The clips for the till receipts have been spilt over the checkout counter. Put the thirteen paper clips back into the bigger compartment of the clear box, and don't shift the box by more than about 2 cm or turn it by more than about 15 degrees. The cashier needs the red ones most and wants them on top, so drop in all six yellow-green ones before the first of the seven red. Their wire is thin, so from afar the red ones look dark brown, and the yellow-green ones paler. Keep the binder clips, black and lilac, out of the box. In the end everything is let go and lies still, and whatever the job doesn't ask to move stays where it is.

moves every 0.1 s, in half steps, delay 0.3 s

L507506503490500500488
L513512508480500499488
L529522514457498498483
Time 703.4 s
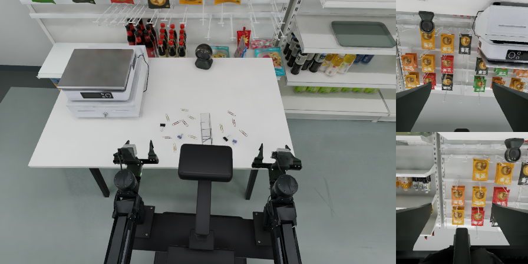C559 R572690346507502600400503507086 L443692350502499600400507502088

L541522521442498496488
L548536525425494496482
L552548527415492495487
L557554527410492496482
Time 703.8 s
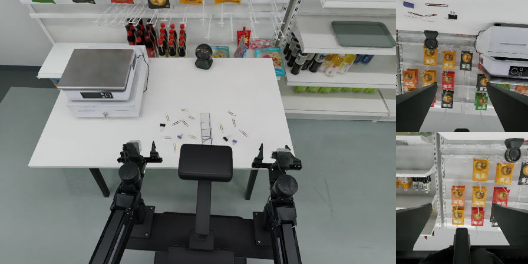C559 R572690346507502600400503507086 L449698353503526596400508501066

L557556524410492496488
L561558519410494496483
L561558514411494497487
L552554508422494500493
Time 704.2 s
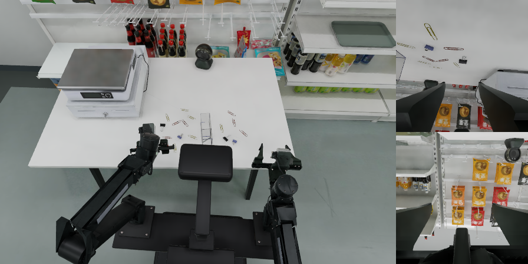C559 R572690346507502600400503507086 L459708360500576565401508492043

L545548506432496500500
L531538503451496499500
L522532500464498500500
L511520498479498502500
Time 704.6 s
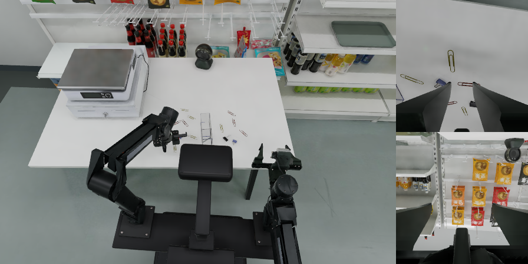C559 R572690346507502600400503507086 L470720364499598519401502485031

L507516500488500501500
L503506501
hold
hold
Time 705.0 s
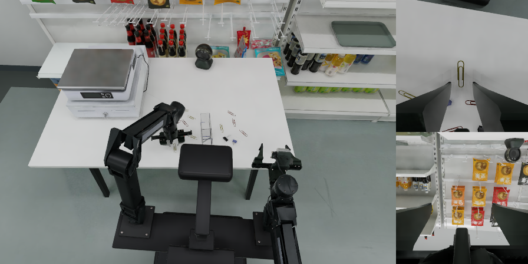C559 R572690346507502600400503507086 L472725364499600503401500484031

hold
hold
hold
hold
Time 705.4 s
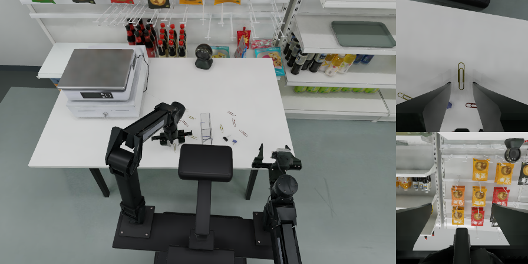C559 R572690346507502600400503507086 L473725364500600503401500484031

hold
hold
L500510500
L500520500
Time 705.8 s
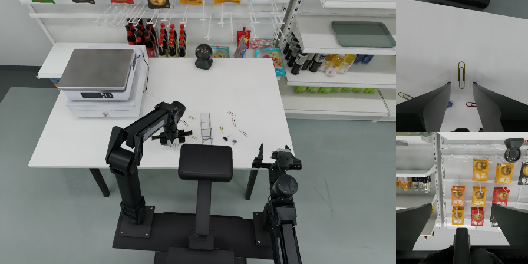C559 R572690346507502600400503507086 L473725364499600502401500484031

L501526502
L501526502
L501524502
L501522502
L501514502503500501470
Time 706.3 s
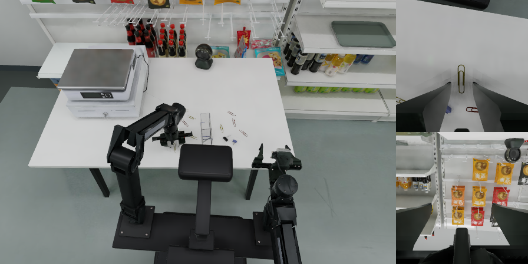C559 R572690346507502600400503507086 L473729364499600502401499484031

L501512502503500501470
L497510499501498502484
L494510499499498503492
L494510499499498503492
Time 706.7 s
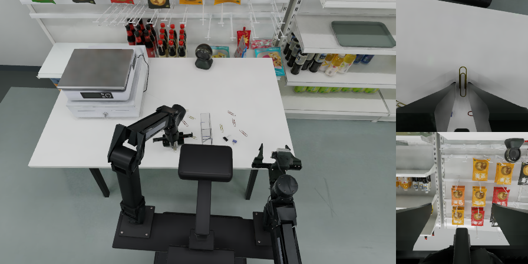C559 R572690346507502600400503507086 L474730365501600503401501484009

L494510499499498503492
L494510499
L494510499
L494510499
L494510499
L494510499
L494510499
L494510499
L494510499
L494510499
L499488503
L507466507502500503492
L534434525509502503492
L561412543514504503492
L583406558518504502492
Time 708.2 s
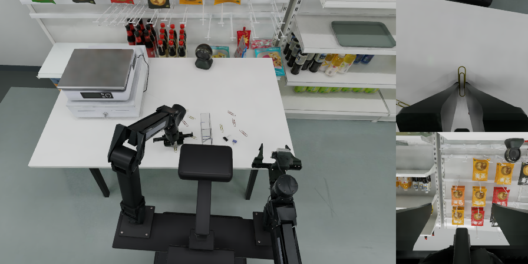C559 R572690346507502600400503507086 L474729365500600503401500484009

L589412560517504503492
L593426562519504504492
L595438566519504504492
L580478557518504505492
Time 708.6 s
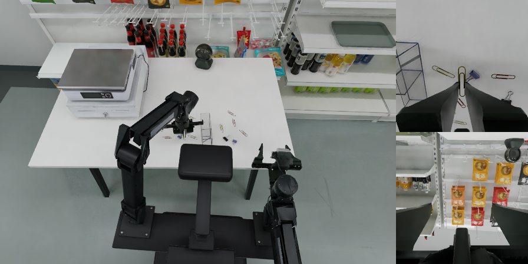C559 R572690346507502600400503507086 L489711377500599515401502489009

L565514545513502505492
L536536529508500504492
L518540516506498501492
L505528511
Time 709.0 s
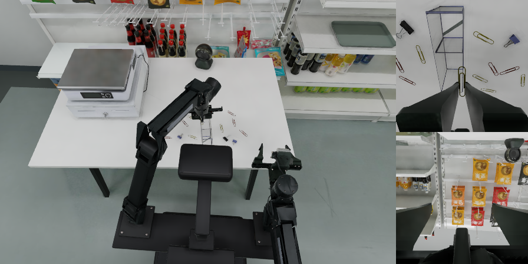C559 R572690346507502600400503507086 L506706388499597526400501493009

L504518509
L503506508
L502500506
L502498503
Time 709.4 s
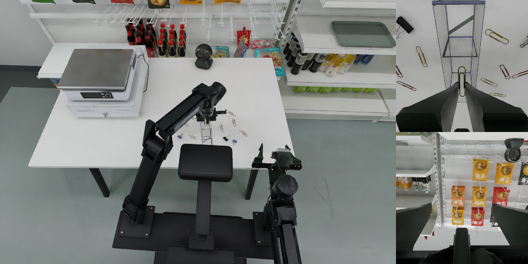C559 R572690346507502600400503507086 L508713390498596527400500493009

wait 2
L499498503503500501514
L501498502503500501505
L501496502
L501494502
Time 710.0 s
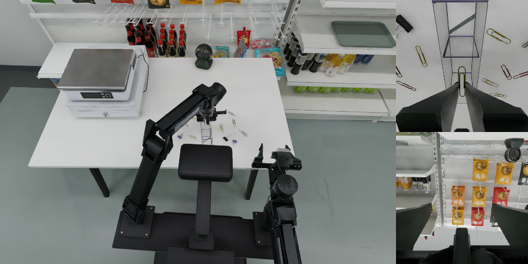C559 R572690346507502600400503507086 L508713390498596528400500492012

L500480500500498500500
L496468498499496498500
L481456486490470490510
L465448473479446480510
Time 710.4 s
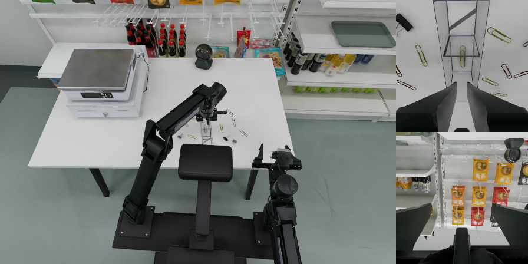C559 R572690346507502600400503507086 L509711390498596529400501492014

L453472462469420473506
L446500457465404470500
L448538456462400475500
L455556458461400478500
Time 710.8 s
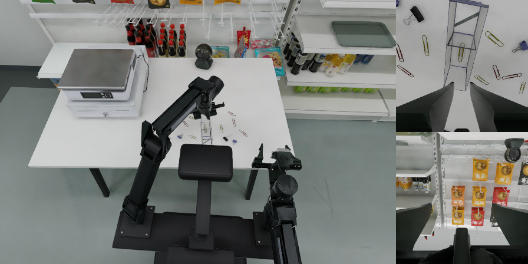C559 R572690346507502600400503507086 L503703388501598521407509463024

L466568472470420484500
L477572480478438489500
L490562490488464493500
L497548495494480495500
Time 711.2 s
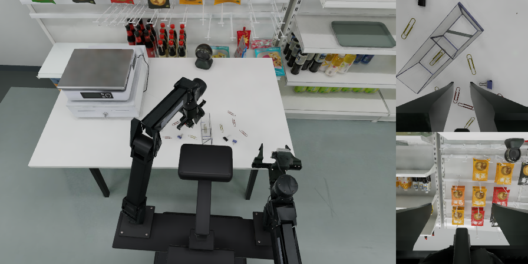C559 R572690346507502600400503507086 L492713381507600500446504416024

L500532500498492497500
L500522500
L499512498
L499506496
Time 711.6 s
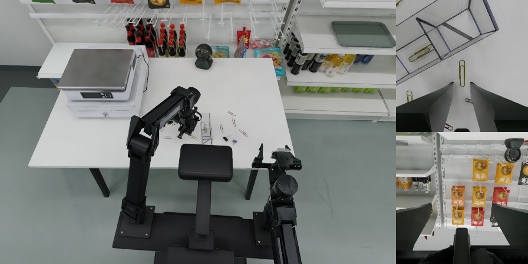C559 R572690346507502600400503507086 L491723380510599497461501408024

L498504494
L498504494
L498504494
L498502494
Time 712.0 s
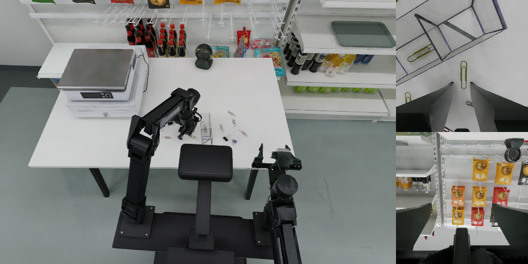C559 R572690346507502600400503507086 L491725380510599497461501408024

L499502496
L498502497
hold
hold
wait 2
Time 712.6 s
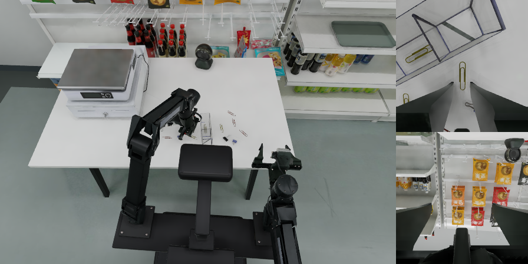C559 R572690346507502600400503507086 L491725380511599496461500408024

L500508500
L500518500
L501524502
L501524504
L502522506
L502518506
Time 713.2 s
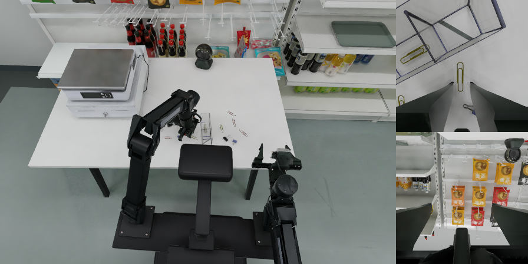C559 R572690346507502600400503507086 L490728379510599495461499408024

L502510503502502499477
L502508503502502499477
L500506500500502500490
L500504500500502500492
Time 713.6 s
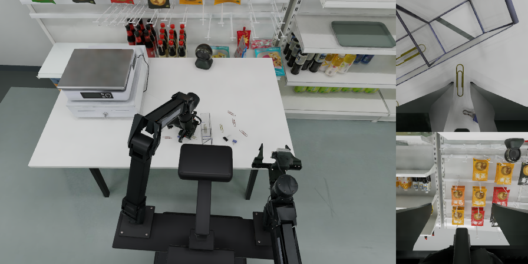C559 R572690346507502600400503507086 L490730380511599496462500408011

L500486500500502500492
L500468500500502500492
L503430501503506501492
L504402502506510501492
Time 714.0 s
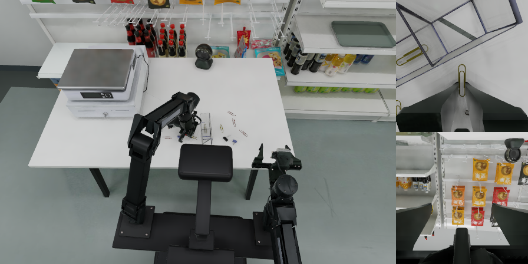C559 R572690346507502600400503507086 L490730379511599495461500408009

L514386507513530505492
L522388511520548508492
L532422519526572514492
L537456526531588520492
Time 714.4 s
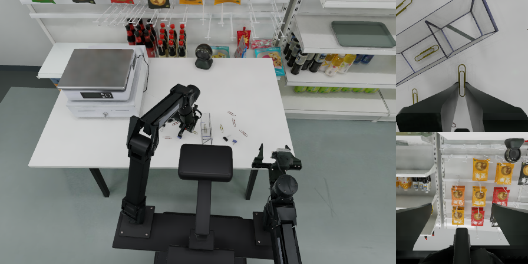C559 R572690346507502600400503507086 L492714381511599499455504411009

L540494531531594527492
L544510536532594529492
L536524536527580525492
L534530535525566522492
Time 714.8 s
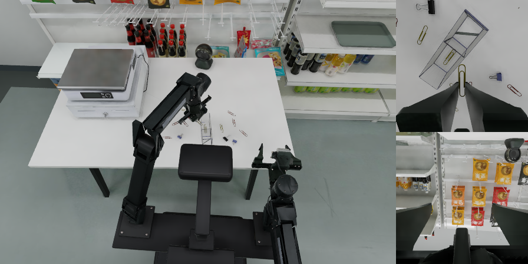C559 R572690346507502600400503507086 L501703385504599513417510445009

L524530528520544515492
L517532522514530510492
L511522517511516505492
L507514514508508502492
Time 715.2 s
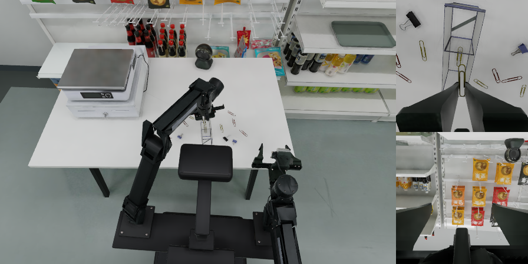C559 R572690346507502600400503507086 L507709389498597524401502485009

L507506510506504501492
L506498508
L506496508
L506496508
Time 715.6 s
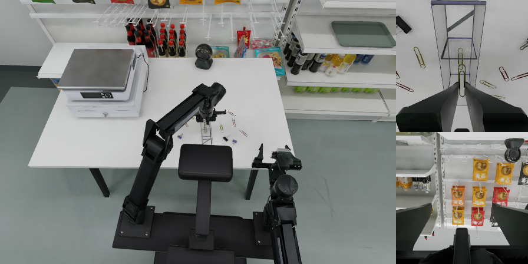C559 R572690346507502600400503507086 L508713390497596527400500491009

L504496507
L504496507
L504496507
L503496505
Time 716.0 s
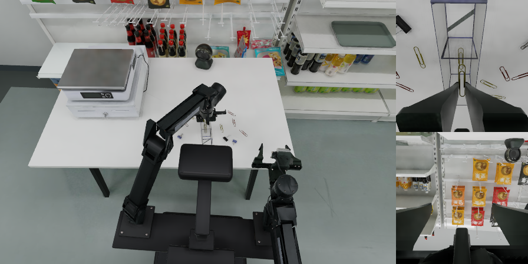C559 R572690346507502600400503507086 L508713390497596527400499491009

hold
hold
hold
hold
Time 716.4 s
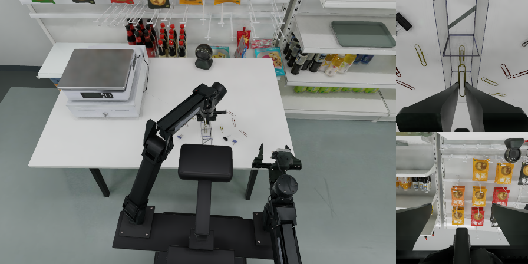C559 R572690346507502600400503507086 L508713391498596528400500492009

L500500500500500500514
L500500500500500500505
L500498500
L500496500
L496486498
L491478497
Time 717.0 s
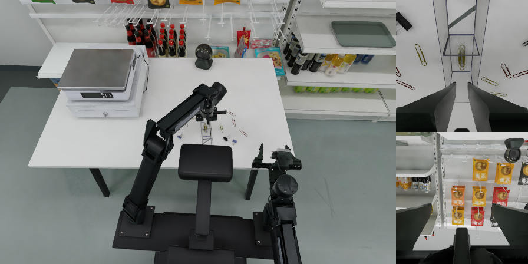C559 R572690346507502600400503507086 L509713391498596528400500492014

L462458501496498501500
L435440508493494497500
L398458521488486496510
L379484529482482495510
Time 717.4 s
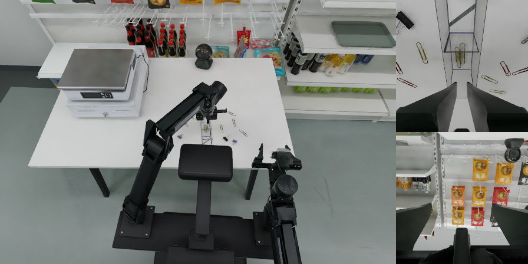C559 R572690346507502600400503507086 L507709391498596528400500492014

L376520531479480495506
L384540533478482493500
L399558532478482493500
L404564534478482496500
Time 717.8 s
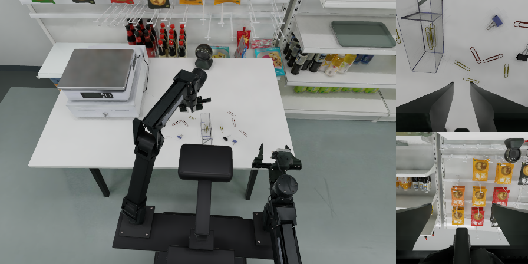C559 R572690346507502600400503507086 L485704398497598521402501480023

L425560529481484496500
L441556520485488496500
L463546510488492496500
L477536509492494496500
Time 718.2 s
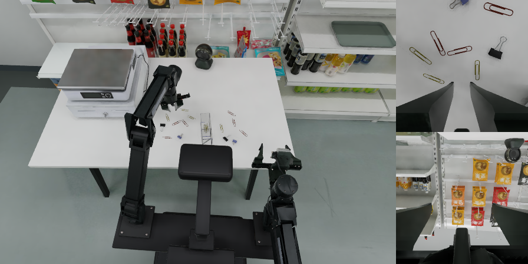C559 R572690346507502600400503507086 L465716406497600509406500467023

L491526501495496496500
L497518499
L502510499
L501506497
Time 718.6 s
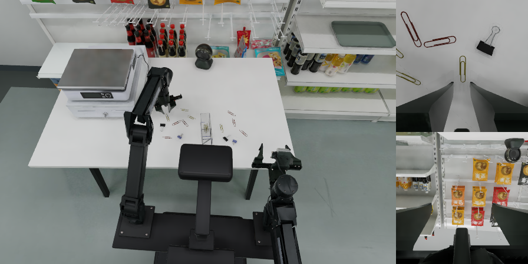C559 R572690346507502600400503507086 L460724409497600503407499463023

L501504497
L501502497
L501502494
L501502494
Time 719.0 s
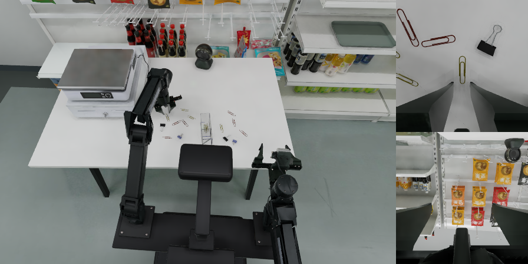C559 R572690346507502600400503507086 L460725409498600504407499463023

L499502496
hold
hold
hold
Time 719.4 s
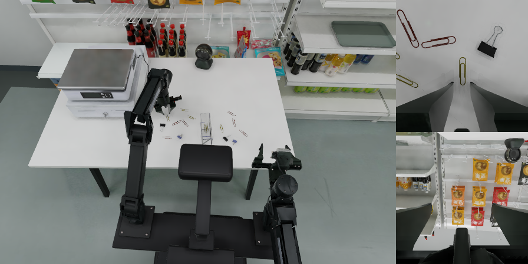C559 R572690346507502600400503507086 L460725409499600503407500463023

hold
L500508500
L500516500
L499522503
L502522506
L500518507
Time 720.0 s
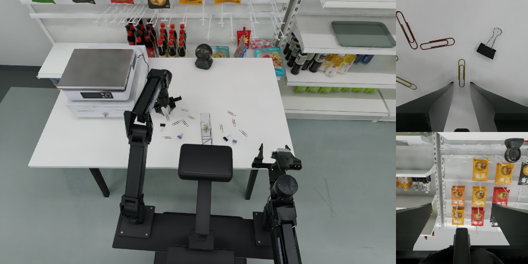C559 R572690346507502600400503507086 L460727408499600501407499463023

L500514507
L502508506503500501477
L502508506502500499477
L497506502499500503490
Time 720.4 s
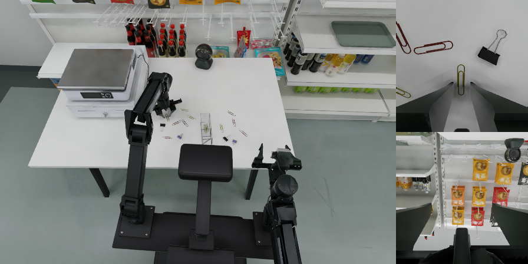C559 R572690346507502600400503507086 L460730408499600502407499463023

L497504502499500503492
L503488501501500502492
L508470497501502502492
L537448487507508503492
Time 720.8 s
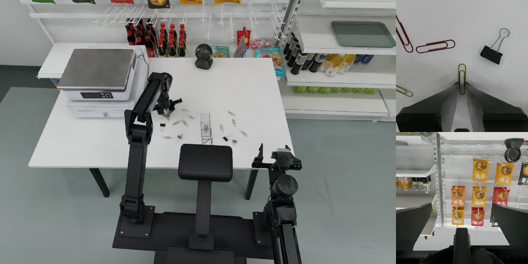C559 R572690346507502600400503507086 L460730408500600502407500463009

L565430478511512502492
L593422470516516502492
L605424465517518503492
L608430463516518506492
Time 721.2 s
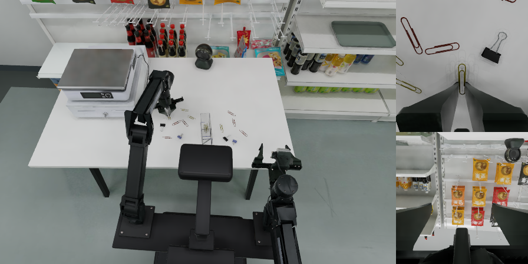C559 R572690346507502600400503507086 L466722406499600506406501467009

L611436464519518506492
L611450464519518506492
L610460466521518505492
L589496474516514506492
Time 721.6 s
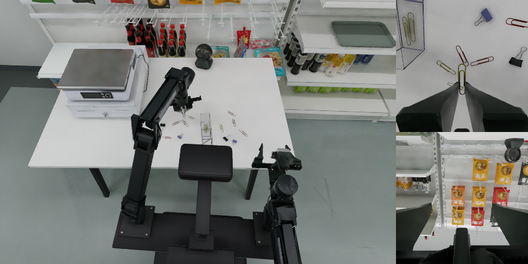C559 R572690346507502600400503507086 L488709399499599516402502480009

L566524484515510504492
L535538498511502502492
L516536506508500502492
L505520511507498500492
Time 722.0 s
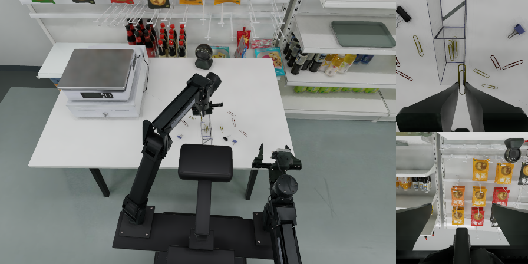C559 R572690346507502600400503507086 L507707391498597524400500492009

L504510509507498500492
L504500509506500498492
L503496508
L502494506
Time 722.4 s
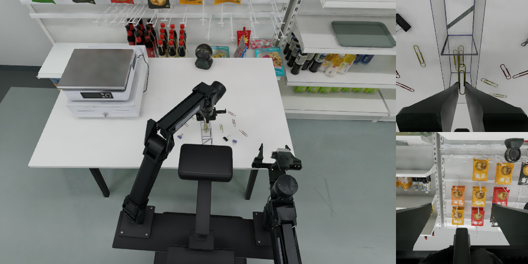C559 R572690346507502600400503507086 L508714391498597526400500492009

L502496506
L502496506
L502496506
L501496504
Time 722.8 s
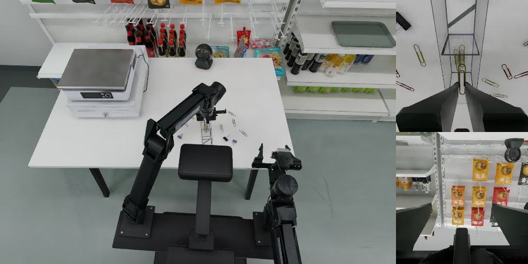C559 R572690346507502600400503507086 L508714391498596527400500492009

L499496503
hold
hold
hold
hold
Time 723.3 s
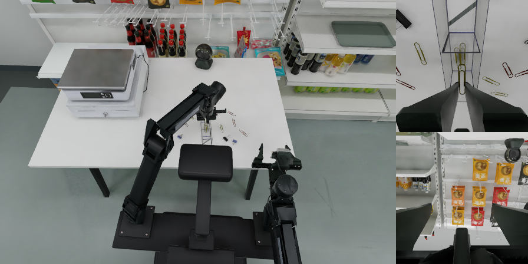C559 R572690346507502600400503507086 L508713392498596528400500492009

L502500499500500500514
L500500500500500500505
L500498500
L502496499
L500482500500498500500
L497470499
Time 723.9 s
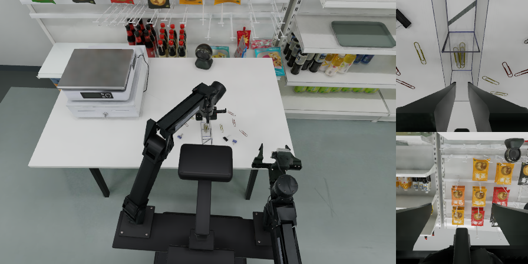C559 R572690346507502600400503507086 L508713392498596528400500492015

L483456507496480498510
L470450513492462496510
L448486526487434492506
L430526533485416488500
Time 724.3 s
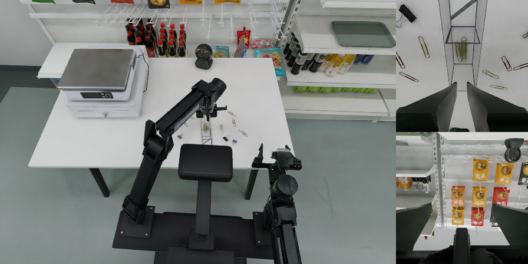C559 R572690346507502600400503507086 L509706393499595530401502490018

L430564536484408487500
L437574538487408487500
L452572533490422490500
L459570525493434493500
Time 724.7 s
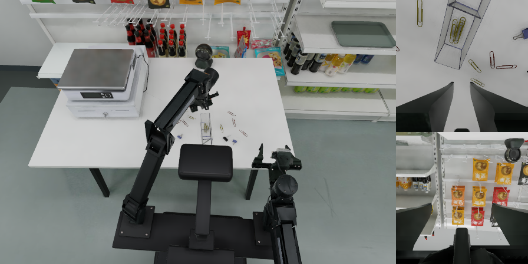C559 R572690346507502600400503507086 L496707402493597523417507445024

L474558518496452493500
L482552512497466495500
L492540506498480497500
L497532502497488499500
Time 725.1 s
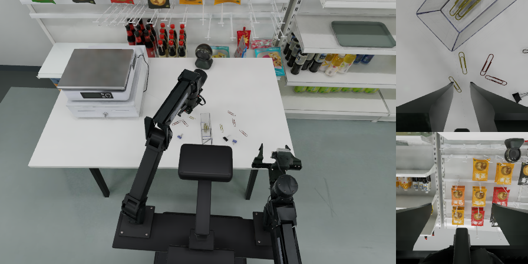C559 R572690346507502600400503507086 L487718408489598516447508416024

L499518498497494499500
L498512497
L499508496
L499506496
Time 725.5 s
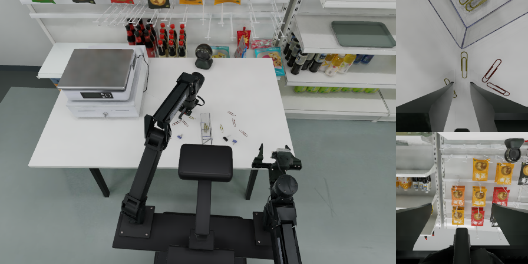C559 R572690346507502600400503507086 L486723409489598515455508411024

L498506494
L498508494
L499506496
hold
hold
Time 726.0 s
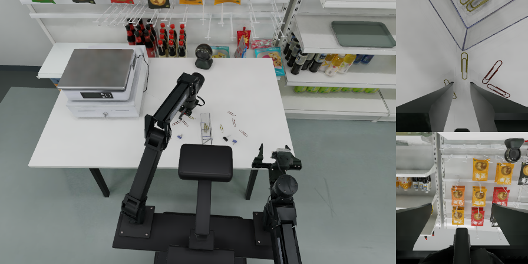C559 R572690346507502600400503507086 L486724409488598514455508411024

hold
hold
L499512498
L498518501
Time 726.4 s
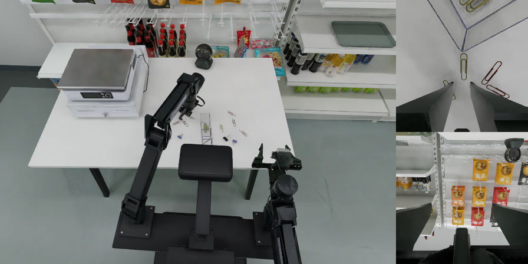C559 R572690346507502600400503507086 L486724409489598514455508411024

L499522503
L502520506
L501518504
L502512506
L502508506503500498477
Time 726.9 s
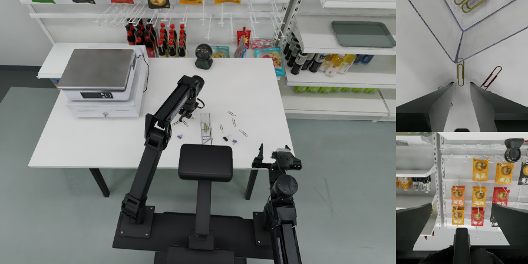C559 R572690346507502600400503507086 L485730408488599512455505411024

L502506506502500499477
L503502505502500499490
L502498503502500499492
L501498502500500500492
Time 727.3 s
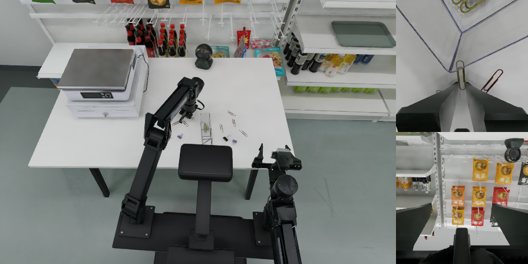C559 R572690346507502600400503507086 L486730408488598513456507411010

L501500502500500500492
hold
hold
hold
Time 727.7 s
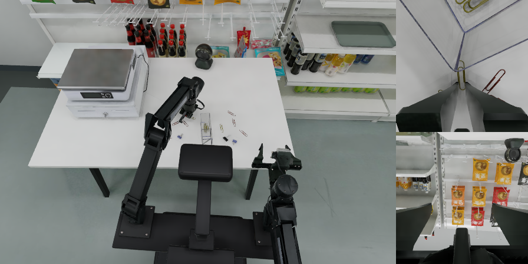C559 R572690346507502600400503507086 L486730409489598513456507411010

L502482499500506500492
L502466496501510502492
L509438482502534503492
L517414469503554505492
L533400460507576507492
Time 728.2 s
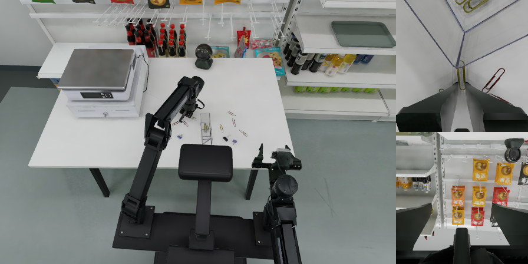C559 R572690346507502600400503507086 L486728409489598514454507412010

L542406455507586510492
L553428454507592514492
L562440456508594516492
L564482466507580514492
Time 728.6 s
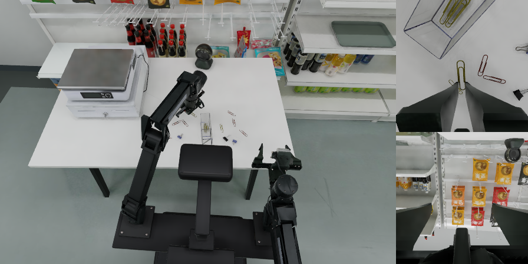C559 R572690346507502600400503507086 L492711402493598520422507437010

L561516476506564513492
L540536492507538507492
L528536503508520504492
L515520512507508500492
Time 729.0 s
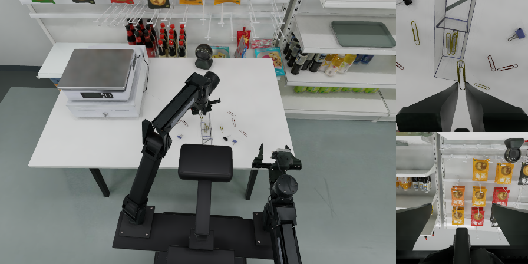C559 R572690346507502600400503507086 L505707393497597525401501483010

L511510512507504500492
L506506505
L503502505
L503498505
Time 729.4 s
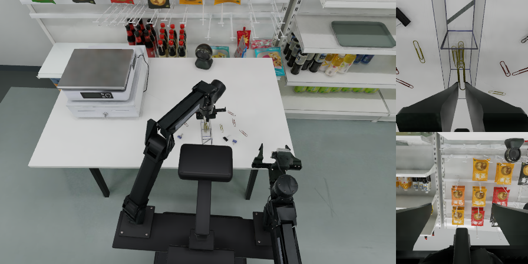C559 R572690346507502600400503507086 L508712392497596527400500491010

L503496505
L503498505
L503498505
L502496503
L501496502
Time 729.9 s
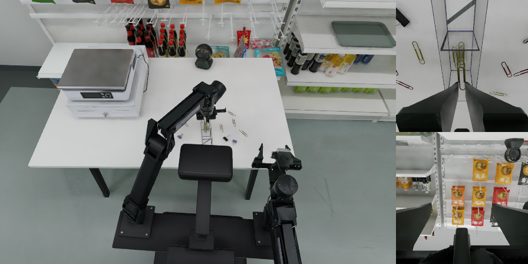C559 R572690346507502600400503507086 L508713393497596527400499492010

hold
hold
L501498502502500499514
L500498500502500499505
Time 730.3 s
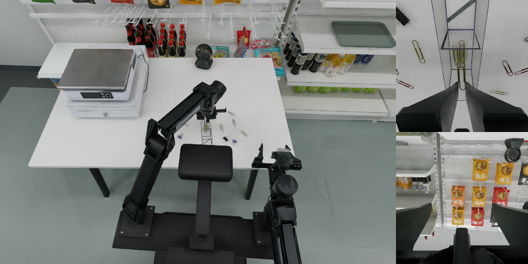C559 R572690346507502600400503507086 L508713393497596528400499492010

L500496500
L500496500
L500484500499498498500
L498474501
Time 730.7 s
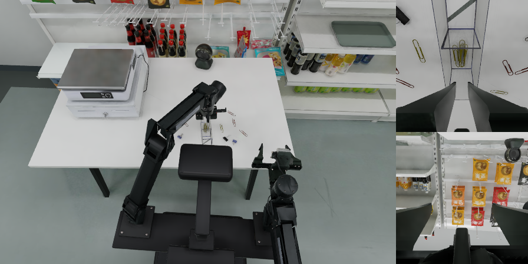C559 R572690346507502600400503507086 L508713393498596529400500492015

L481466515497474492500
L462468526495454489500
L443490541493430483486
L435514547493416478486
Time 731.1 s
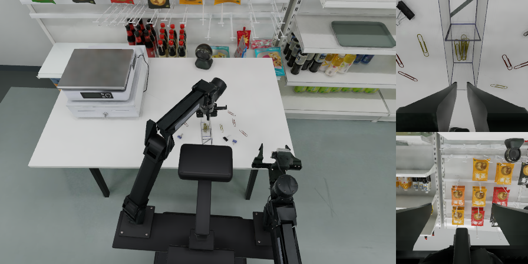C559 R572690346507502600400503507086 L509707395499595530401502489014

L436538548493412476500
L440544550495412475500
L445548554498414475500
L447554553498416475500
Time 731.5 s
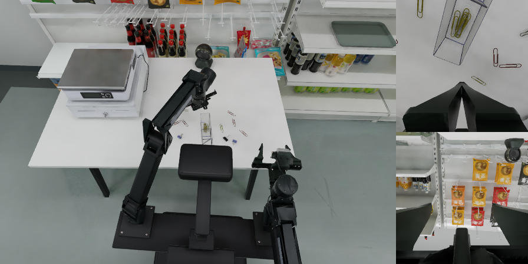C559 R572690346507502600400503507086 L496707405496596527418512444000

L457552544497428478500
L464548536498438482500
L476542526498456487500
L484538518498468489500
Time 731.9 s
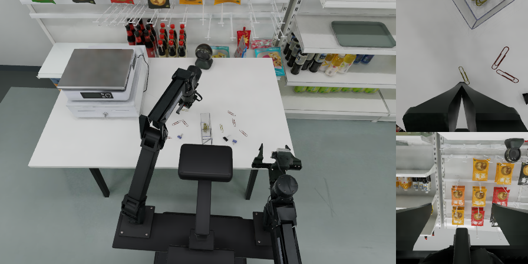C559 R572690346507502600400503507086 L484716415496597524459521411000

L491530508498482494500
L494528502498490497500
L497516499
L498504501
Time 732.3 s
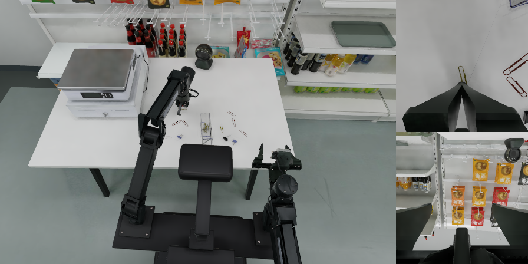C559 R572690346507502600400503507086 L480722419496597524480523405000

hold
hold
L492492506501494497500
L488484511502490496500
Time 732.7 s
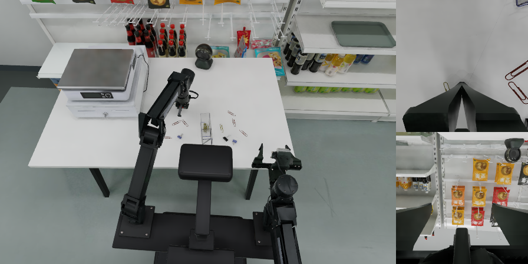C559 R572690346507502600400503507086 L480724419496597523481522404000

L470488527505482494500
L459502540507474493500
L461514536507476493500
L468518531507480493500
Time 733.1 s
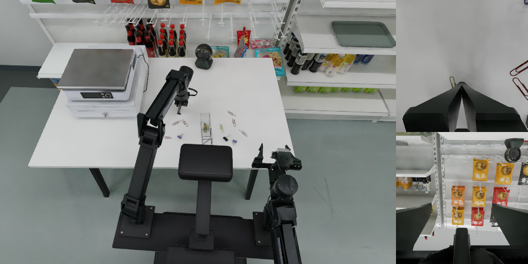C559 R572690346507502600400503507086 L478720422497596527487527405000

L486520519504488495500
L495518511502494496500
L498520501
L499512498
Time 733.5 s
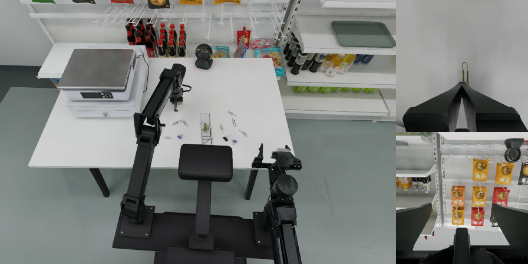C559 R572690346507502600400503507086 L471721428497595532500532405000

L500504500
L499504498
L499504498
L499504498
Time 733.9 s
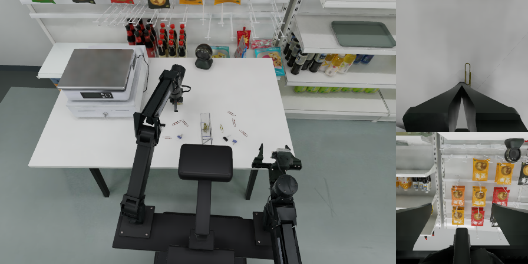C559 R572690346507502600400503507086 L471723429497595532501532405000

hold
L499504498
hold
hold
hold
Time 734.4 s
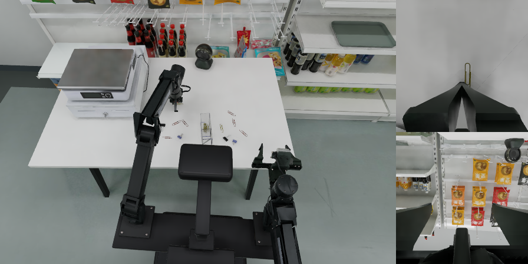C559 R572690346507502600400503507086 L471724428498595531501531405000

hold
L501508502
L501518502
L501524502
L501524502
L501516504
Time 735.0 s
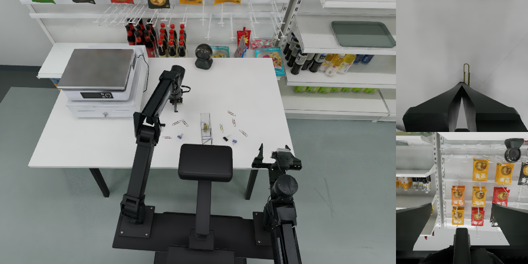C559 R572690346507502600400503507086 L471725428498595531502531405000

L501510504
L499506496503508501500
L498504487500518500500
L495504472498536501500
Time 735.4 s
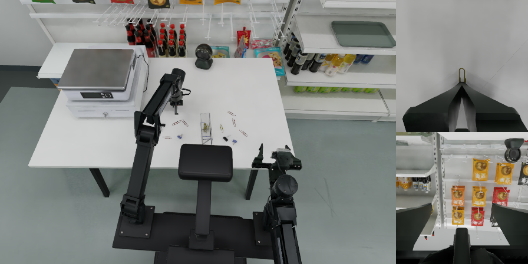C559 R572690346507502600400503507086 L471729429498595531502531405000

L493506461498550501500
L493506454499562503500
L493506451499568503500
L496502455501566502500
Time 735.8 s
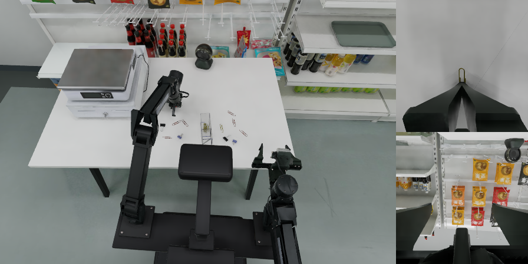C559 R572690346507502600400503507086 L470729424504595532485532406000

L497502456501562502500
L498502468501550502500
L499502477501538502500
L498484487499520506514
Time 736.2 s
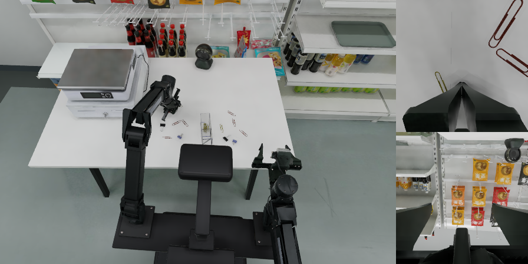C559 R572690346507502600400503507086 L469730415516595528450532419000

L498466494498508511512
L493462504495498532520
L488470508490492553513
L488492501488490554507
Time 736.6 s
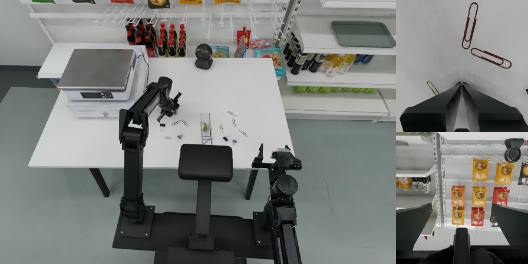C559 R572690346507502600400503507086 L469727413517595525438530427012

L483508492485490546500
L482510495490492531500
L484510494493494522500
L491506494496498512500
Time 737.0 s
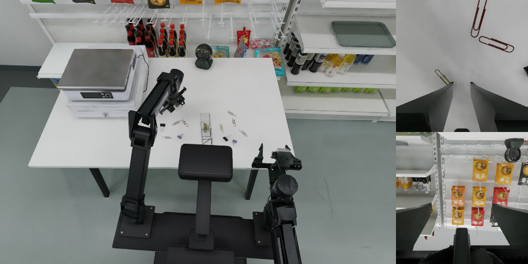C559 R572690346507502600400503507086 L469723416488597521436509424024

L495502496498500508500
hold
hold
hold
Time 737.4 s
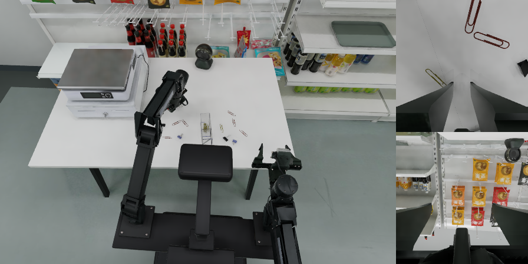C559 R572690346507502600400503507086 L467724415480596518437501422024

hold
hold
hold
hold
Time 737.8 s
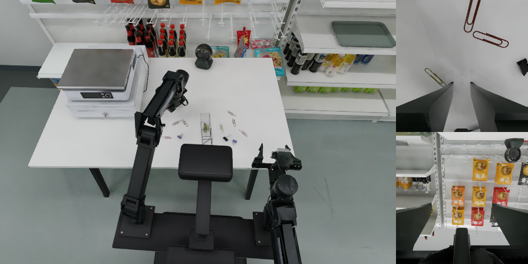C559 R572690346507502600400503507086 L467724415478596518437500423024

hold
L503494505504492495488
L504488509506486491489
L511488524515466475482
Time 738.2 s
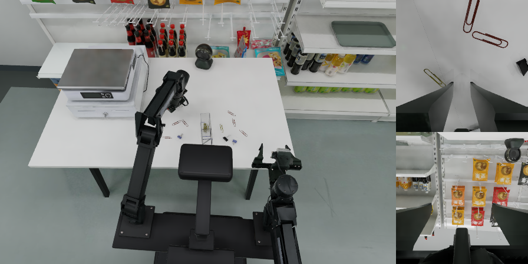C559 R572690346507502600400503507086 L467724415478596518437500423024

L516492535520450462487
L519496543521442457500
L522494543521444457500
L520500533517456464500
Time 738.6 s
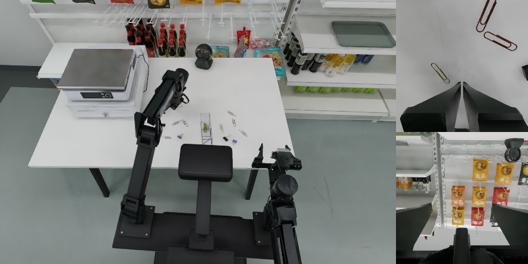C559 R572690346507502600400503507086 L468724418485597521453512413000

L515502526513466472500
L509502520509480482500
L506502513505488487500
L503500508503494493500
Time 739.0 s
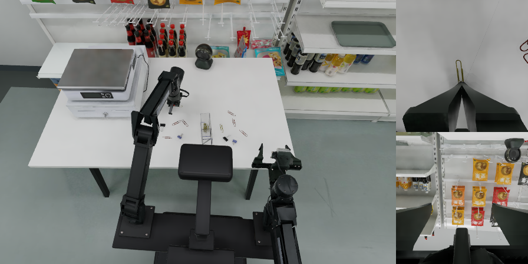C559 R572690346507502600400503507086 L470725424497596529485528405000

L503494505
L502494503
hold
hold
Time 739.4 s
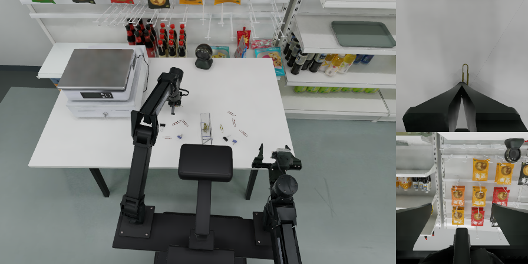C559 R572690346507502600400503507086 L470725426500595531491530405000

hold
L500508500
L501518502
L499520503
L499520506
L499520506
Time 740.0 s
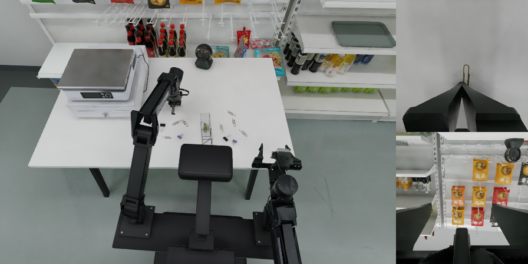C559 R572690346507502600400503507086 L471727425500595530491530405000

L501518504
L499514498499504498500
L498508494497506499500
L497508485493512500500
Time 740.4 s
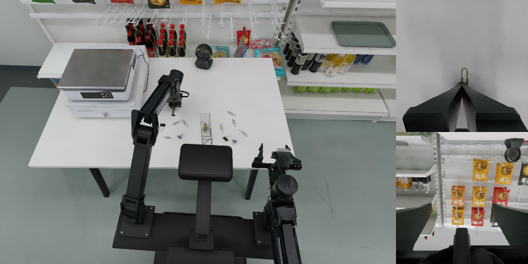C559 R572690346507502600400503507086 L471730426500595531491531405000

L495510479489516502500
L494510470485522503500
L491510462483526504500
L491510458482528505500
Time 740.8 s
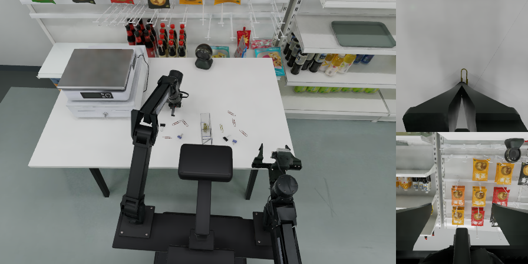C559 R572690346507502600400503507086 L471730426502595531487531406000

L489510455480530506500
L490512453478530507500
L492508457483530507500
L493506461486530507500
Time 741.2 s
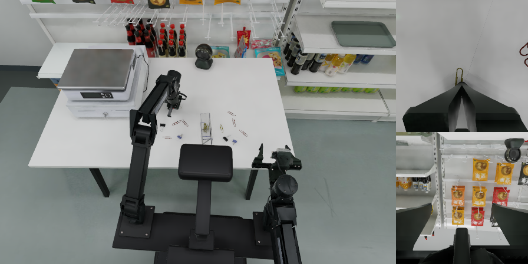C559 R572690346507502600400503507086 L470730421504597522471522407000

L493508461483528507500
L492508464485526506500
L493508468487522506500
L495508475489516505500
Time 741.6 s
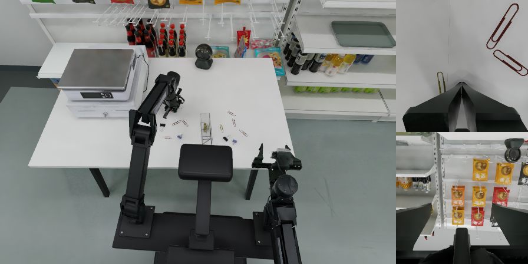C559 R572690346507502600400503507086 L469730415503599514455514412000

L496506476489512505500
L497504481492508503500
L498500489495504503500
L497488492
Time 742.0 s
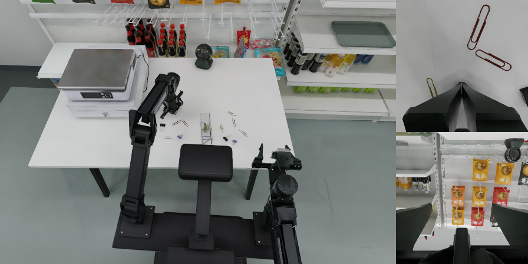C559 R572690346507502600400503507086 L469730412503600509446509416000

L498474494499502506500
L491468501506498520514
L486466507510496532512
L486474507512496533520
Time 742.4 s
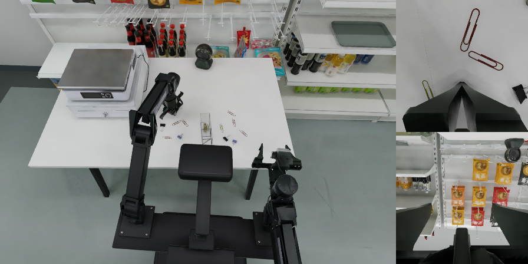C559 R572690346507502600400503507086 L468729411501600507445506417000

L485490506510494529513
L485502506507494522507
L488502508506496515500
L493504504503498508500
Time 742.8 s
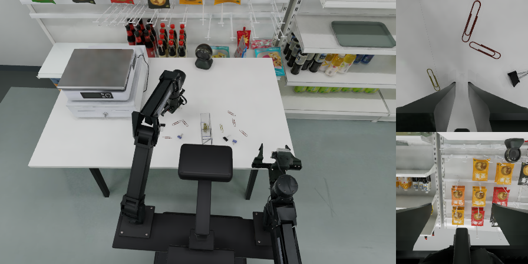C559 R572690346507502600400503507086 L467724412483598513445501416023

L496504501
hold
hold
L499496503
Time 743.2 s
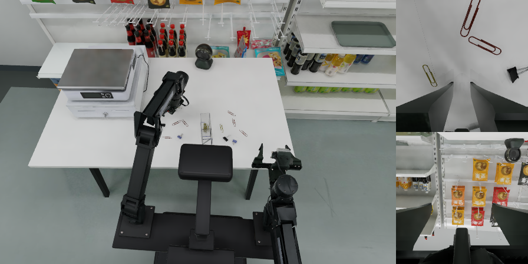C559 R572690346507502600400503507086 L466725412477596514446500416024

L498496501
L498496501
hold
hold
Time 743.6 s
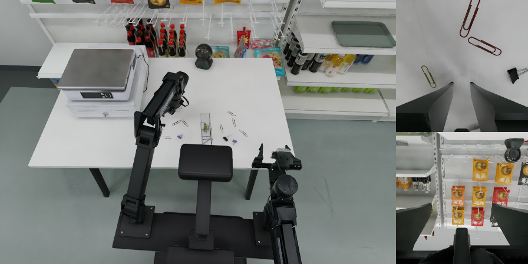C559 R572690346507502600400503507086 L465725412477596514447500415024

L503490505503506501509
L504484509504512502509
L514484527506530505514
L518486541508546509510
L520500544510552510506
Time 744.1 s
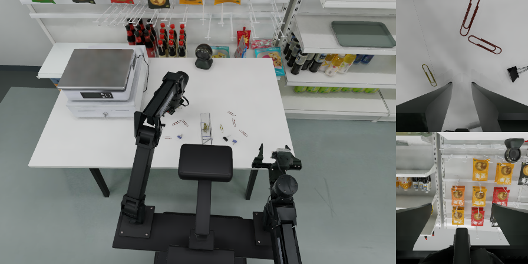C559 R572690346507502600400503507086 L466724413476596516444500417032

L519512543508552512500
L515516533506540508500
L511516527503530508500
L507520517502520506500
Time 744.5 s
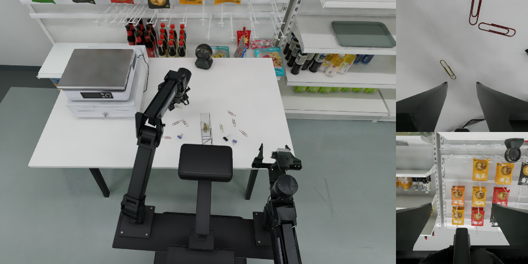C559 R572690346507502600400503507086 L470721420478593529423502436042

L505520511502512503500
L504512507501506502500
L503502505
L502500503
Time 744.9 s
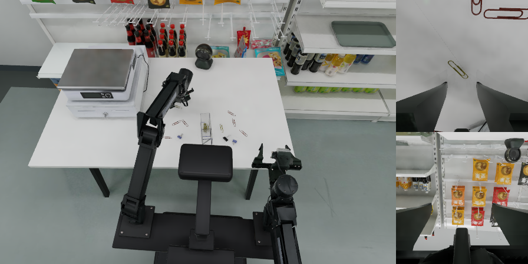C559 R572690346507502600400503507086 L471725423479592533415500447042

L501504502
L501504502
L501504502
L500504500
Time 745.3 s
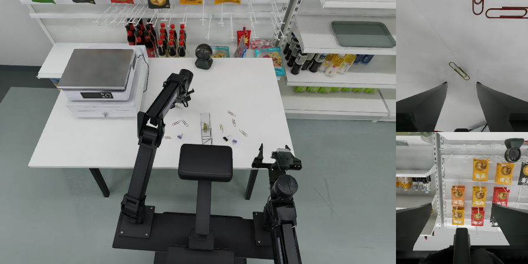C559 R572690346507502600400503507086 L472724424479592534415500447042

hold
hold
hold
hold
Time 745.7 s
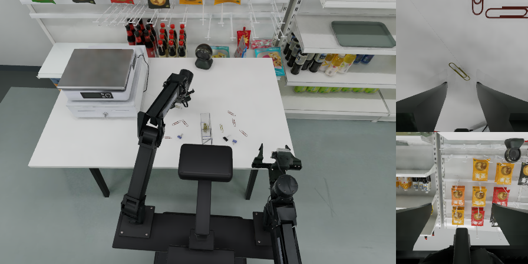C559 R572690346507502600400503507086 L472725424479592534415500448042

L501510497
L501518497503500501500
L501518497
L503512501
L502510503
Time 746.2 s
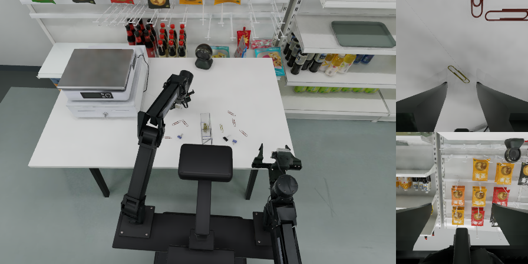C559 R572690346507502600400503507086 L471728423479592533415499448042

L501512504
L499510498
L498508489497500499500
L496508483493500497500
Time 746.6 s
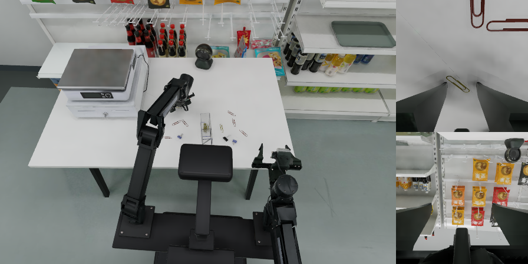C559 R572690346507502600400503507086 L472730423479591535414500448042

L494510477489500495500
L493510476487500495500
L491510472487500495500
L490510471485500496500
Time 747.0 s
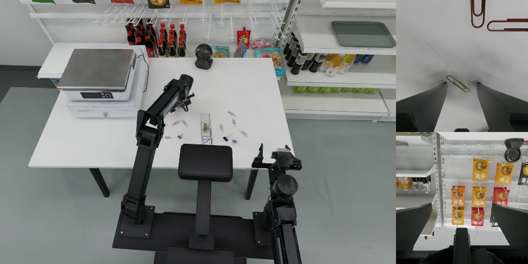C559 R572690346507502600400503507086 L471730422480591536414501448042

L488510472484500494500
L486510473487500495500
L485510474487500495500
L485510478488500496500
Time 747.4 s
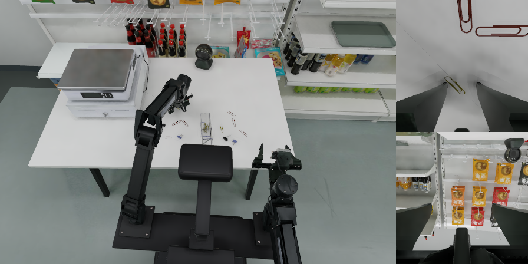C559 R572690346507502600400503507086 L470730420482593532414501448042

L487510480488500496500
L492502484489500498500
L497492488490500500500
L503482498496500501500
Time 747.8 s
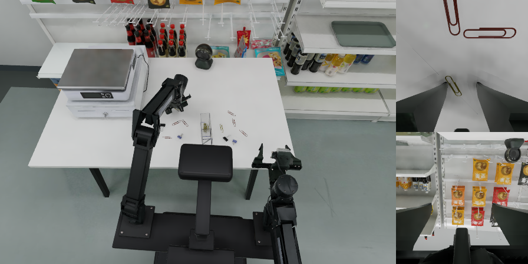C559 R572690346507502600400503507086 L468730418485595528414502449042

L506474508
L508480512500500500490
L508488509498498501490
L508496504498498501490
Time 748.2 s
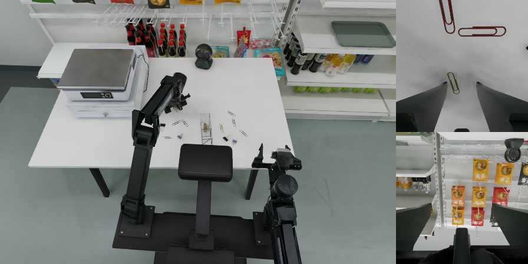C559 R572690346507502600400503507086 L468727418485595526414501448042

L506500501498498501495
hold
hold
hold
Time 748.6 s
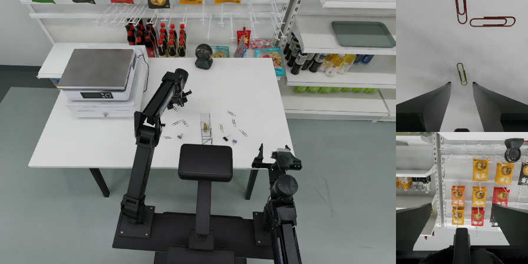C559 R572690346507502600400503507086 L470725420486595526414501449029

hold
hold
hold
hold
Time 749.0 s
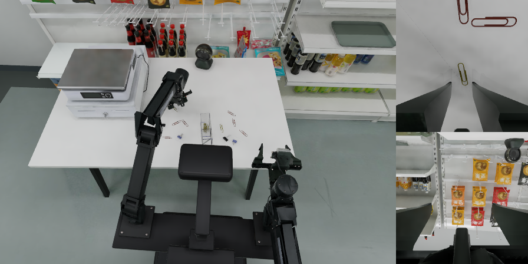C559 R572690346507502600400503507086 L470725420485595526415501448029

L497508502503486505495
L496516505507474507495
L496520505509470506500
L497522507509472503500
L496522505507482503500
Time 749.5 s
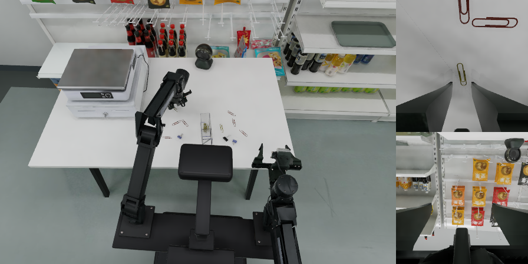C559 R572690346507502600400503507086 L469726420480595526419499442025

L497520502503492501500
L498512501500498500476
L499506503500500500476
L495506496498500501490
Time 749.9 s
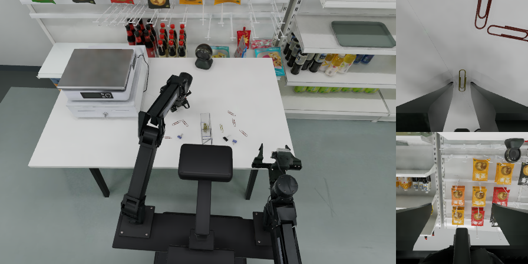C559 R572690346507502600400503507086 L469730421475593527426500433025

L494504495497500502492
L499488491497502502492
L504472488496504501492
L528450474496514501492
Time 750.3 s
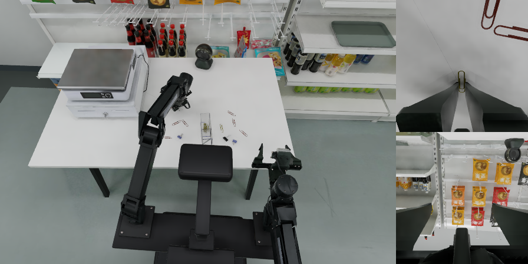C559 R572690346507502600400503507086 L470730422476593528426502433009

L552436462496526498492
L578428444495538496492
L589430435492544496492
L593438430492546496492
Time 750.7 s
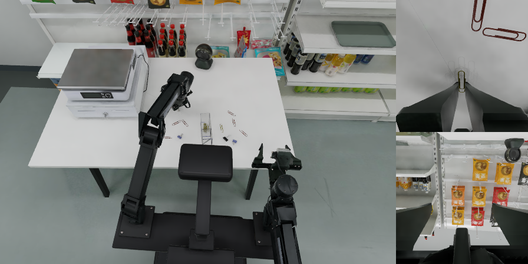C559 R572690346507502600400503507086 L473723417477593527422498438009

L591444428492546496492
L590454429494546495492
L590462429495546496492
L578488440498540497492
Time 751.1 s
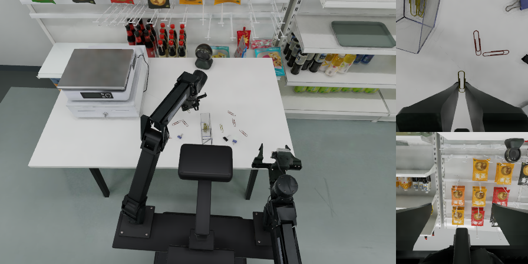C559 R572690346507502600400503507086 L491711405486595528408498462009

L564508452498534497492
L539522476499522496492
L523524491501512494492
L513516501504506495492
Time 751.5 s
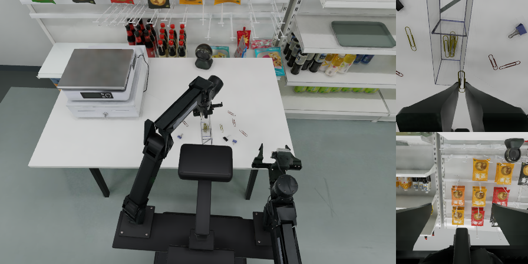C559 R572690346507502600400503507086 L506709392494596527401497487009

L511508502504504495492
L511498502504502495492
L508494502
L506492501
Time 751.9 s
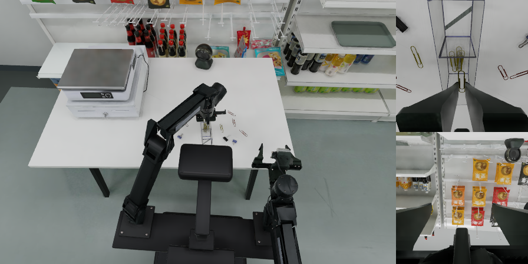C559 R572690346507502600400503507086 L508714390495596527400498491009

L506492501
L506490501
L506490501
L506494501
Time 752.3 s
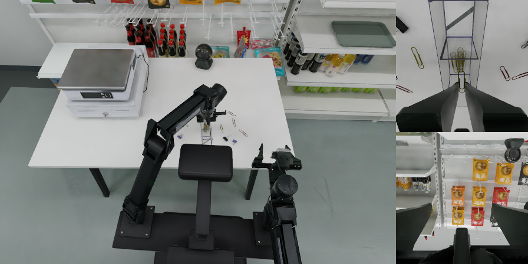C559 R572690346507502600400503507086 L508714390496596527400498491009

L504498499
hold
hold
hold
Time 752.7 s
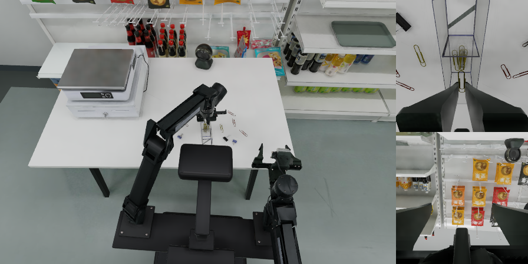C559 R572690346507502600400503507086 L509713391497596528400500492009

hold
R491506508493500500489 L500500500500502500514
R484510518483500500489 L500498500500502500505
R467520540464500498482 L498498501
R453526559451500499487 L498496501
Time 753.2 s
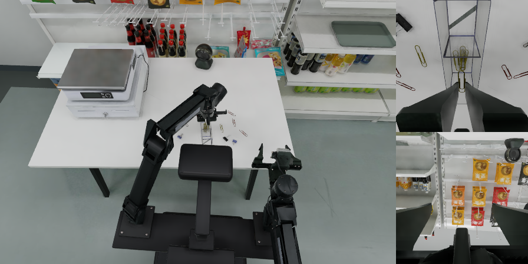C559 R572691346507505600400503506082 L509713390497596528400500492011

R440536572440498500482 L497484499
R434542577432498500487 L494474499500498500500
R430552574428496501482 L464458498501490497500
R431560569425496500487 L435446493501484494500
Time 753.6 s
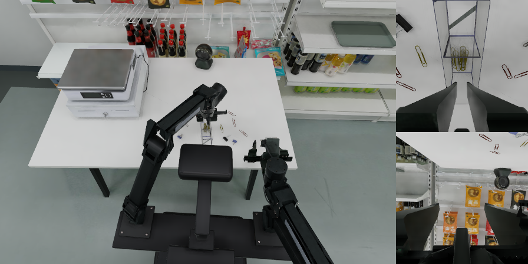C559 R562696356504536593400506502059 L509712390498596529400500493014

R428564566423492501482 L396456493503474491511
R426564562422490502487 L378476491505468489511
R428566558420488503493 L375494493505468487506
R429568553420488503500 L377502497507468486500
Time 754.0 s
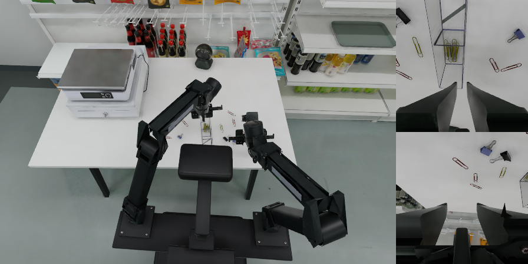C559 R548705373501574567400506495037 L498703389499595530401504484018

R440564540427490503500 L380508497507468486500
R453560530435492503500 L383510495507470486500
R469552514451494502500 L401510497505474487500
R479546505462494501500 L417508498505480489500
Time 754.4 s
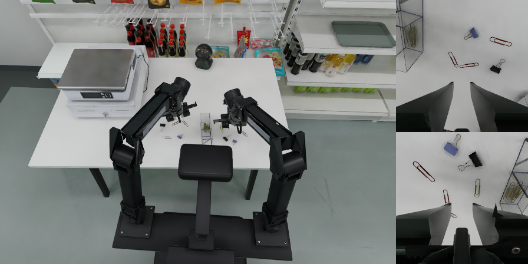C559 R533716388495596527401499486030 L472703387499595532408512463024

R489534498474496501500 L442508500504486492500
R496530493483496500500 L455506501505490494500
R502522492490498500500 L472502502504494495500
R503516493493498500500 L479500502
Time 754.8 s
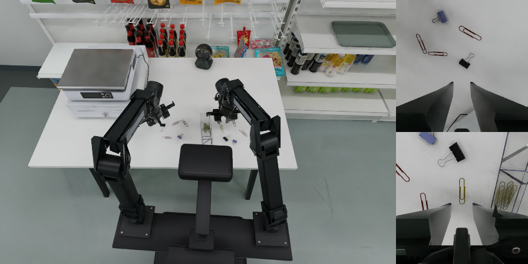C559 R527723392492600504402493484030 L454706386500594534416519449024

R503514493494500499500 L491500501
R503514493494500499500
R503514493
R503514493
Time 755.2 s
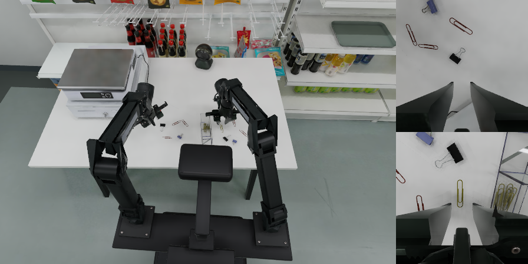C559 R527724392492600502402493483030 L450706386501594535418521447024

R503510493
R502506496
R501504497
hold
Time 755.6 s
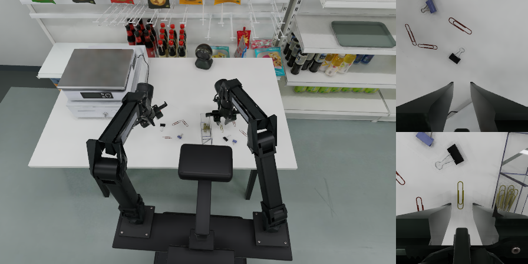C559 R527725391493600501402493483030 L450706386502594535418521447024

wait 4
R500506500501500497494
R499510503499500496494
R499516503501500494500
R501520504503500493500
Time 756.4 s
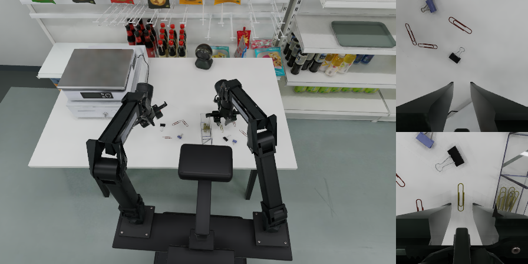C559 R527726391493600500402493483028 L450706386502593535418521447024

R499520506504500495500
R499520506
R499522503
R501522504
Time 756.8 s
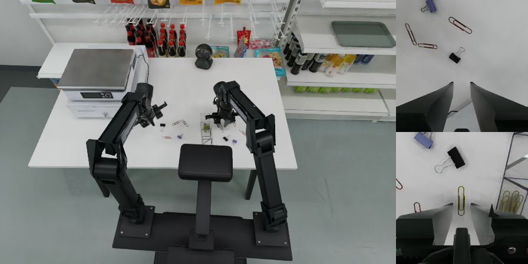C559 R527729391495600499402495483025 L450706386502593535418521447024

R501514504503502498475
R499510506503502498475
R492508503501500502488
R492508503499500503491
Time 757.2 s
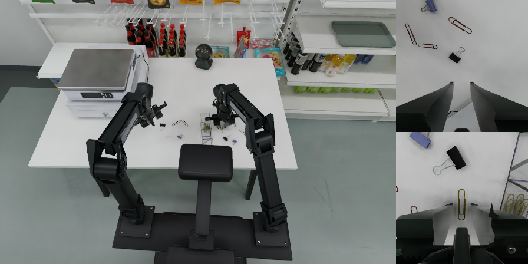C559 R528732391497600500402497483012 L450706386502593535418521447024

R492508503499500503491
R491508501501500502491
R492508503
R492508503
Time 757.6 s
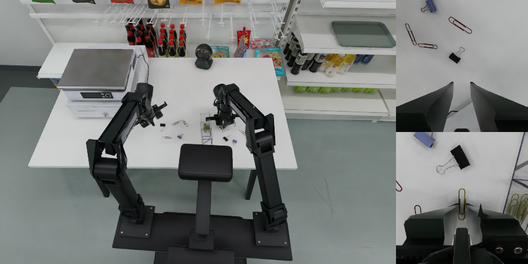C559 R529732391497600500402497483009 L450706386502593535418521447024

R494508502
R494508502
R494508502
R494508502
R495508503
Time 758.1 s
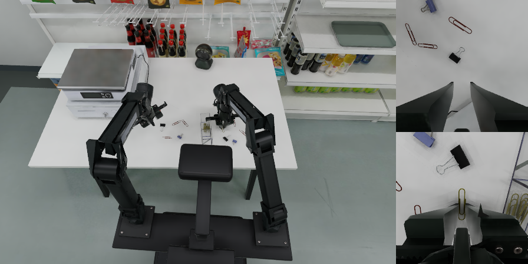C559 R529732391497600501402497483009 L450706386502593535418521447024

R495508503
R494508502
R492486503
R492466503
R488422496503502501491
R487386495506504498491
R458376492518508498491
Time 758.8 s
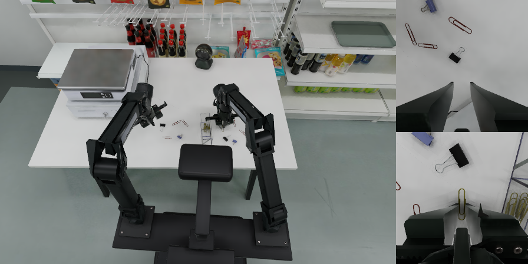C559 R527731392496600500402496482009 L450706386502593535418521447024

R436384488527512496491
R426440487531514496491
R427486492532516498491
R459520504525514498491
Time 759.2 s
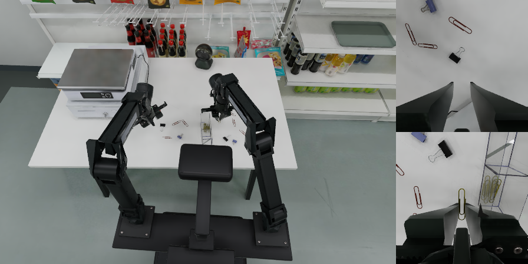C559 R519711391495599511401497485009 L450706386502593535418521447024

R482528512518510498491
R502516513512508499491
R505506511509504499491
R504494509506502498491
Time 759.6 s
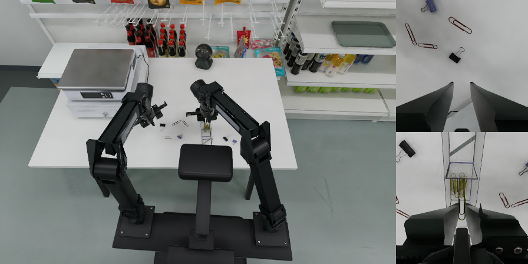C559 R507714388497597523400499490009 L450706386502593535418521447024

R504488507506502498491
R506486505
R506486505
R506486505
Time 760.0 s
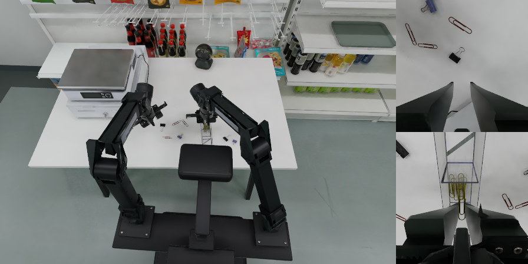C559 R507716389496597525400499491009 L450706386502593535418521447024

R506486505
R505488504
R504492502
R503496501
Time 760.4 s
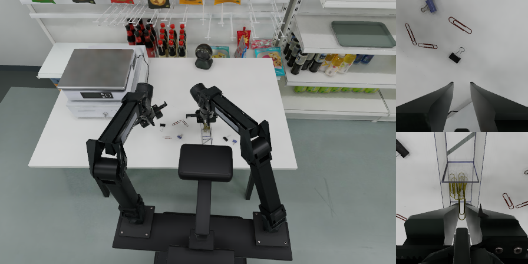C559 R508716390497597526400499492009 L450706386502593535418521447024

hold
hold
R500498500500500500514
R500498500500500500505
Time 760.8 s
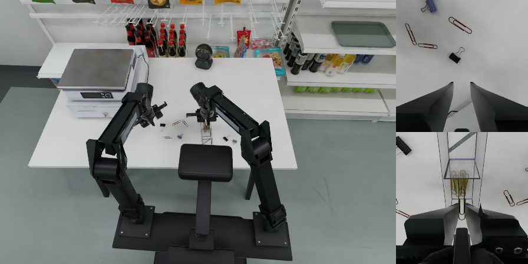C559 R508715390498596527400500492009 L450706386502593535418521447024

hold
R500498500
R501486502
R503476501
R526466506494498499500
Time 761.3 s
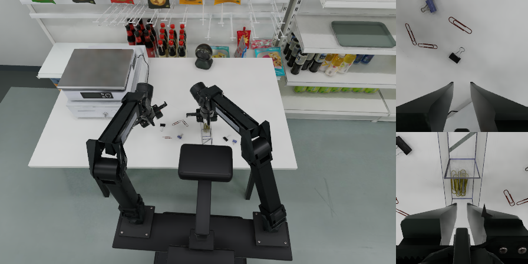C559 R508715390498596527400500492014 L450706386502593535418521447024

R547462512489496498500
R583492523481494496510
R603530524472492495510
R609560525471490496506
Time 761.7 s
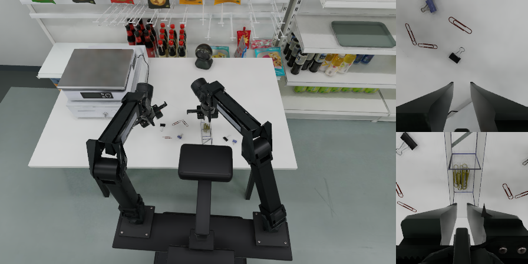C559 R512707392497596526400499492014 L450706386502593535418521447024

R603568524472488497500
R577564520478488500500
R561560514481488501500
R534548508487490502500
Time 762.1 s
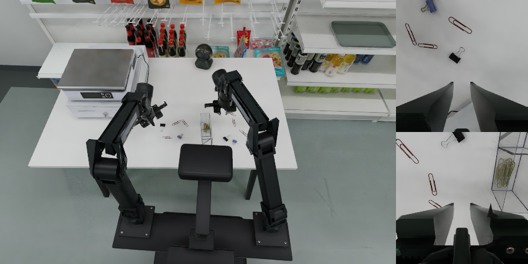C559 R533714399501599511401502490023 L450706386502593535418521447024

R521542503491492504500
R507530500493496504500
R501526502495496503500
R499518498
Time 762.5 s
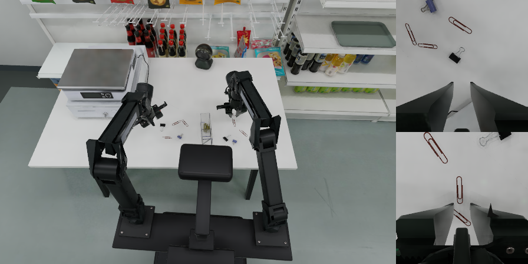C559 R543723401502600503401502486023 L450706386502593535418521447024

R496510498
R496506498
R496506498
R496506498
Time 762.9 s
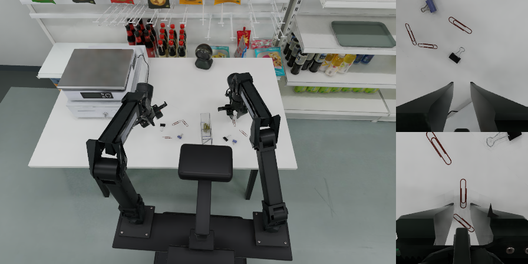C559 R543726402501600501401502485023 L450706386502593535418521447024

R496506498
R498506497
R499504498
hold
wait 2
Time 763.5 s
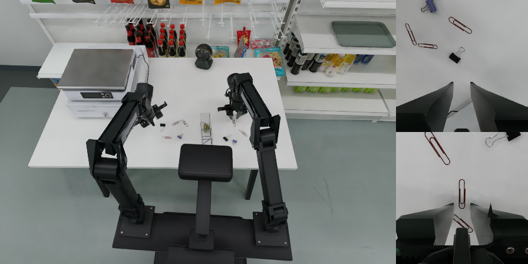C559 R543727401500600501401500484023 L450706386502593535418521447024

hold
R500510500
R500518500
R501524502
R501524504
R499522503
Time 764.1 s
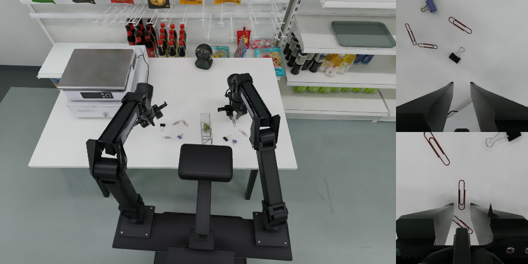C559 R543728401500600500401500484023 L450706386502593535418521447024

R499520503
R498512501503500501477
R499510503503500501477
R501508502500500500489
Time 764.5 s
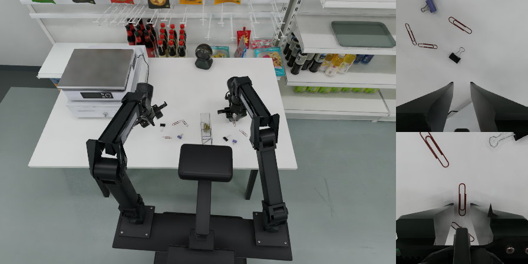C559 R543732401500600500401500484023 L450706386502593535418521447024

R501506502499500498492
R494488499502500499491
R491470497502502499491
R463438489507504500491
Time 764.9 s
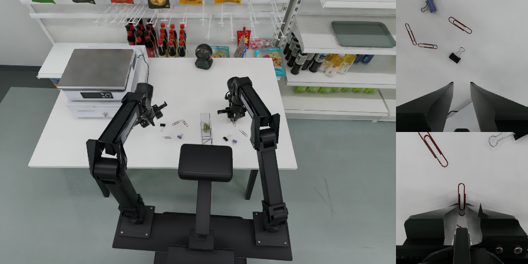C559 R543732401499600501401499484009 L450706386502593535418521447024

R437412482514504500491
R411402476520506501491
R398406470523508501491
R398426468523512501491
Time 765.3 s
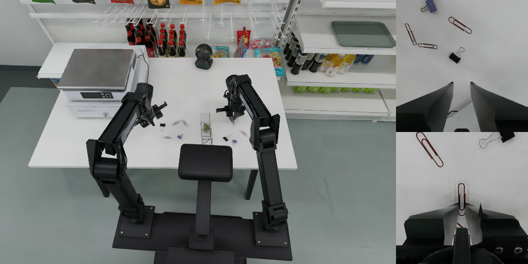C559 R537722400499600505401499485009 L450706386502593535418521447024

R403438471523514501491
R420482482520512501491
R436518488517510500491
R467536498512508499491
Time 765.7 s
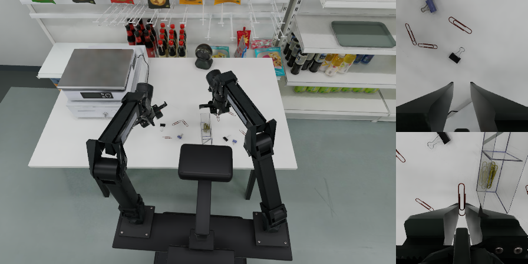C559 R516707394497598519401499488009 L450706386502593535418521447024

R485536506510506500491
R497522509507506500491
R500510510507504500491
R500502507504502499491
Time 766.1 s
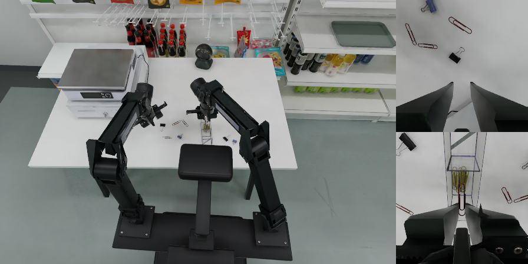C559 R508713391497597524400500490009 L450706386502593535418521447024

R501498504
R499496506
R501496504
R502498503
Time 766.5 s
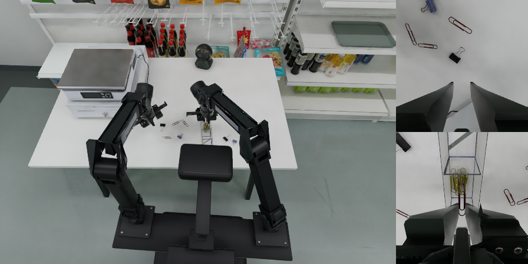C559 R508715391497597525400499491009 L450706386502593535418521447024

hold
R501498504
hold
hold
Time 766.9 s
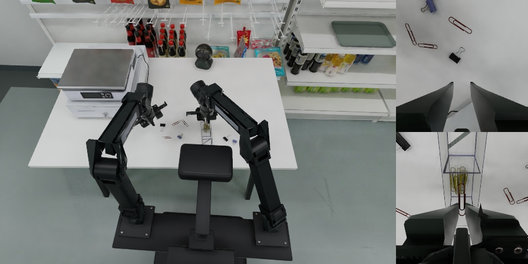C559 R508715392497597525400500491009 L450706386502593535418521447024

hold
hold
R500498500503500501514
R500498500503500501505
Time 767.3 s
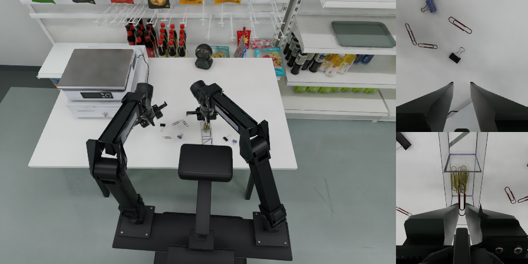C559 R508715392498597526400500492009 L450706386502593535418521447024

hold
R500494500
R504486499
R509476499
R534454496496494498500
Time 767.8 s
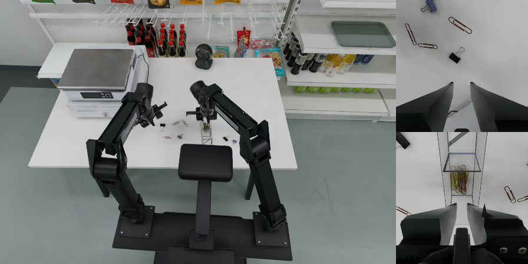C559 R508715392498596527400500492014 L450706386502593535418521447024

R560440496494488495500
R593460490487472492510
R610488484483460490510
R614524479479450490506
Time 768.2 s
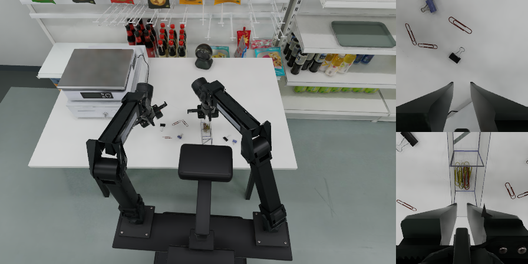C559 R513707392498596526401501490014 L450706386502593535418521447024

R607544476479446490500
R592556479479446495500
R583562483482446498500
R563560486486454500500
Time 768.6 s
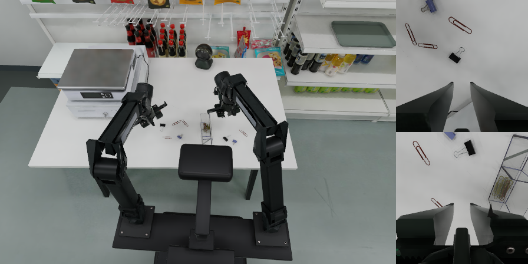C559 R535709389501599514406506465023 L450706386502593535418521447024

R547558487487460502500
R525548490489470502500
R514540493492480503500
R505528494496488505500
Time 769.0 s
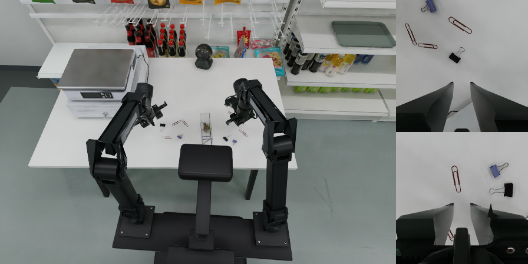C559 R550720387502600504419504441023 L450706386502593535418521447024

R501522494498492504500
R497512495498496504500
R495506496
R494504495
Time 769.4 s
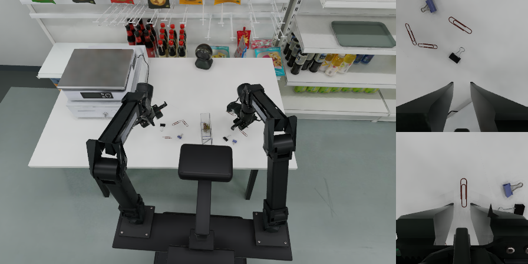C559 R552726386502600501425502434023 L450706386502593535418521447024

R494504495
R494504495
R494504495
R495502496
R498502497
hold
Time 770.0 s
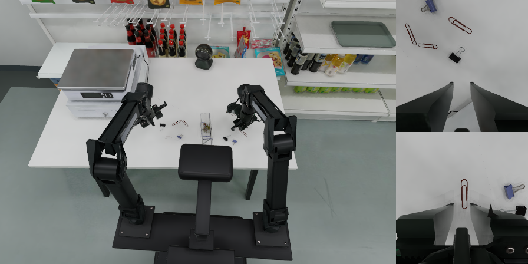C559 R552726386501600501425502434023 L450706386502593535418521447024

hold
hold
hold
R500508500
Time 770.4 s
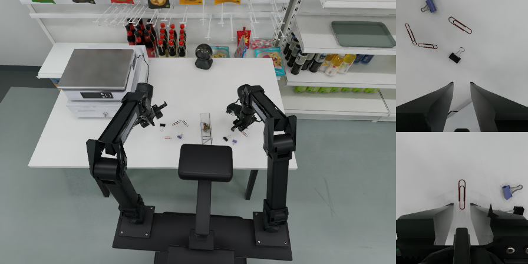C559 R552727386500600501425500433023 L450706386502593535418521447024

R500516500
R501524502
R502526503
R501522504
R501518504
R499512503501500502476
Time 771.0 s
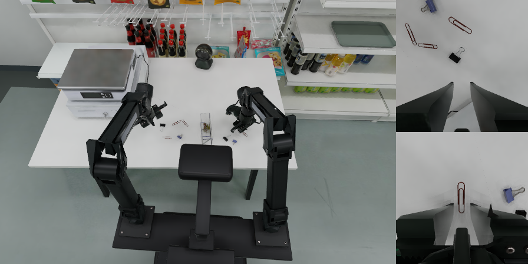C559 R552731386500600500425500433023 L450706386502593535418521447024

R499510503501500502476
R502508503502500499489
R504506502502500499491
R499490503502502499491
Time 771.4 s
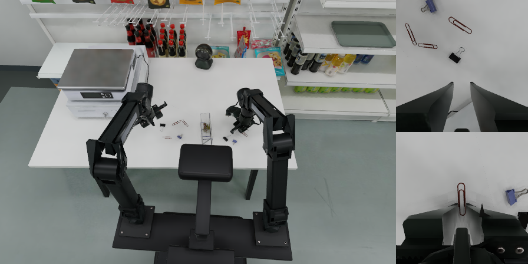C559 R551732386499600500426500433009 L450706386502593535418521447024

R492474503502504499491
R467448505504516499491
R442430508510526500491
R419420512516538502491
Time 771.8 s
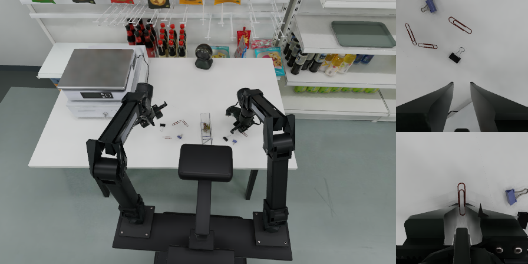C559 R551731386499600500425500433009 L450706386502593535418521447024

R407418512517544503491
R402424513518550505491
R401430511516552506491
R401450514516554506491
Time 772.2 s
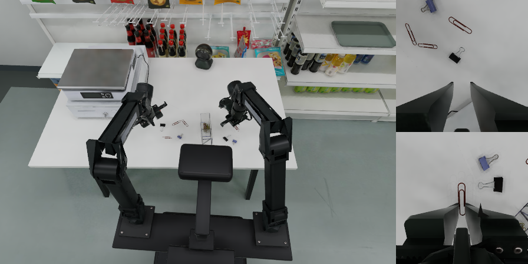C559 R536717388498600509415503448009 L450706386502593535418521447024

R402468513514554507491
R426504512513544505491
R446530510511536505491
R476540514508524502491
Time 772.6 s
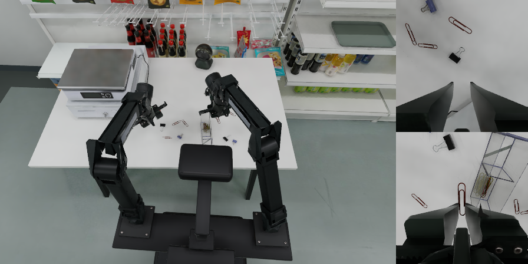C559 R515706391496598521403501476009 L450706386502593535418521447024

R490540514507514500491
R499526513507508500492
R501514512506504498491
R501504509506504498491
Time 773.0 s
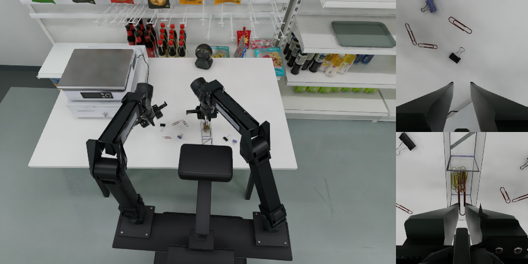C559 R508713390496597524401499490009 L450706386502593535418521447024

R503498508505502497492
R503496508505502497492
R503494508505502497492
R503496508505502497492
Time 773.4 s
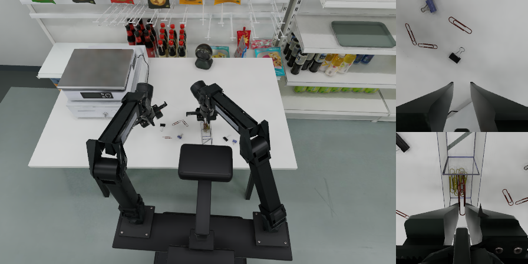C559 R507715391496597524400498491009 L450706386502593535418521447024

R502496506505502497492
R502496506
R501498504
hold
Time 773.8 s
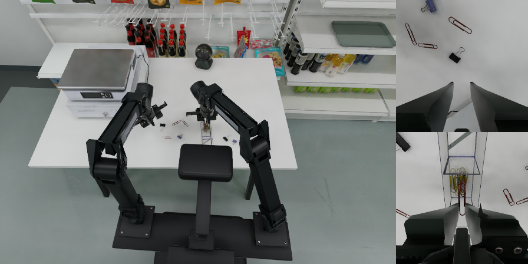C559 R508715391498597525400500491009 L450706386502593535418521447024

hold
hold
hold
R500498500500500500514
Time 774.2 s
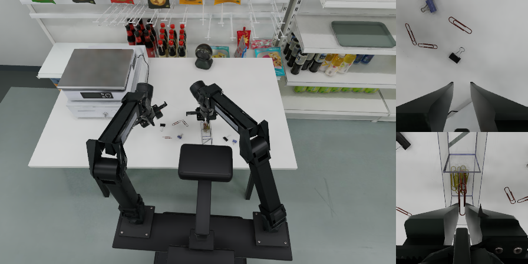C559 R508715392498596527400500492009 L450706386502593535418521447024

R500498500500500500505
hold
R502498499
R502486499
R502474499
R516456509498490501500
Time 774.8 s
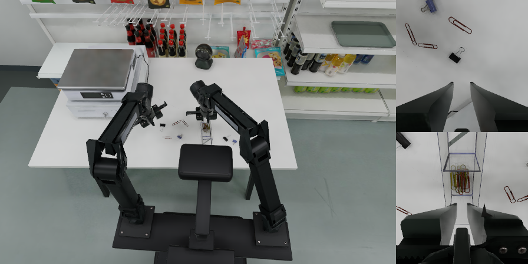C559 R508715392498596527400500492014 L450706386502593535418521447024

R528444517497480499500
R554468533495458496510
R570502542492442496510
R577536549492432496506
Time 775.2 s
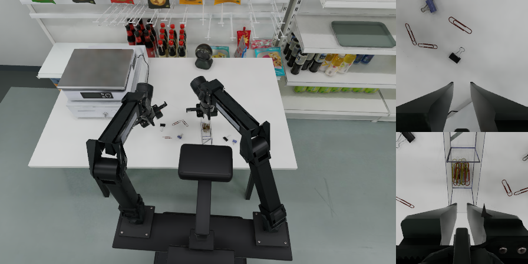C559 R510705395496596528401499488014 L450706386502593535418521447024

R575550550496430498500
R564558548498430501500
R556560551501432504500
R545558542502442503500
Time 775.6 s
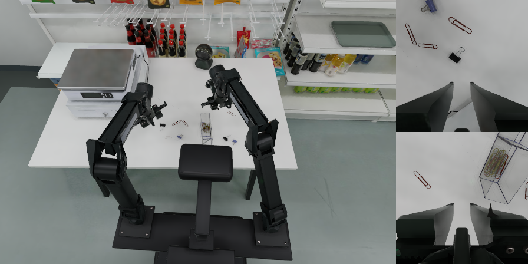C559 R523708403491597523409502459023 L450706386502593535418521447024

R536554531501452504500
R516542520502464506500
R508536512500474507500
R499526506502484506500
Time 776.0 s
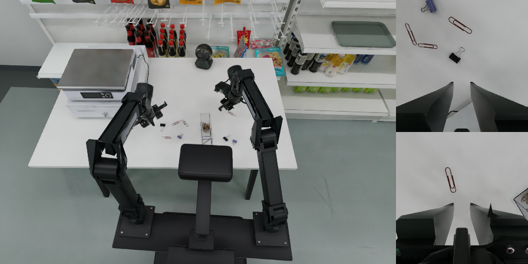C559 R536720414484597518432502427023 L450706386502593535418521447024

R497524502499490506500
R493512500499494506500
R493504500499496506500
R492504498499498506500
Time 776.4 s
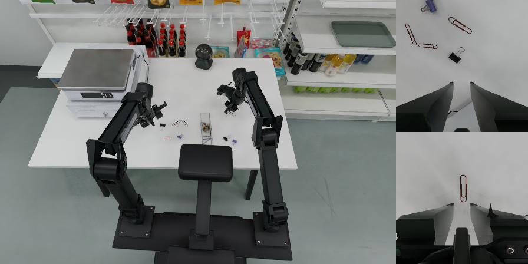C559 R539726415482597516440502420023 L450706386502593535418521447024

R493504497499498506500
R493504497499498506500
R492500498499498506500
R494498499
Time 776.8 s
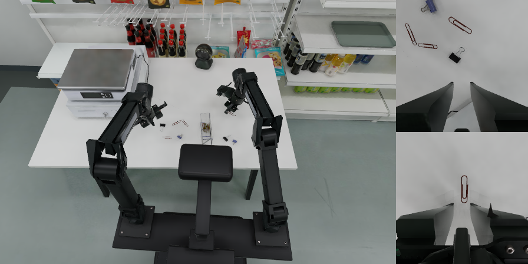C559 R539726415482597516440502420023 L450706386502593535418521447024

hold
hold
hold
hold
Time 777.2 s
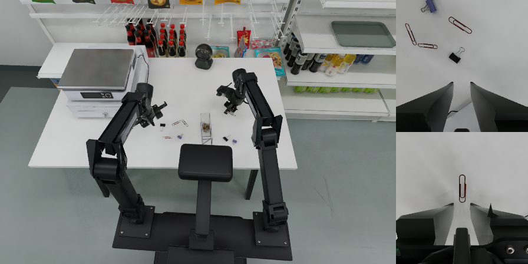C559 R538726415479596516440501420023 L450706386502593535418521447024

hold
R500510500
R500518500
R501524502
R499524503
R499520506
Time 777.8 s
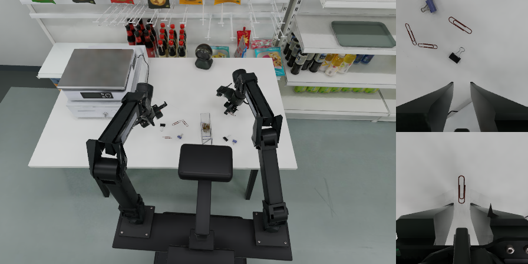C559 R538728415479597515441500420023 L450706386502593535418521447024

R499516506
R501510504503500501477
R501510502500500500477
R503508501499500498489
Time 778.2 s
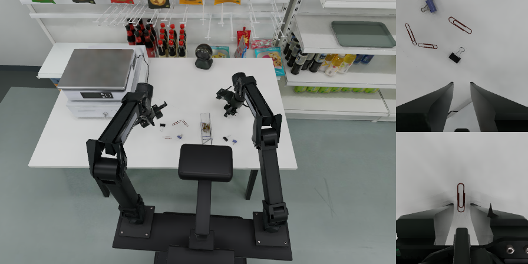C559 R538731415479596516441500420023 L450706386502593535418521447024

R503506501499500498492
R499486498499504498492
R497466495499506498492
R475438481498522497492
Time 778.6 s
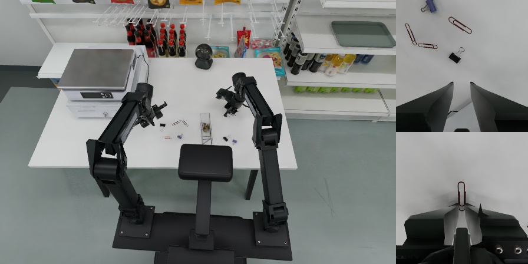C559 R537731415478596516441500419009 L450706386502593535418521447024

R455416465497538495492
R430414453498556497492
R420426443496568498492
R417444438497578499492
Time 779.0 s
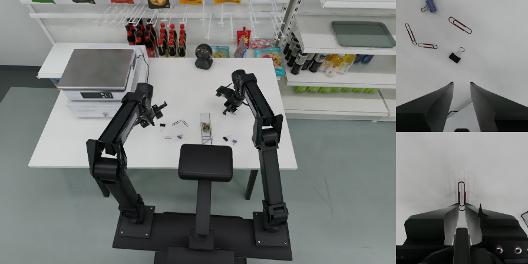C559 R534721412481597517432500426009 L450706386502593535418521447024

R421456437499582498491
R430482446502574499491
R440506454503568501491
R467528476504548499491
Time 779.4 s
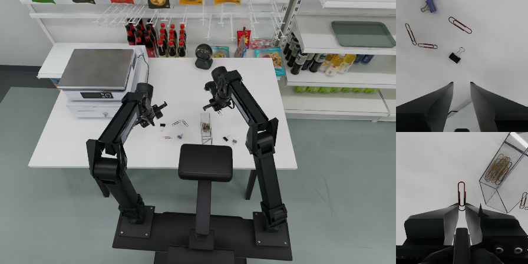C559 R516708400489597523408499460009 L450706386502593535418521447024

R486536493506530498491
R500528507508516497491
R502518511507510496491
R502504511505506497492
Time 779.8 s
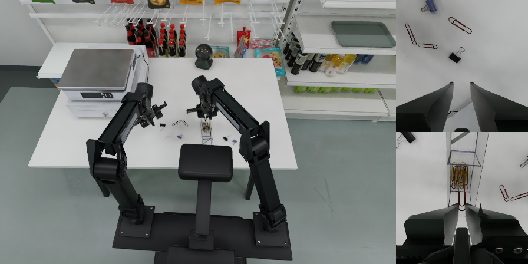C559 R507713392495597524401498488009 L450706386502593535418521447024

R503500508505504497492
R504500507
R504500507
R504500507
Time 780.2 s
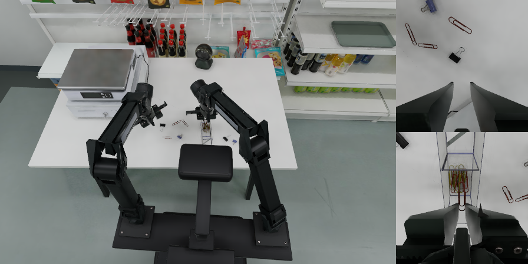C559 R507715392496597525400498491009 L450706386502593535418521447024

R504500507
R502500503
hold
hold
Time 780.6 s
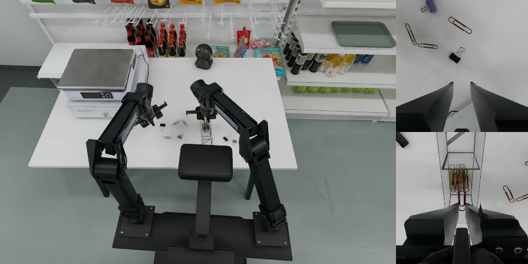C559 R508715393497596526400499492009 L450706386502593535418521447024

hold
hold
R500500500500500500514
R500500500500500500505
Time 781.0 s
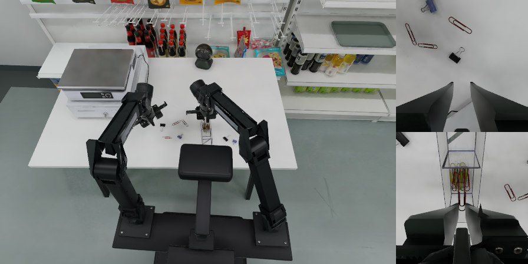C559 R508715393498596527400500492009 L450706386502593535418521447024

R500498500
R500496500
R504484495
R508474490497502499500
R525458459489506502500
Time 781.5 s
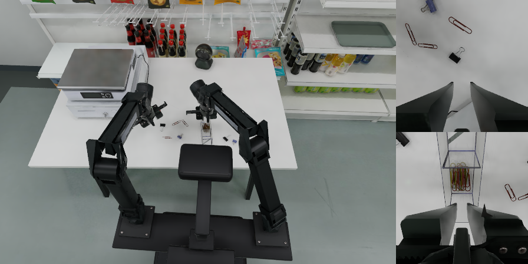C559 R508715393498596527400500492014 L450706386502593535418521447024

R543452428483512504500
R560468396476518504510
R567490382472522502510
R565528386472522502506
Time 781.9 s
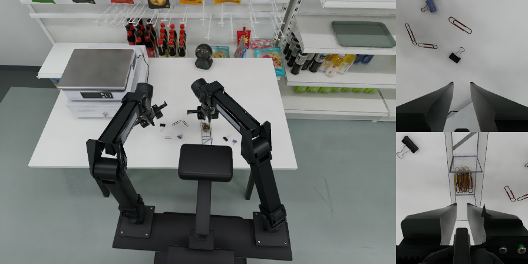C559 R512708386499597522400499496014 L450706386502593535418521447024

R558552397475520502500
R537570434483514504500
R517576462491508504500
R504562488498504504500
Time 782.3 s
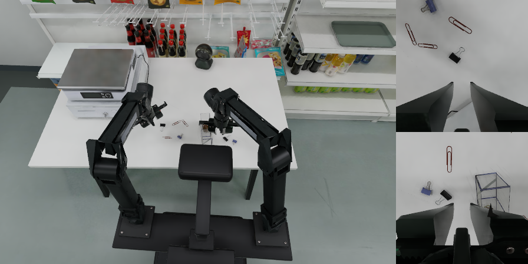C559 R525712364501600505400501509023 L450706386502593535418521447024

R499544498
R497526502
R498518501
R499508498
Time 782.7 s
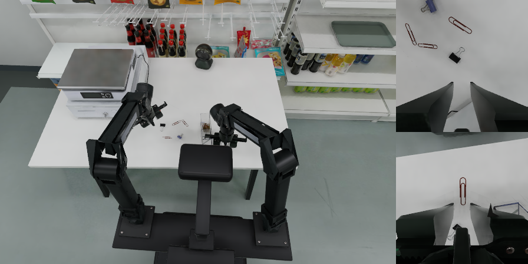C559 R528724359501600501401501512023 L450706386502593535418521447024

hold
hold
hold
hold
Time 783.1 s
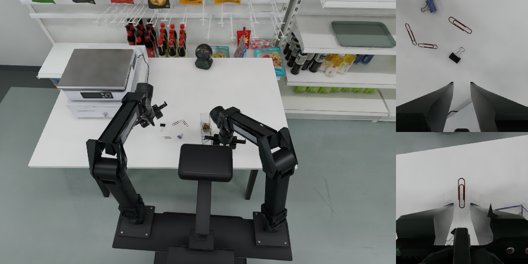C559 R528727359501600502401500512023 L450706386502593535418521447024

R501506497
R501516497
R500522500
R499526503
R499522503
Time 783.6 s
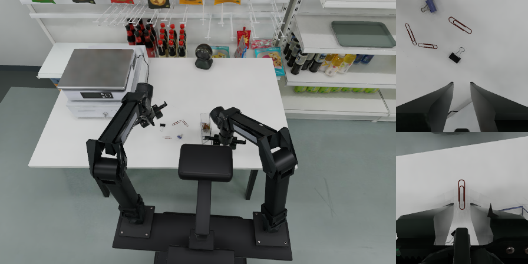C559 R528728358500600501401500513023 L450706386502593535418521447024

R499520503
R498512501500500500477
R498510501500500500477
R500508500500500500489
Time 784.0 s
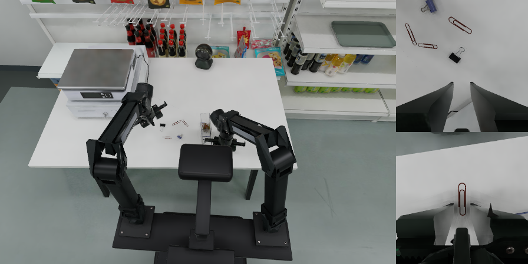C559 R528732358500600501401500513023 L450706386502593535418521447024

R500504500500500500492
R498484501500500500492
R499464503500500500492
R496422522504496499492
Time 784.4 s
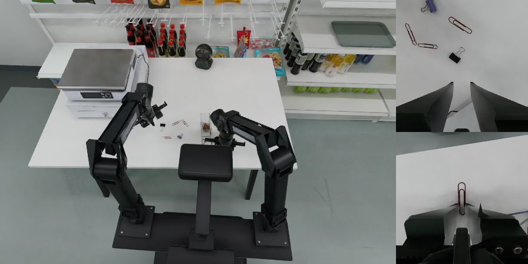C559 R528732359500600501401499513009 L450706386502593535418521447024

R492394542510492500492
R482390570516486499492
R475398587519482497492
R456430600523478494492
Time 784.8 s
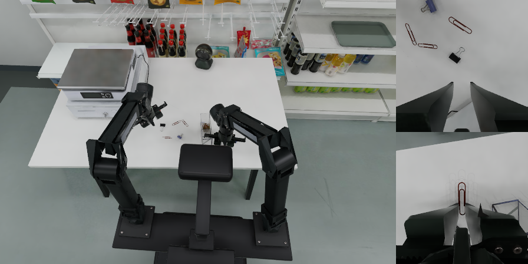C559 R526719363498600505401497512009 L450706386502593535418521447024

R443456604524476493492
R438504583520480494492
R444540560513484494492
R461552536508490494492
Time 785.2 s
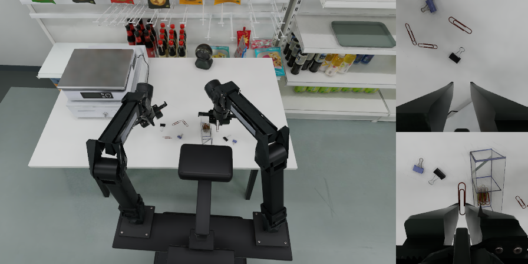C559 R517703384497598521400497500009 L450706386502593535418521447024

R473546521506494498492
R486528512
R491520508
R496512505
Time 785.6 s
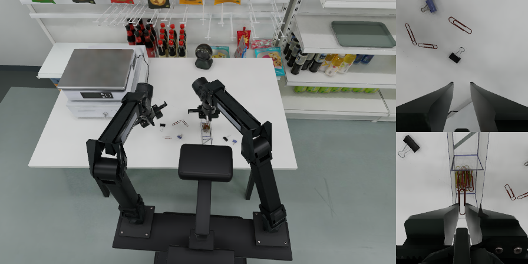C559 R509712391498597525400499493009 L450706386502593535418521447024

R495506503
R498504504
R498502504
R498502504
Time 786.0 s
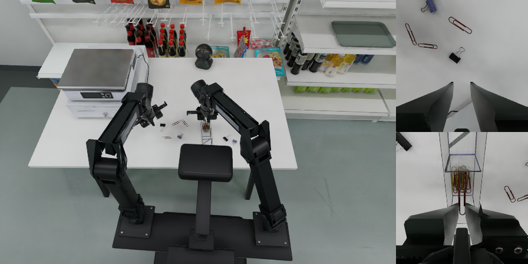C559 R508714391497597526400499493009 L450706386502593535418521447024

R498502504
hold
hold
hold
hold
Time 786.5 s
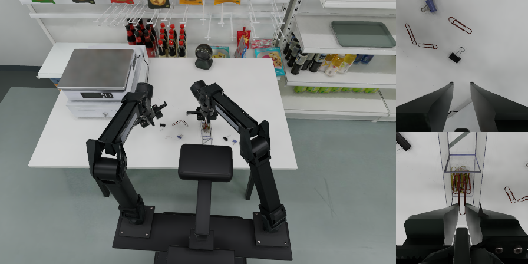C559 R508714392498597526400500493009 L450706386502593535418521447024

hold
R500500500500500500514 L510506508496498501500
R500500500500500500505 L521512513490498500500
R500498500 L549526522479496502500
R500496500 L569538530472494502500
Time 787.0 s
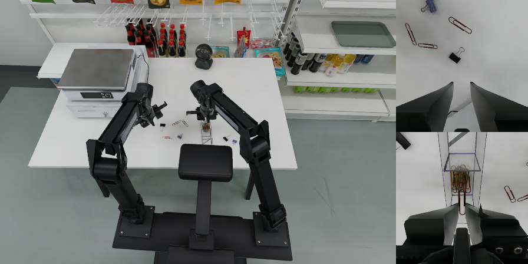C559 R508714392498596526400500492011 L450706386502594535418521447024

R503486498 L593548534467492501500
R506476498 L599552532463490503500
R538458499501510502500 L591548523469492504500
R568444500502516503500 L576546512473492504500
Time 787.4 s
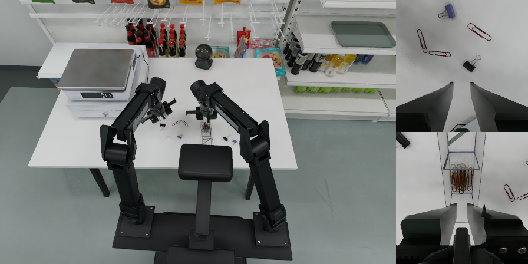C559 R508713392497596527400499492014 L463712394501598521419513443024

R607454505503526505510 L551538504479492502500
R626474504503532508510 L536536500484494501500
R632496505502534511506 L518528495489496502500
R628502507505534511500 L508522494492498503500
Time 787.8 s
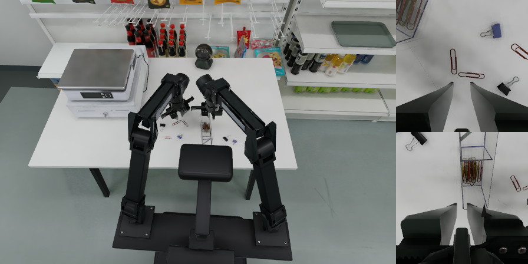C559 R519704393499596529400498500018 L479721400499600507421503439024

R621506507506532513500 L504512495
R619508508507530514500 L501508494
R602510508506526513500 L500506493
R585508508505522511500 L498506494
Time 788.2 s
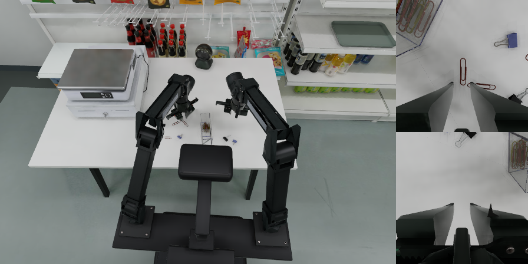C559 R545705393501595531403494523023 L482724400499600503422501438024

R556506503506514508500 L498506494
R543504502504510507500 L499506496
R526500502503504505500 L501504497
R517500500502504506500
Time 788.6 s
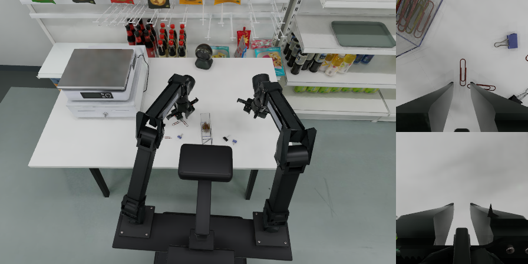C559 R564707394501594534408488538023 L482725400498600502422500438024

R506500498
hold
R497498499
hold
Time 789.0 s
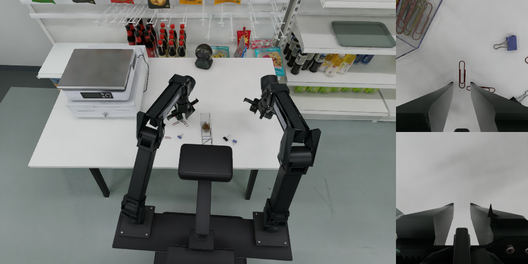C559 R568708395501594535410486541023 L482725400498600501422499438024

hold
hold
hold
hold
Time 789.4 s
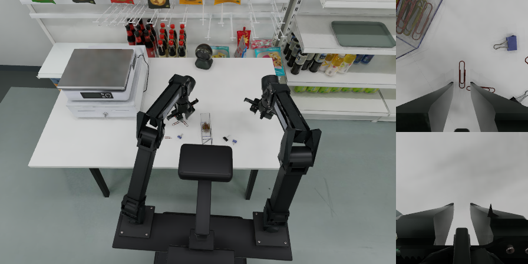C559 R568708395500594535410485540023 L482725399498600501422499438024

L498508501
L498518501
L498526501
L499526503
L501522504
L501520504
L499514503502498499476
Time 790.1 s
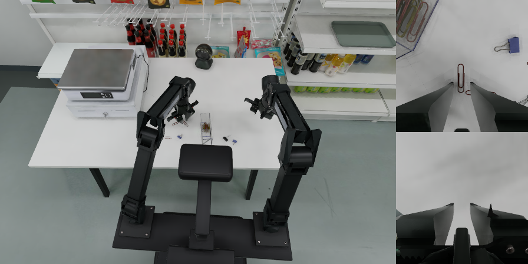C559 R568708395500594535410485541023 L482729399498600501422499438024

L499510503502500499476
L495508496498500501490
L495504496498500501492
L495486496498500501492
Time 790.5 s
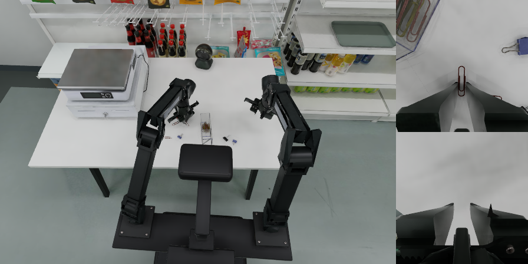C559 R568708395500594535410485541023 L483730400499600503422501438009

L497468495498500501492
L510434493504510502492
L524410489507518503492
L551400480515536504492
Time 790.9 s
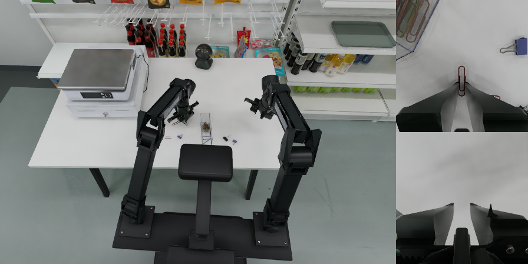C559 R568708395500594535410485541023 L482728400499600502422500438009

L569404470519548504492
L584428470523558509492
L587446472525562512492
L573486479522552511492
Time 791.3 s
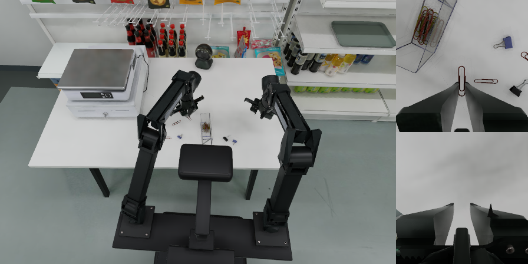C559 R568708395500594535410485541023 L491711397498599511412503453009

L559514487520542508492
L532532500513526505492
L517532508511514502492
L508520509509506499492
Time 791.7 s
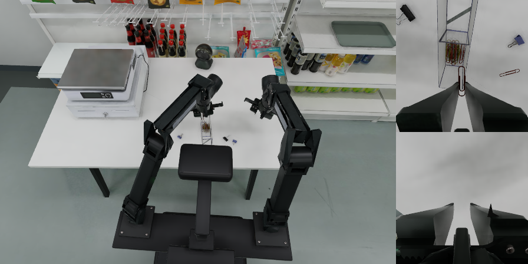C559 R568708395500594535410485541023 L506708390497597523401500486009

L507510510506502498492
L506500508
L503496505
L503496505
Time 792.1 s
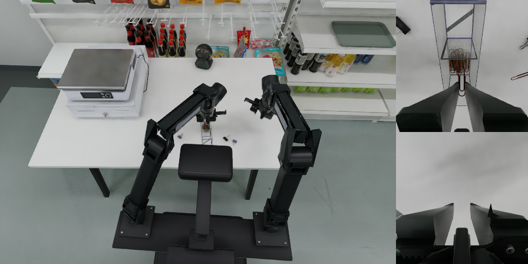C559 R568708395500594535410485541023 L508714390496596526400499491009

L503496505
L502496503
L502498503
L502498503
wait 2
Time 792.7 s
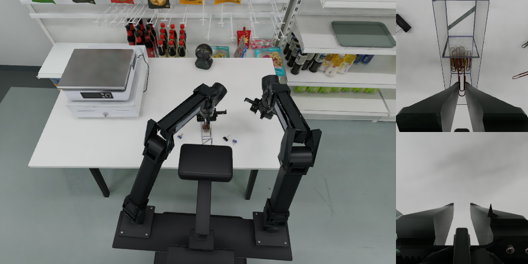C559 R568708395500594535410485541023 L508714390497596527400499491009

hold
L500498500502502499514
L500498500502502499505
L500496500
L500496500
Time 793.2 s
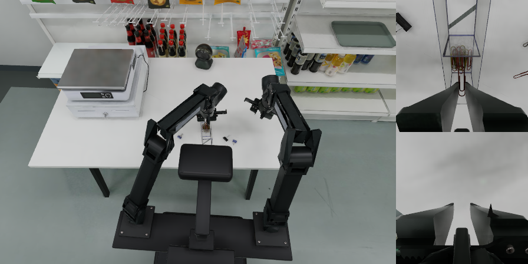C559 R568708395500594535410485541023 L509714391497596528400499492011

L499486498
L497474499498502501500
L476460504493520504500
L456458506488536511500
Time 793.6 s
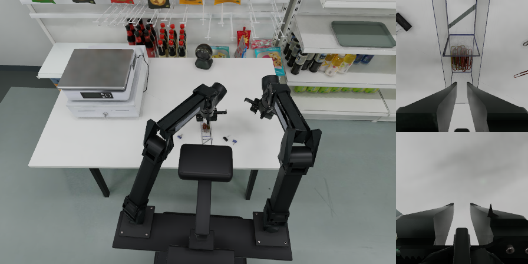C559 R568708395500594535410485541023 L509712391498596529400500493014

L430484511481558515510
L416508511478574517510
L414532512476582514506
L418540515476584511500
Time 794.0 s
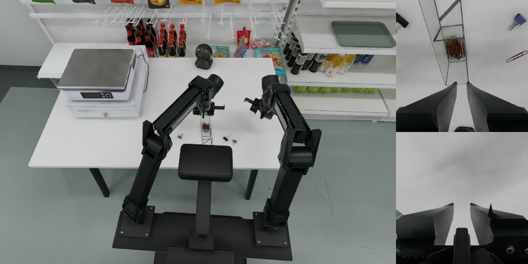C559 R568708395500594535410485541023 L502704393498597526401495512018

L427552513478582507500
L433558512479578505500
L449558510483564500500
L461560507484552498500
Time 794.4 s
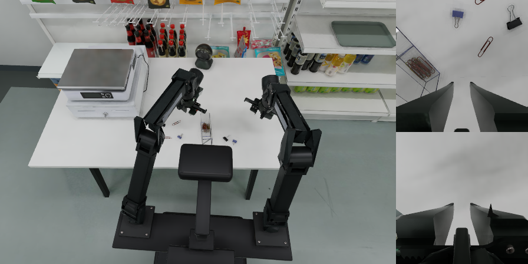C559 R568708395500594535410485541023 L485710396498599512419491558023

L481552503491534497500
L493544500494522495500
L501532502497512495500
L504524499497504495500
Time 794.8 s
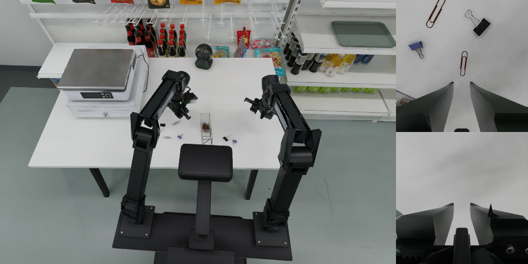C559 R568708395500594535410485541023 L475721397499600503442496582023

L505514497497502495500
L505510497
L505508497
L504506495
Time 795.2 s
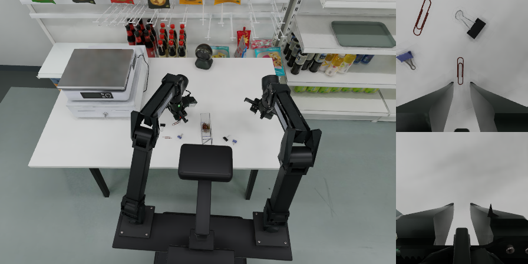C559 R568708395500594535410485541023 L474724398499600503447497584023

L505506497
L505506497497498495500
L502504496
L502502496
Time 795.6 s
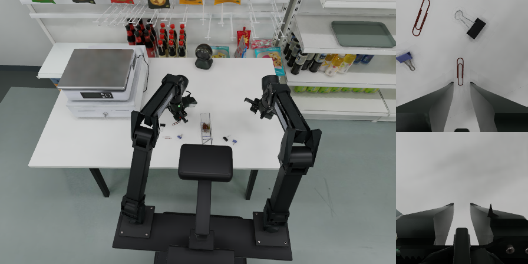C559 R568708395500594535410485541023 L475725398500600503447497585023

hold
hold
hold
L500508500
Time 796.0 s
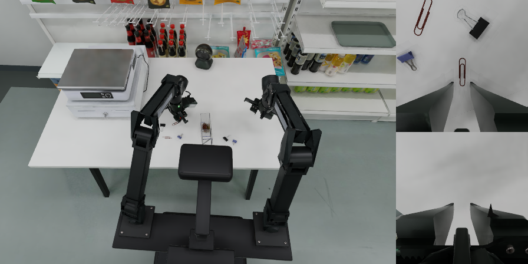C559 R568708395500594535410485541023 L475725397501600502447499585023

L500518500
L501522502
L502522503
L501522502
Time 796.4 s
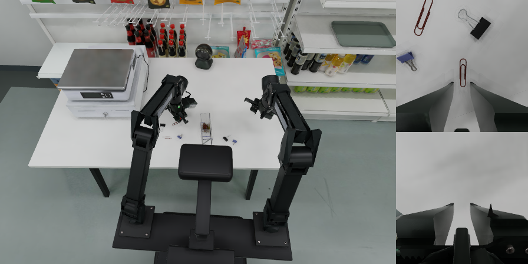C559 R568708395500594535410485541023 L475727397501600501446500584023

L501522502
L501514502500500500477
L501510502500500500477
L498506504501500502490
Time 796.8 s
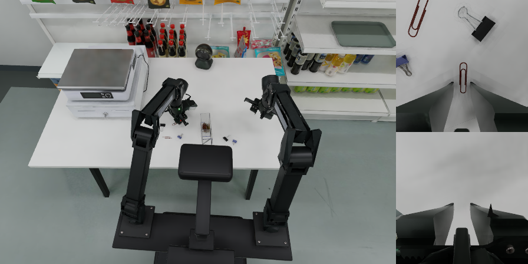C559 R568708395500594535410485541023 L475730397501600502446499584024

L496504505502500503492
L502488503502498503492
L506472501504494502492
L525446495506476501492
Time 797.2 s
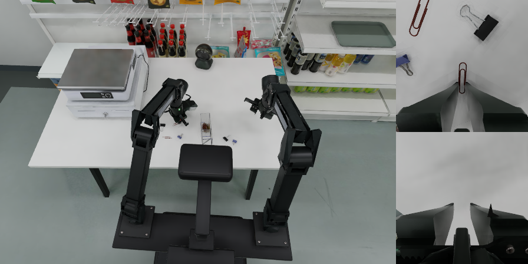C559 R568708395500594535410485541023 L475730397503600501446500584010

L544426487509460499492
L564414483515442497492
L571414481517432496492
L573422479517424493492
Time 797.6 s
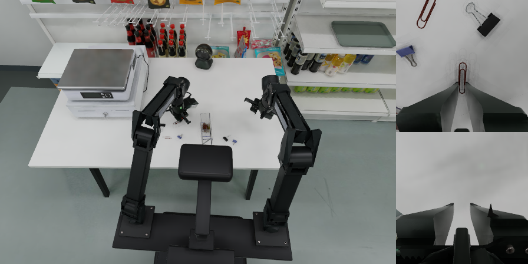C559 R568708395500594535410485541023 L480724397501600505436497577009

L575428478516420492492
L573442479518418490492
L573458479518418488492
L556498483515432490492
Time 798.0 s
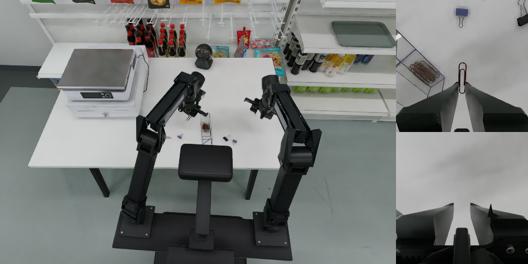C559 R568708395500594535410485541023 L495709394501599517409494541009

L543522492513446491492
L521534503511466495492
L508528509509482496492
L501514509509492499492
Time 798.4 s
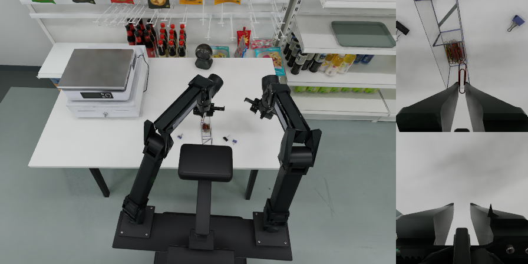C559 R568708395500594535410485541023 L508708391499597524400498500009

L500504510507496500492
L498494508506498501492
L499490506
L498492504
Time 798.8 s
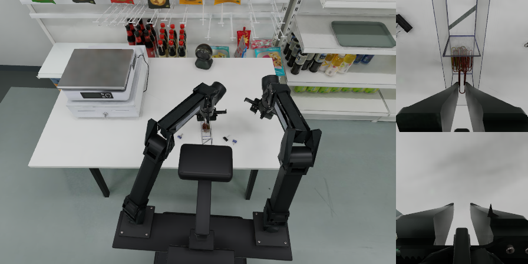C559 R568708395500594535410485541023 L509714391499597526400500493009

L496492505
L498492504
L498492504
L498492504
L498494501
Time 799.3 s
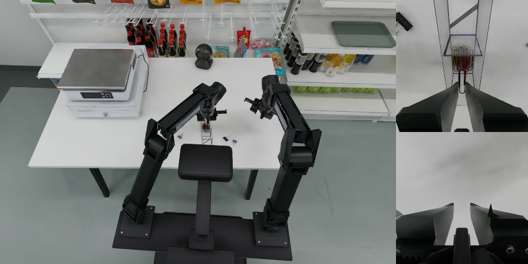C559 R568708395500594535410485541023 L509714391498596526400501492009

L498496501
hold
hold
hold
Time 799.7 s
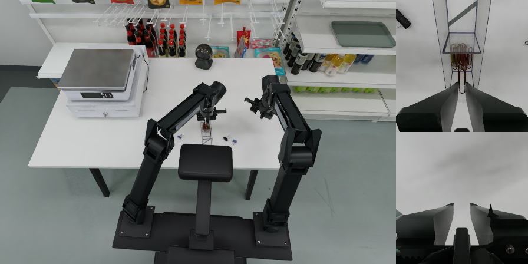C559 R568708395500594535410485541023 L509713392498596528400500492009

L499500498500500500514
L500498500500500500505
L500498500
L500496500
L498486497498502501500
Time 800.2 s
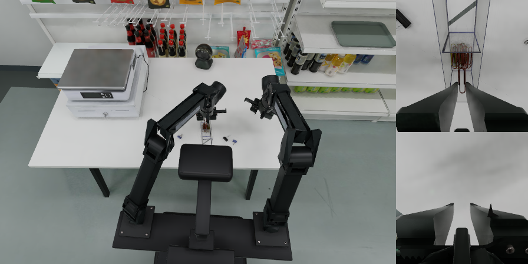C559 R568708395500594535410485541023 L508713392498596528400500492017

L496476498499504503500
L474468491496526508500
L453466481490546514500
L432480474487568516510
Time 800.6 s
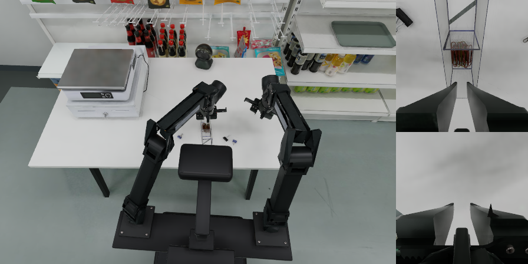C559 R568708395500594535410485541023 L509710392498596528400500493014

L419500470482582517510
L422520471481590515506
L426528473485594513500
L430532475487594509500
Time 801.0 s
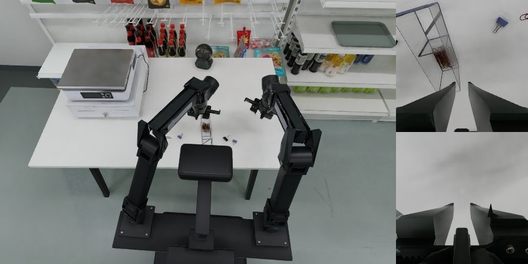C559 R568708395500594535410485541023 L497706387497598522405491529023

L429534478486592505500
L431540477485590503500
L434542474487588502500
L448540480487576499500
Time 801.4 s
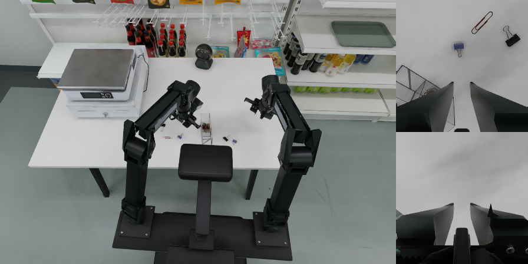C559 R568708395500594535410485541023 L481713381498599512436490576024

L458538485491566497500
L474534486492548496500
L483528490494534495500
L496520493496520493500
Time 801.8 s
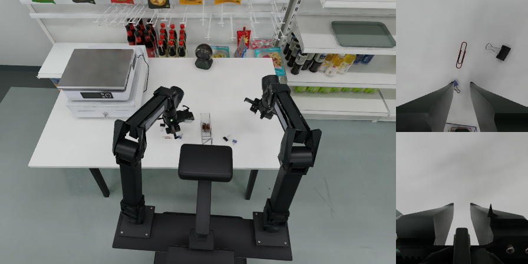C559 R568708395500594535410485541023 L467721376499600504478496597024

L501516494497512492500
L507510496497506492500
L507506496498502494500
L507502496497502495500
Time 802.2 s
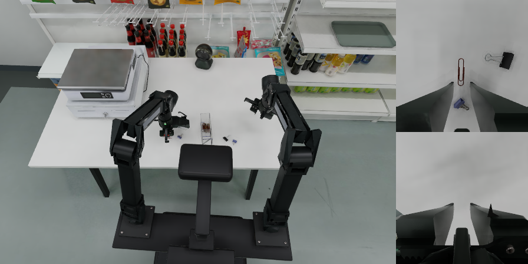C559 R568708395500594535410485541023 L464725375499600502493498600024

L507502496497502495500
L507502496497500495500
L505502494497500495500
L505502494
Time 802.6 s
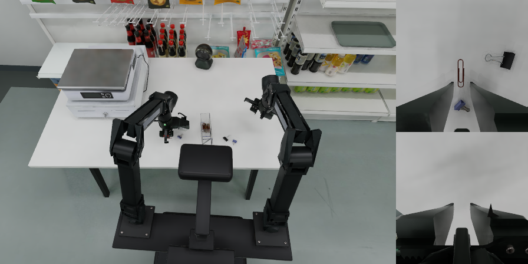C559 R568708395500594535410485541023 L464725375500600502494498600024

L502502496
L501502497
hold
hold
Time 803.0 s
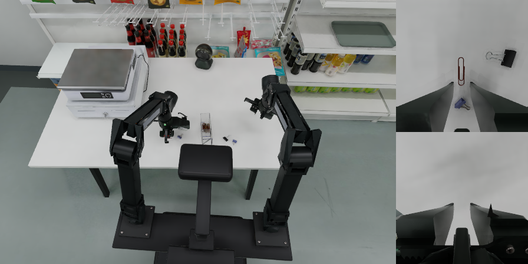C559 R568708395500594535410485541023 L465725375501600502494498600024

hold
L500508500
L500518500
L501524502
L502526503
L502522503
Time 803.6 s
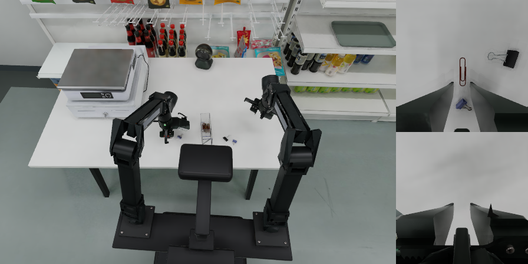C559 R568708395500594535410485541023 L464727374501600500494500600024

L502520503
L502510506502500499477
L502510506502500499477
L501508509503500501490
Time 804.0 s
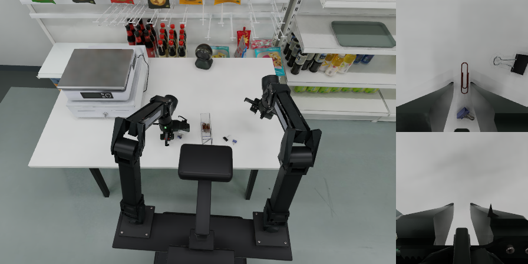C559 R568708395500594535410485541023 L464730374501600500494500600024

L501506509503500501492
L505488511506494501492
L511472512506490501492
L531450517507468500492
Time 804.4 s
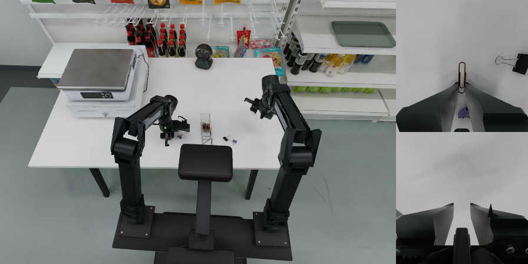C559 R568708395500594535410485541023 L465730373502600499494501600009

L548438518510448500492
L565432521513428498492
L571432522512416497492
L573438525513408494492
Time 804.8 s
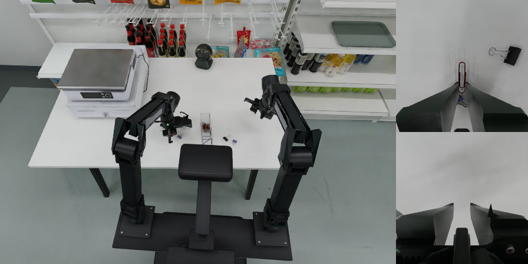C559 R568708395500594535410485541023 L470723377503600504478497597009

L573446525513406494492
L573452525513406491492
L574456527515404490492
L575468529515404487492
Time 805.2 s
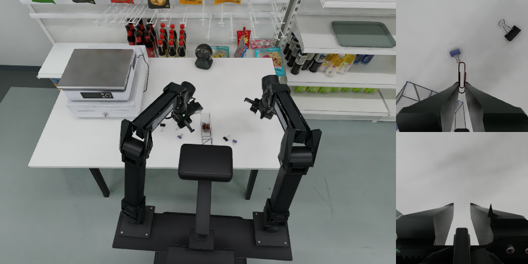C559 R568708395500594535410485541023 L486711382502599513432492573009

L573480530517406486492
L561506526514420488492
L546528522512434489492
L524538518510456493492
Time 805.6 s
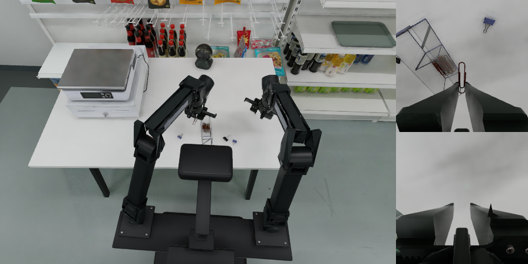C559 R568708395500594535410485541023 L502704388501597523403495524009

L512536518509474496492
L504526517509488499492
L501516516508494502492
L499506513507496503492
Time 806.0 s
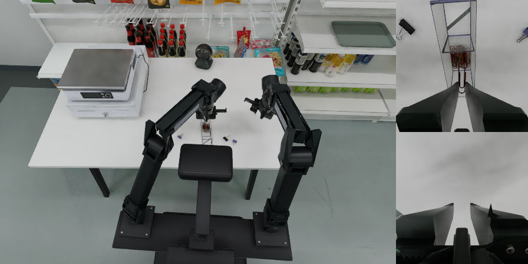C559 R568708395500594535410485541023 L509711390499597525400500495009

L499500513507496503492
L498500511507498503492
L498498511507498503492
L497498509507498503492
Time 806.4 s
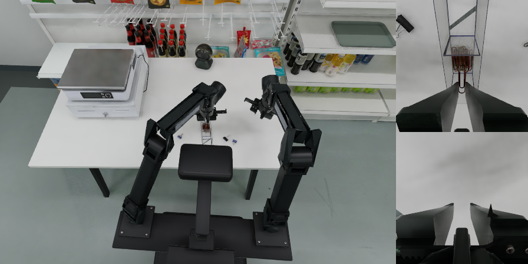C559 R568708395500594535410485541023 L509713391499597525400501493009

L497496509507498503492
L500496507
L501496504
hold
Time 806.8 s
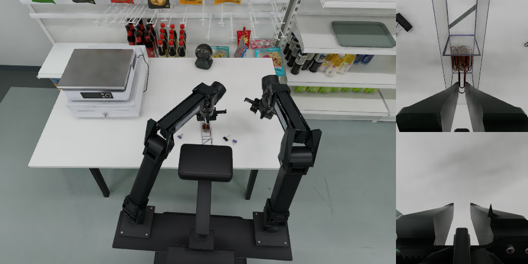C559 R568708395500594535410485541023 L508714391498596527400500493009

hold
hold
hold
hold
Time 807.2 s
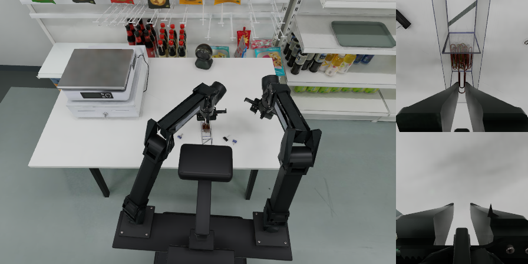C559 R568708395500594535410485541023 L509714392498596528400500492009

hold
L500498500500500500514
L500498500500500500505
hold
L499496498
L499486498
L497476499
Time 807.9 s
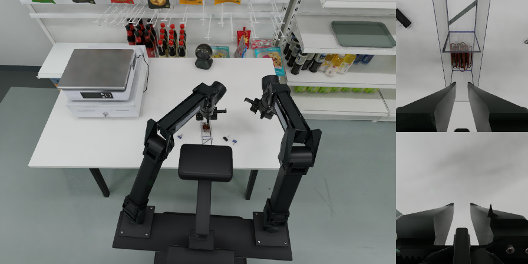C559 R568708395500594535410485541023 L509713392498596528400500492014

L478450496
L458430495
L416430494497500502513
L386442493497502502513
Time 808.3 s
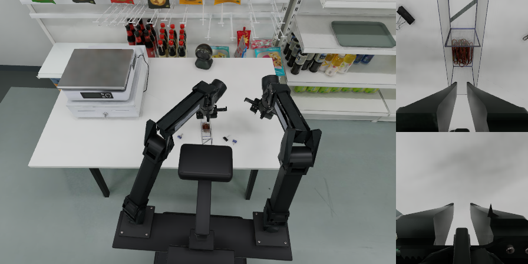C559 R568708395500594535410485541023 L508708392498596529400501492014

L368470491497502502521
L368488491496504501515
L377502494499504498508
L382512498
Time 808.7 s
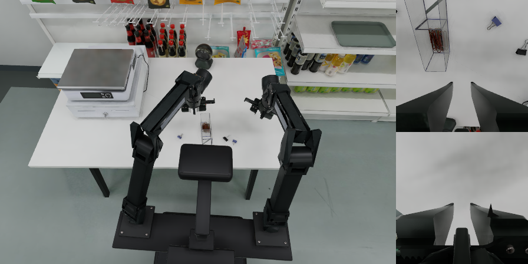C559 R568708395500594535410485541023 L488696391496596529400499490033

L403518500501506497500
L419522502501506497500
L450524500501506497500
L467524501
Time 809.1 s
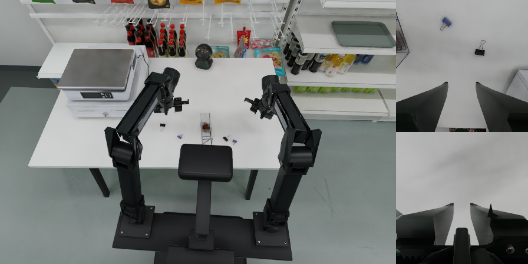C559 R568708395500594535410485541023 L464697390496596528401499489040

L488520503501506497500
L495518503
L501510502
L501504502
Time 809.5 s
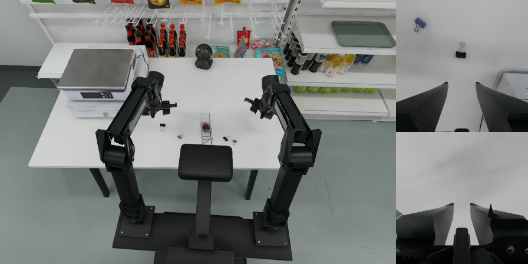C559 R568708395500594535410485541023 L455701389496596528400499491040

hold
hold
hold
hold
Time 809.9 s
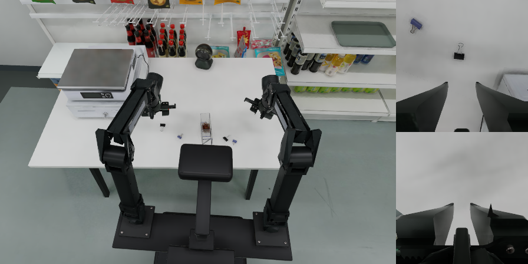C559 R568708395500594535410485541023 L455703389496596528400499492040

hold
hold
hold
hold
hold
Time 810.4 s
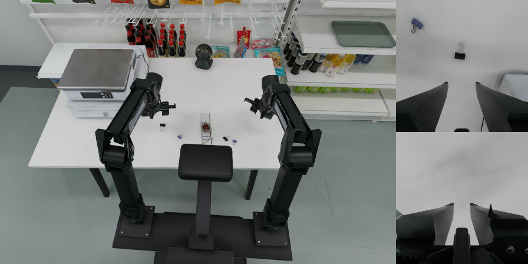C559 R568708395500594535410485541023 L455703390498596528400500492040

hold
hold
hold
hold
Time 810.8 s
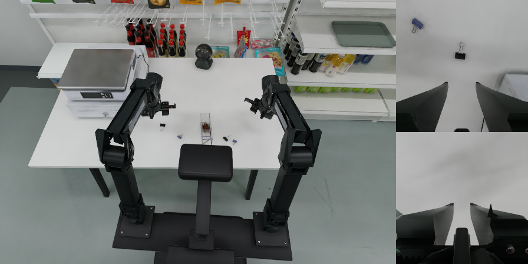C559 R568708395500594535410485541023 L455703390498596528400500492040

hold
hold
hold
hold
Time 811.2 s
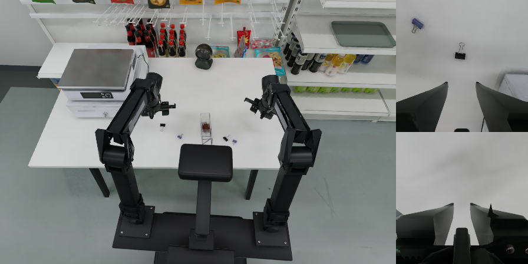C559 R568708395500594535410485541023 L455703390498596528400500492040

hold
hold
hold
hold
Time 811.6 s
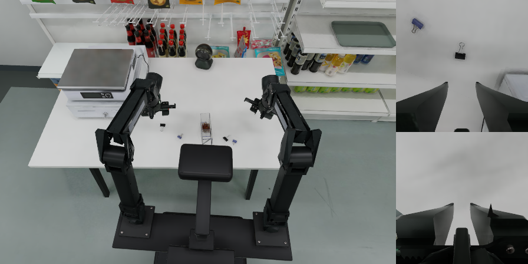C559 R568708395500594535410485541023 L455703390498596528400500492040

done
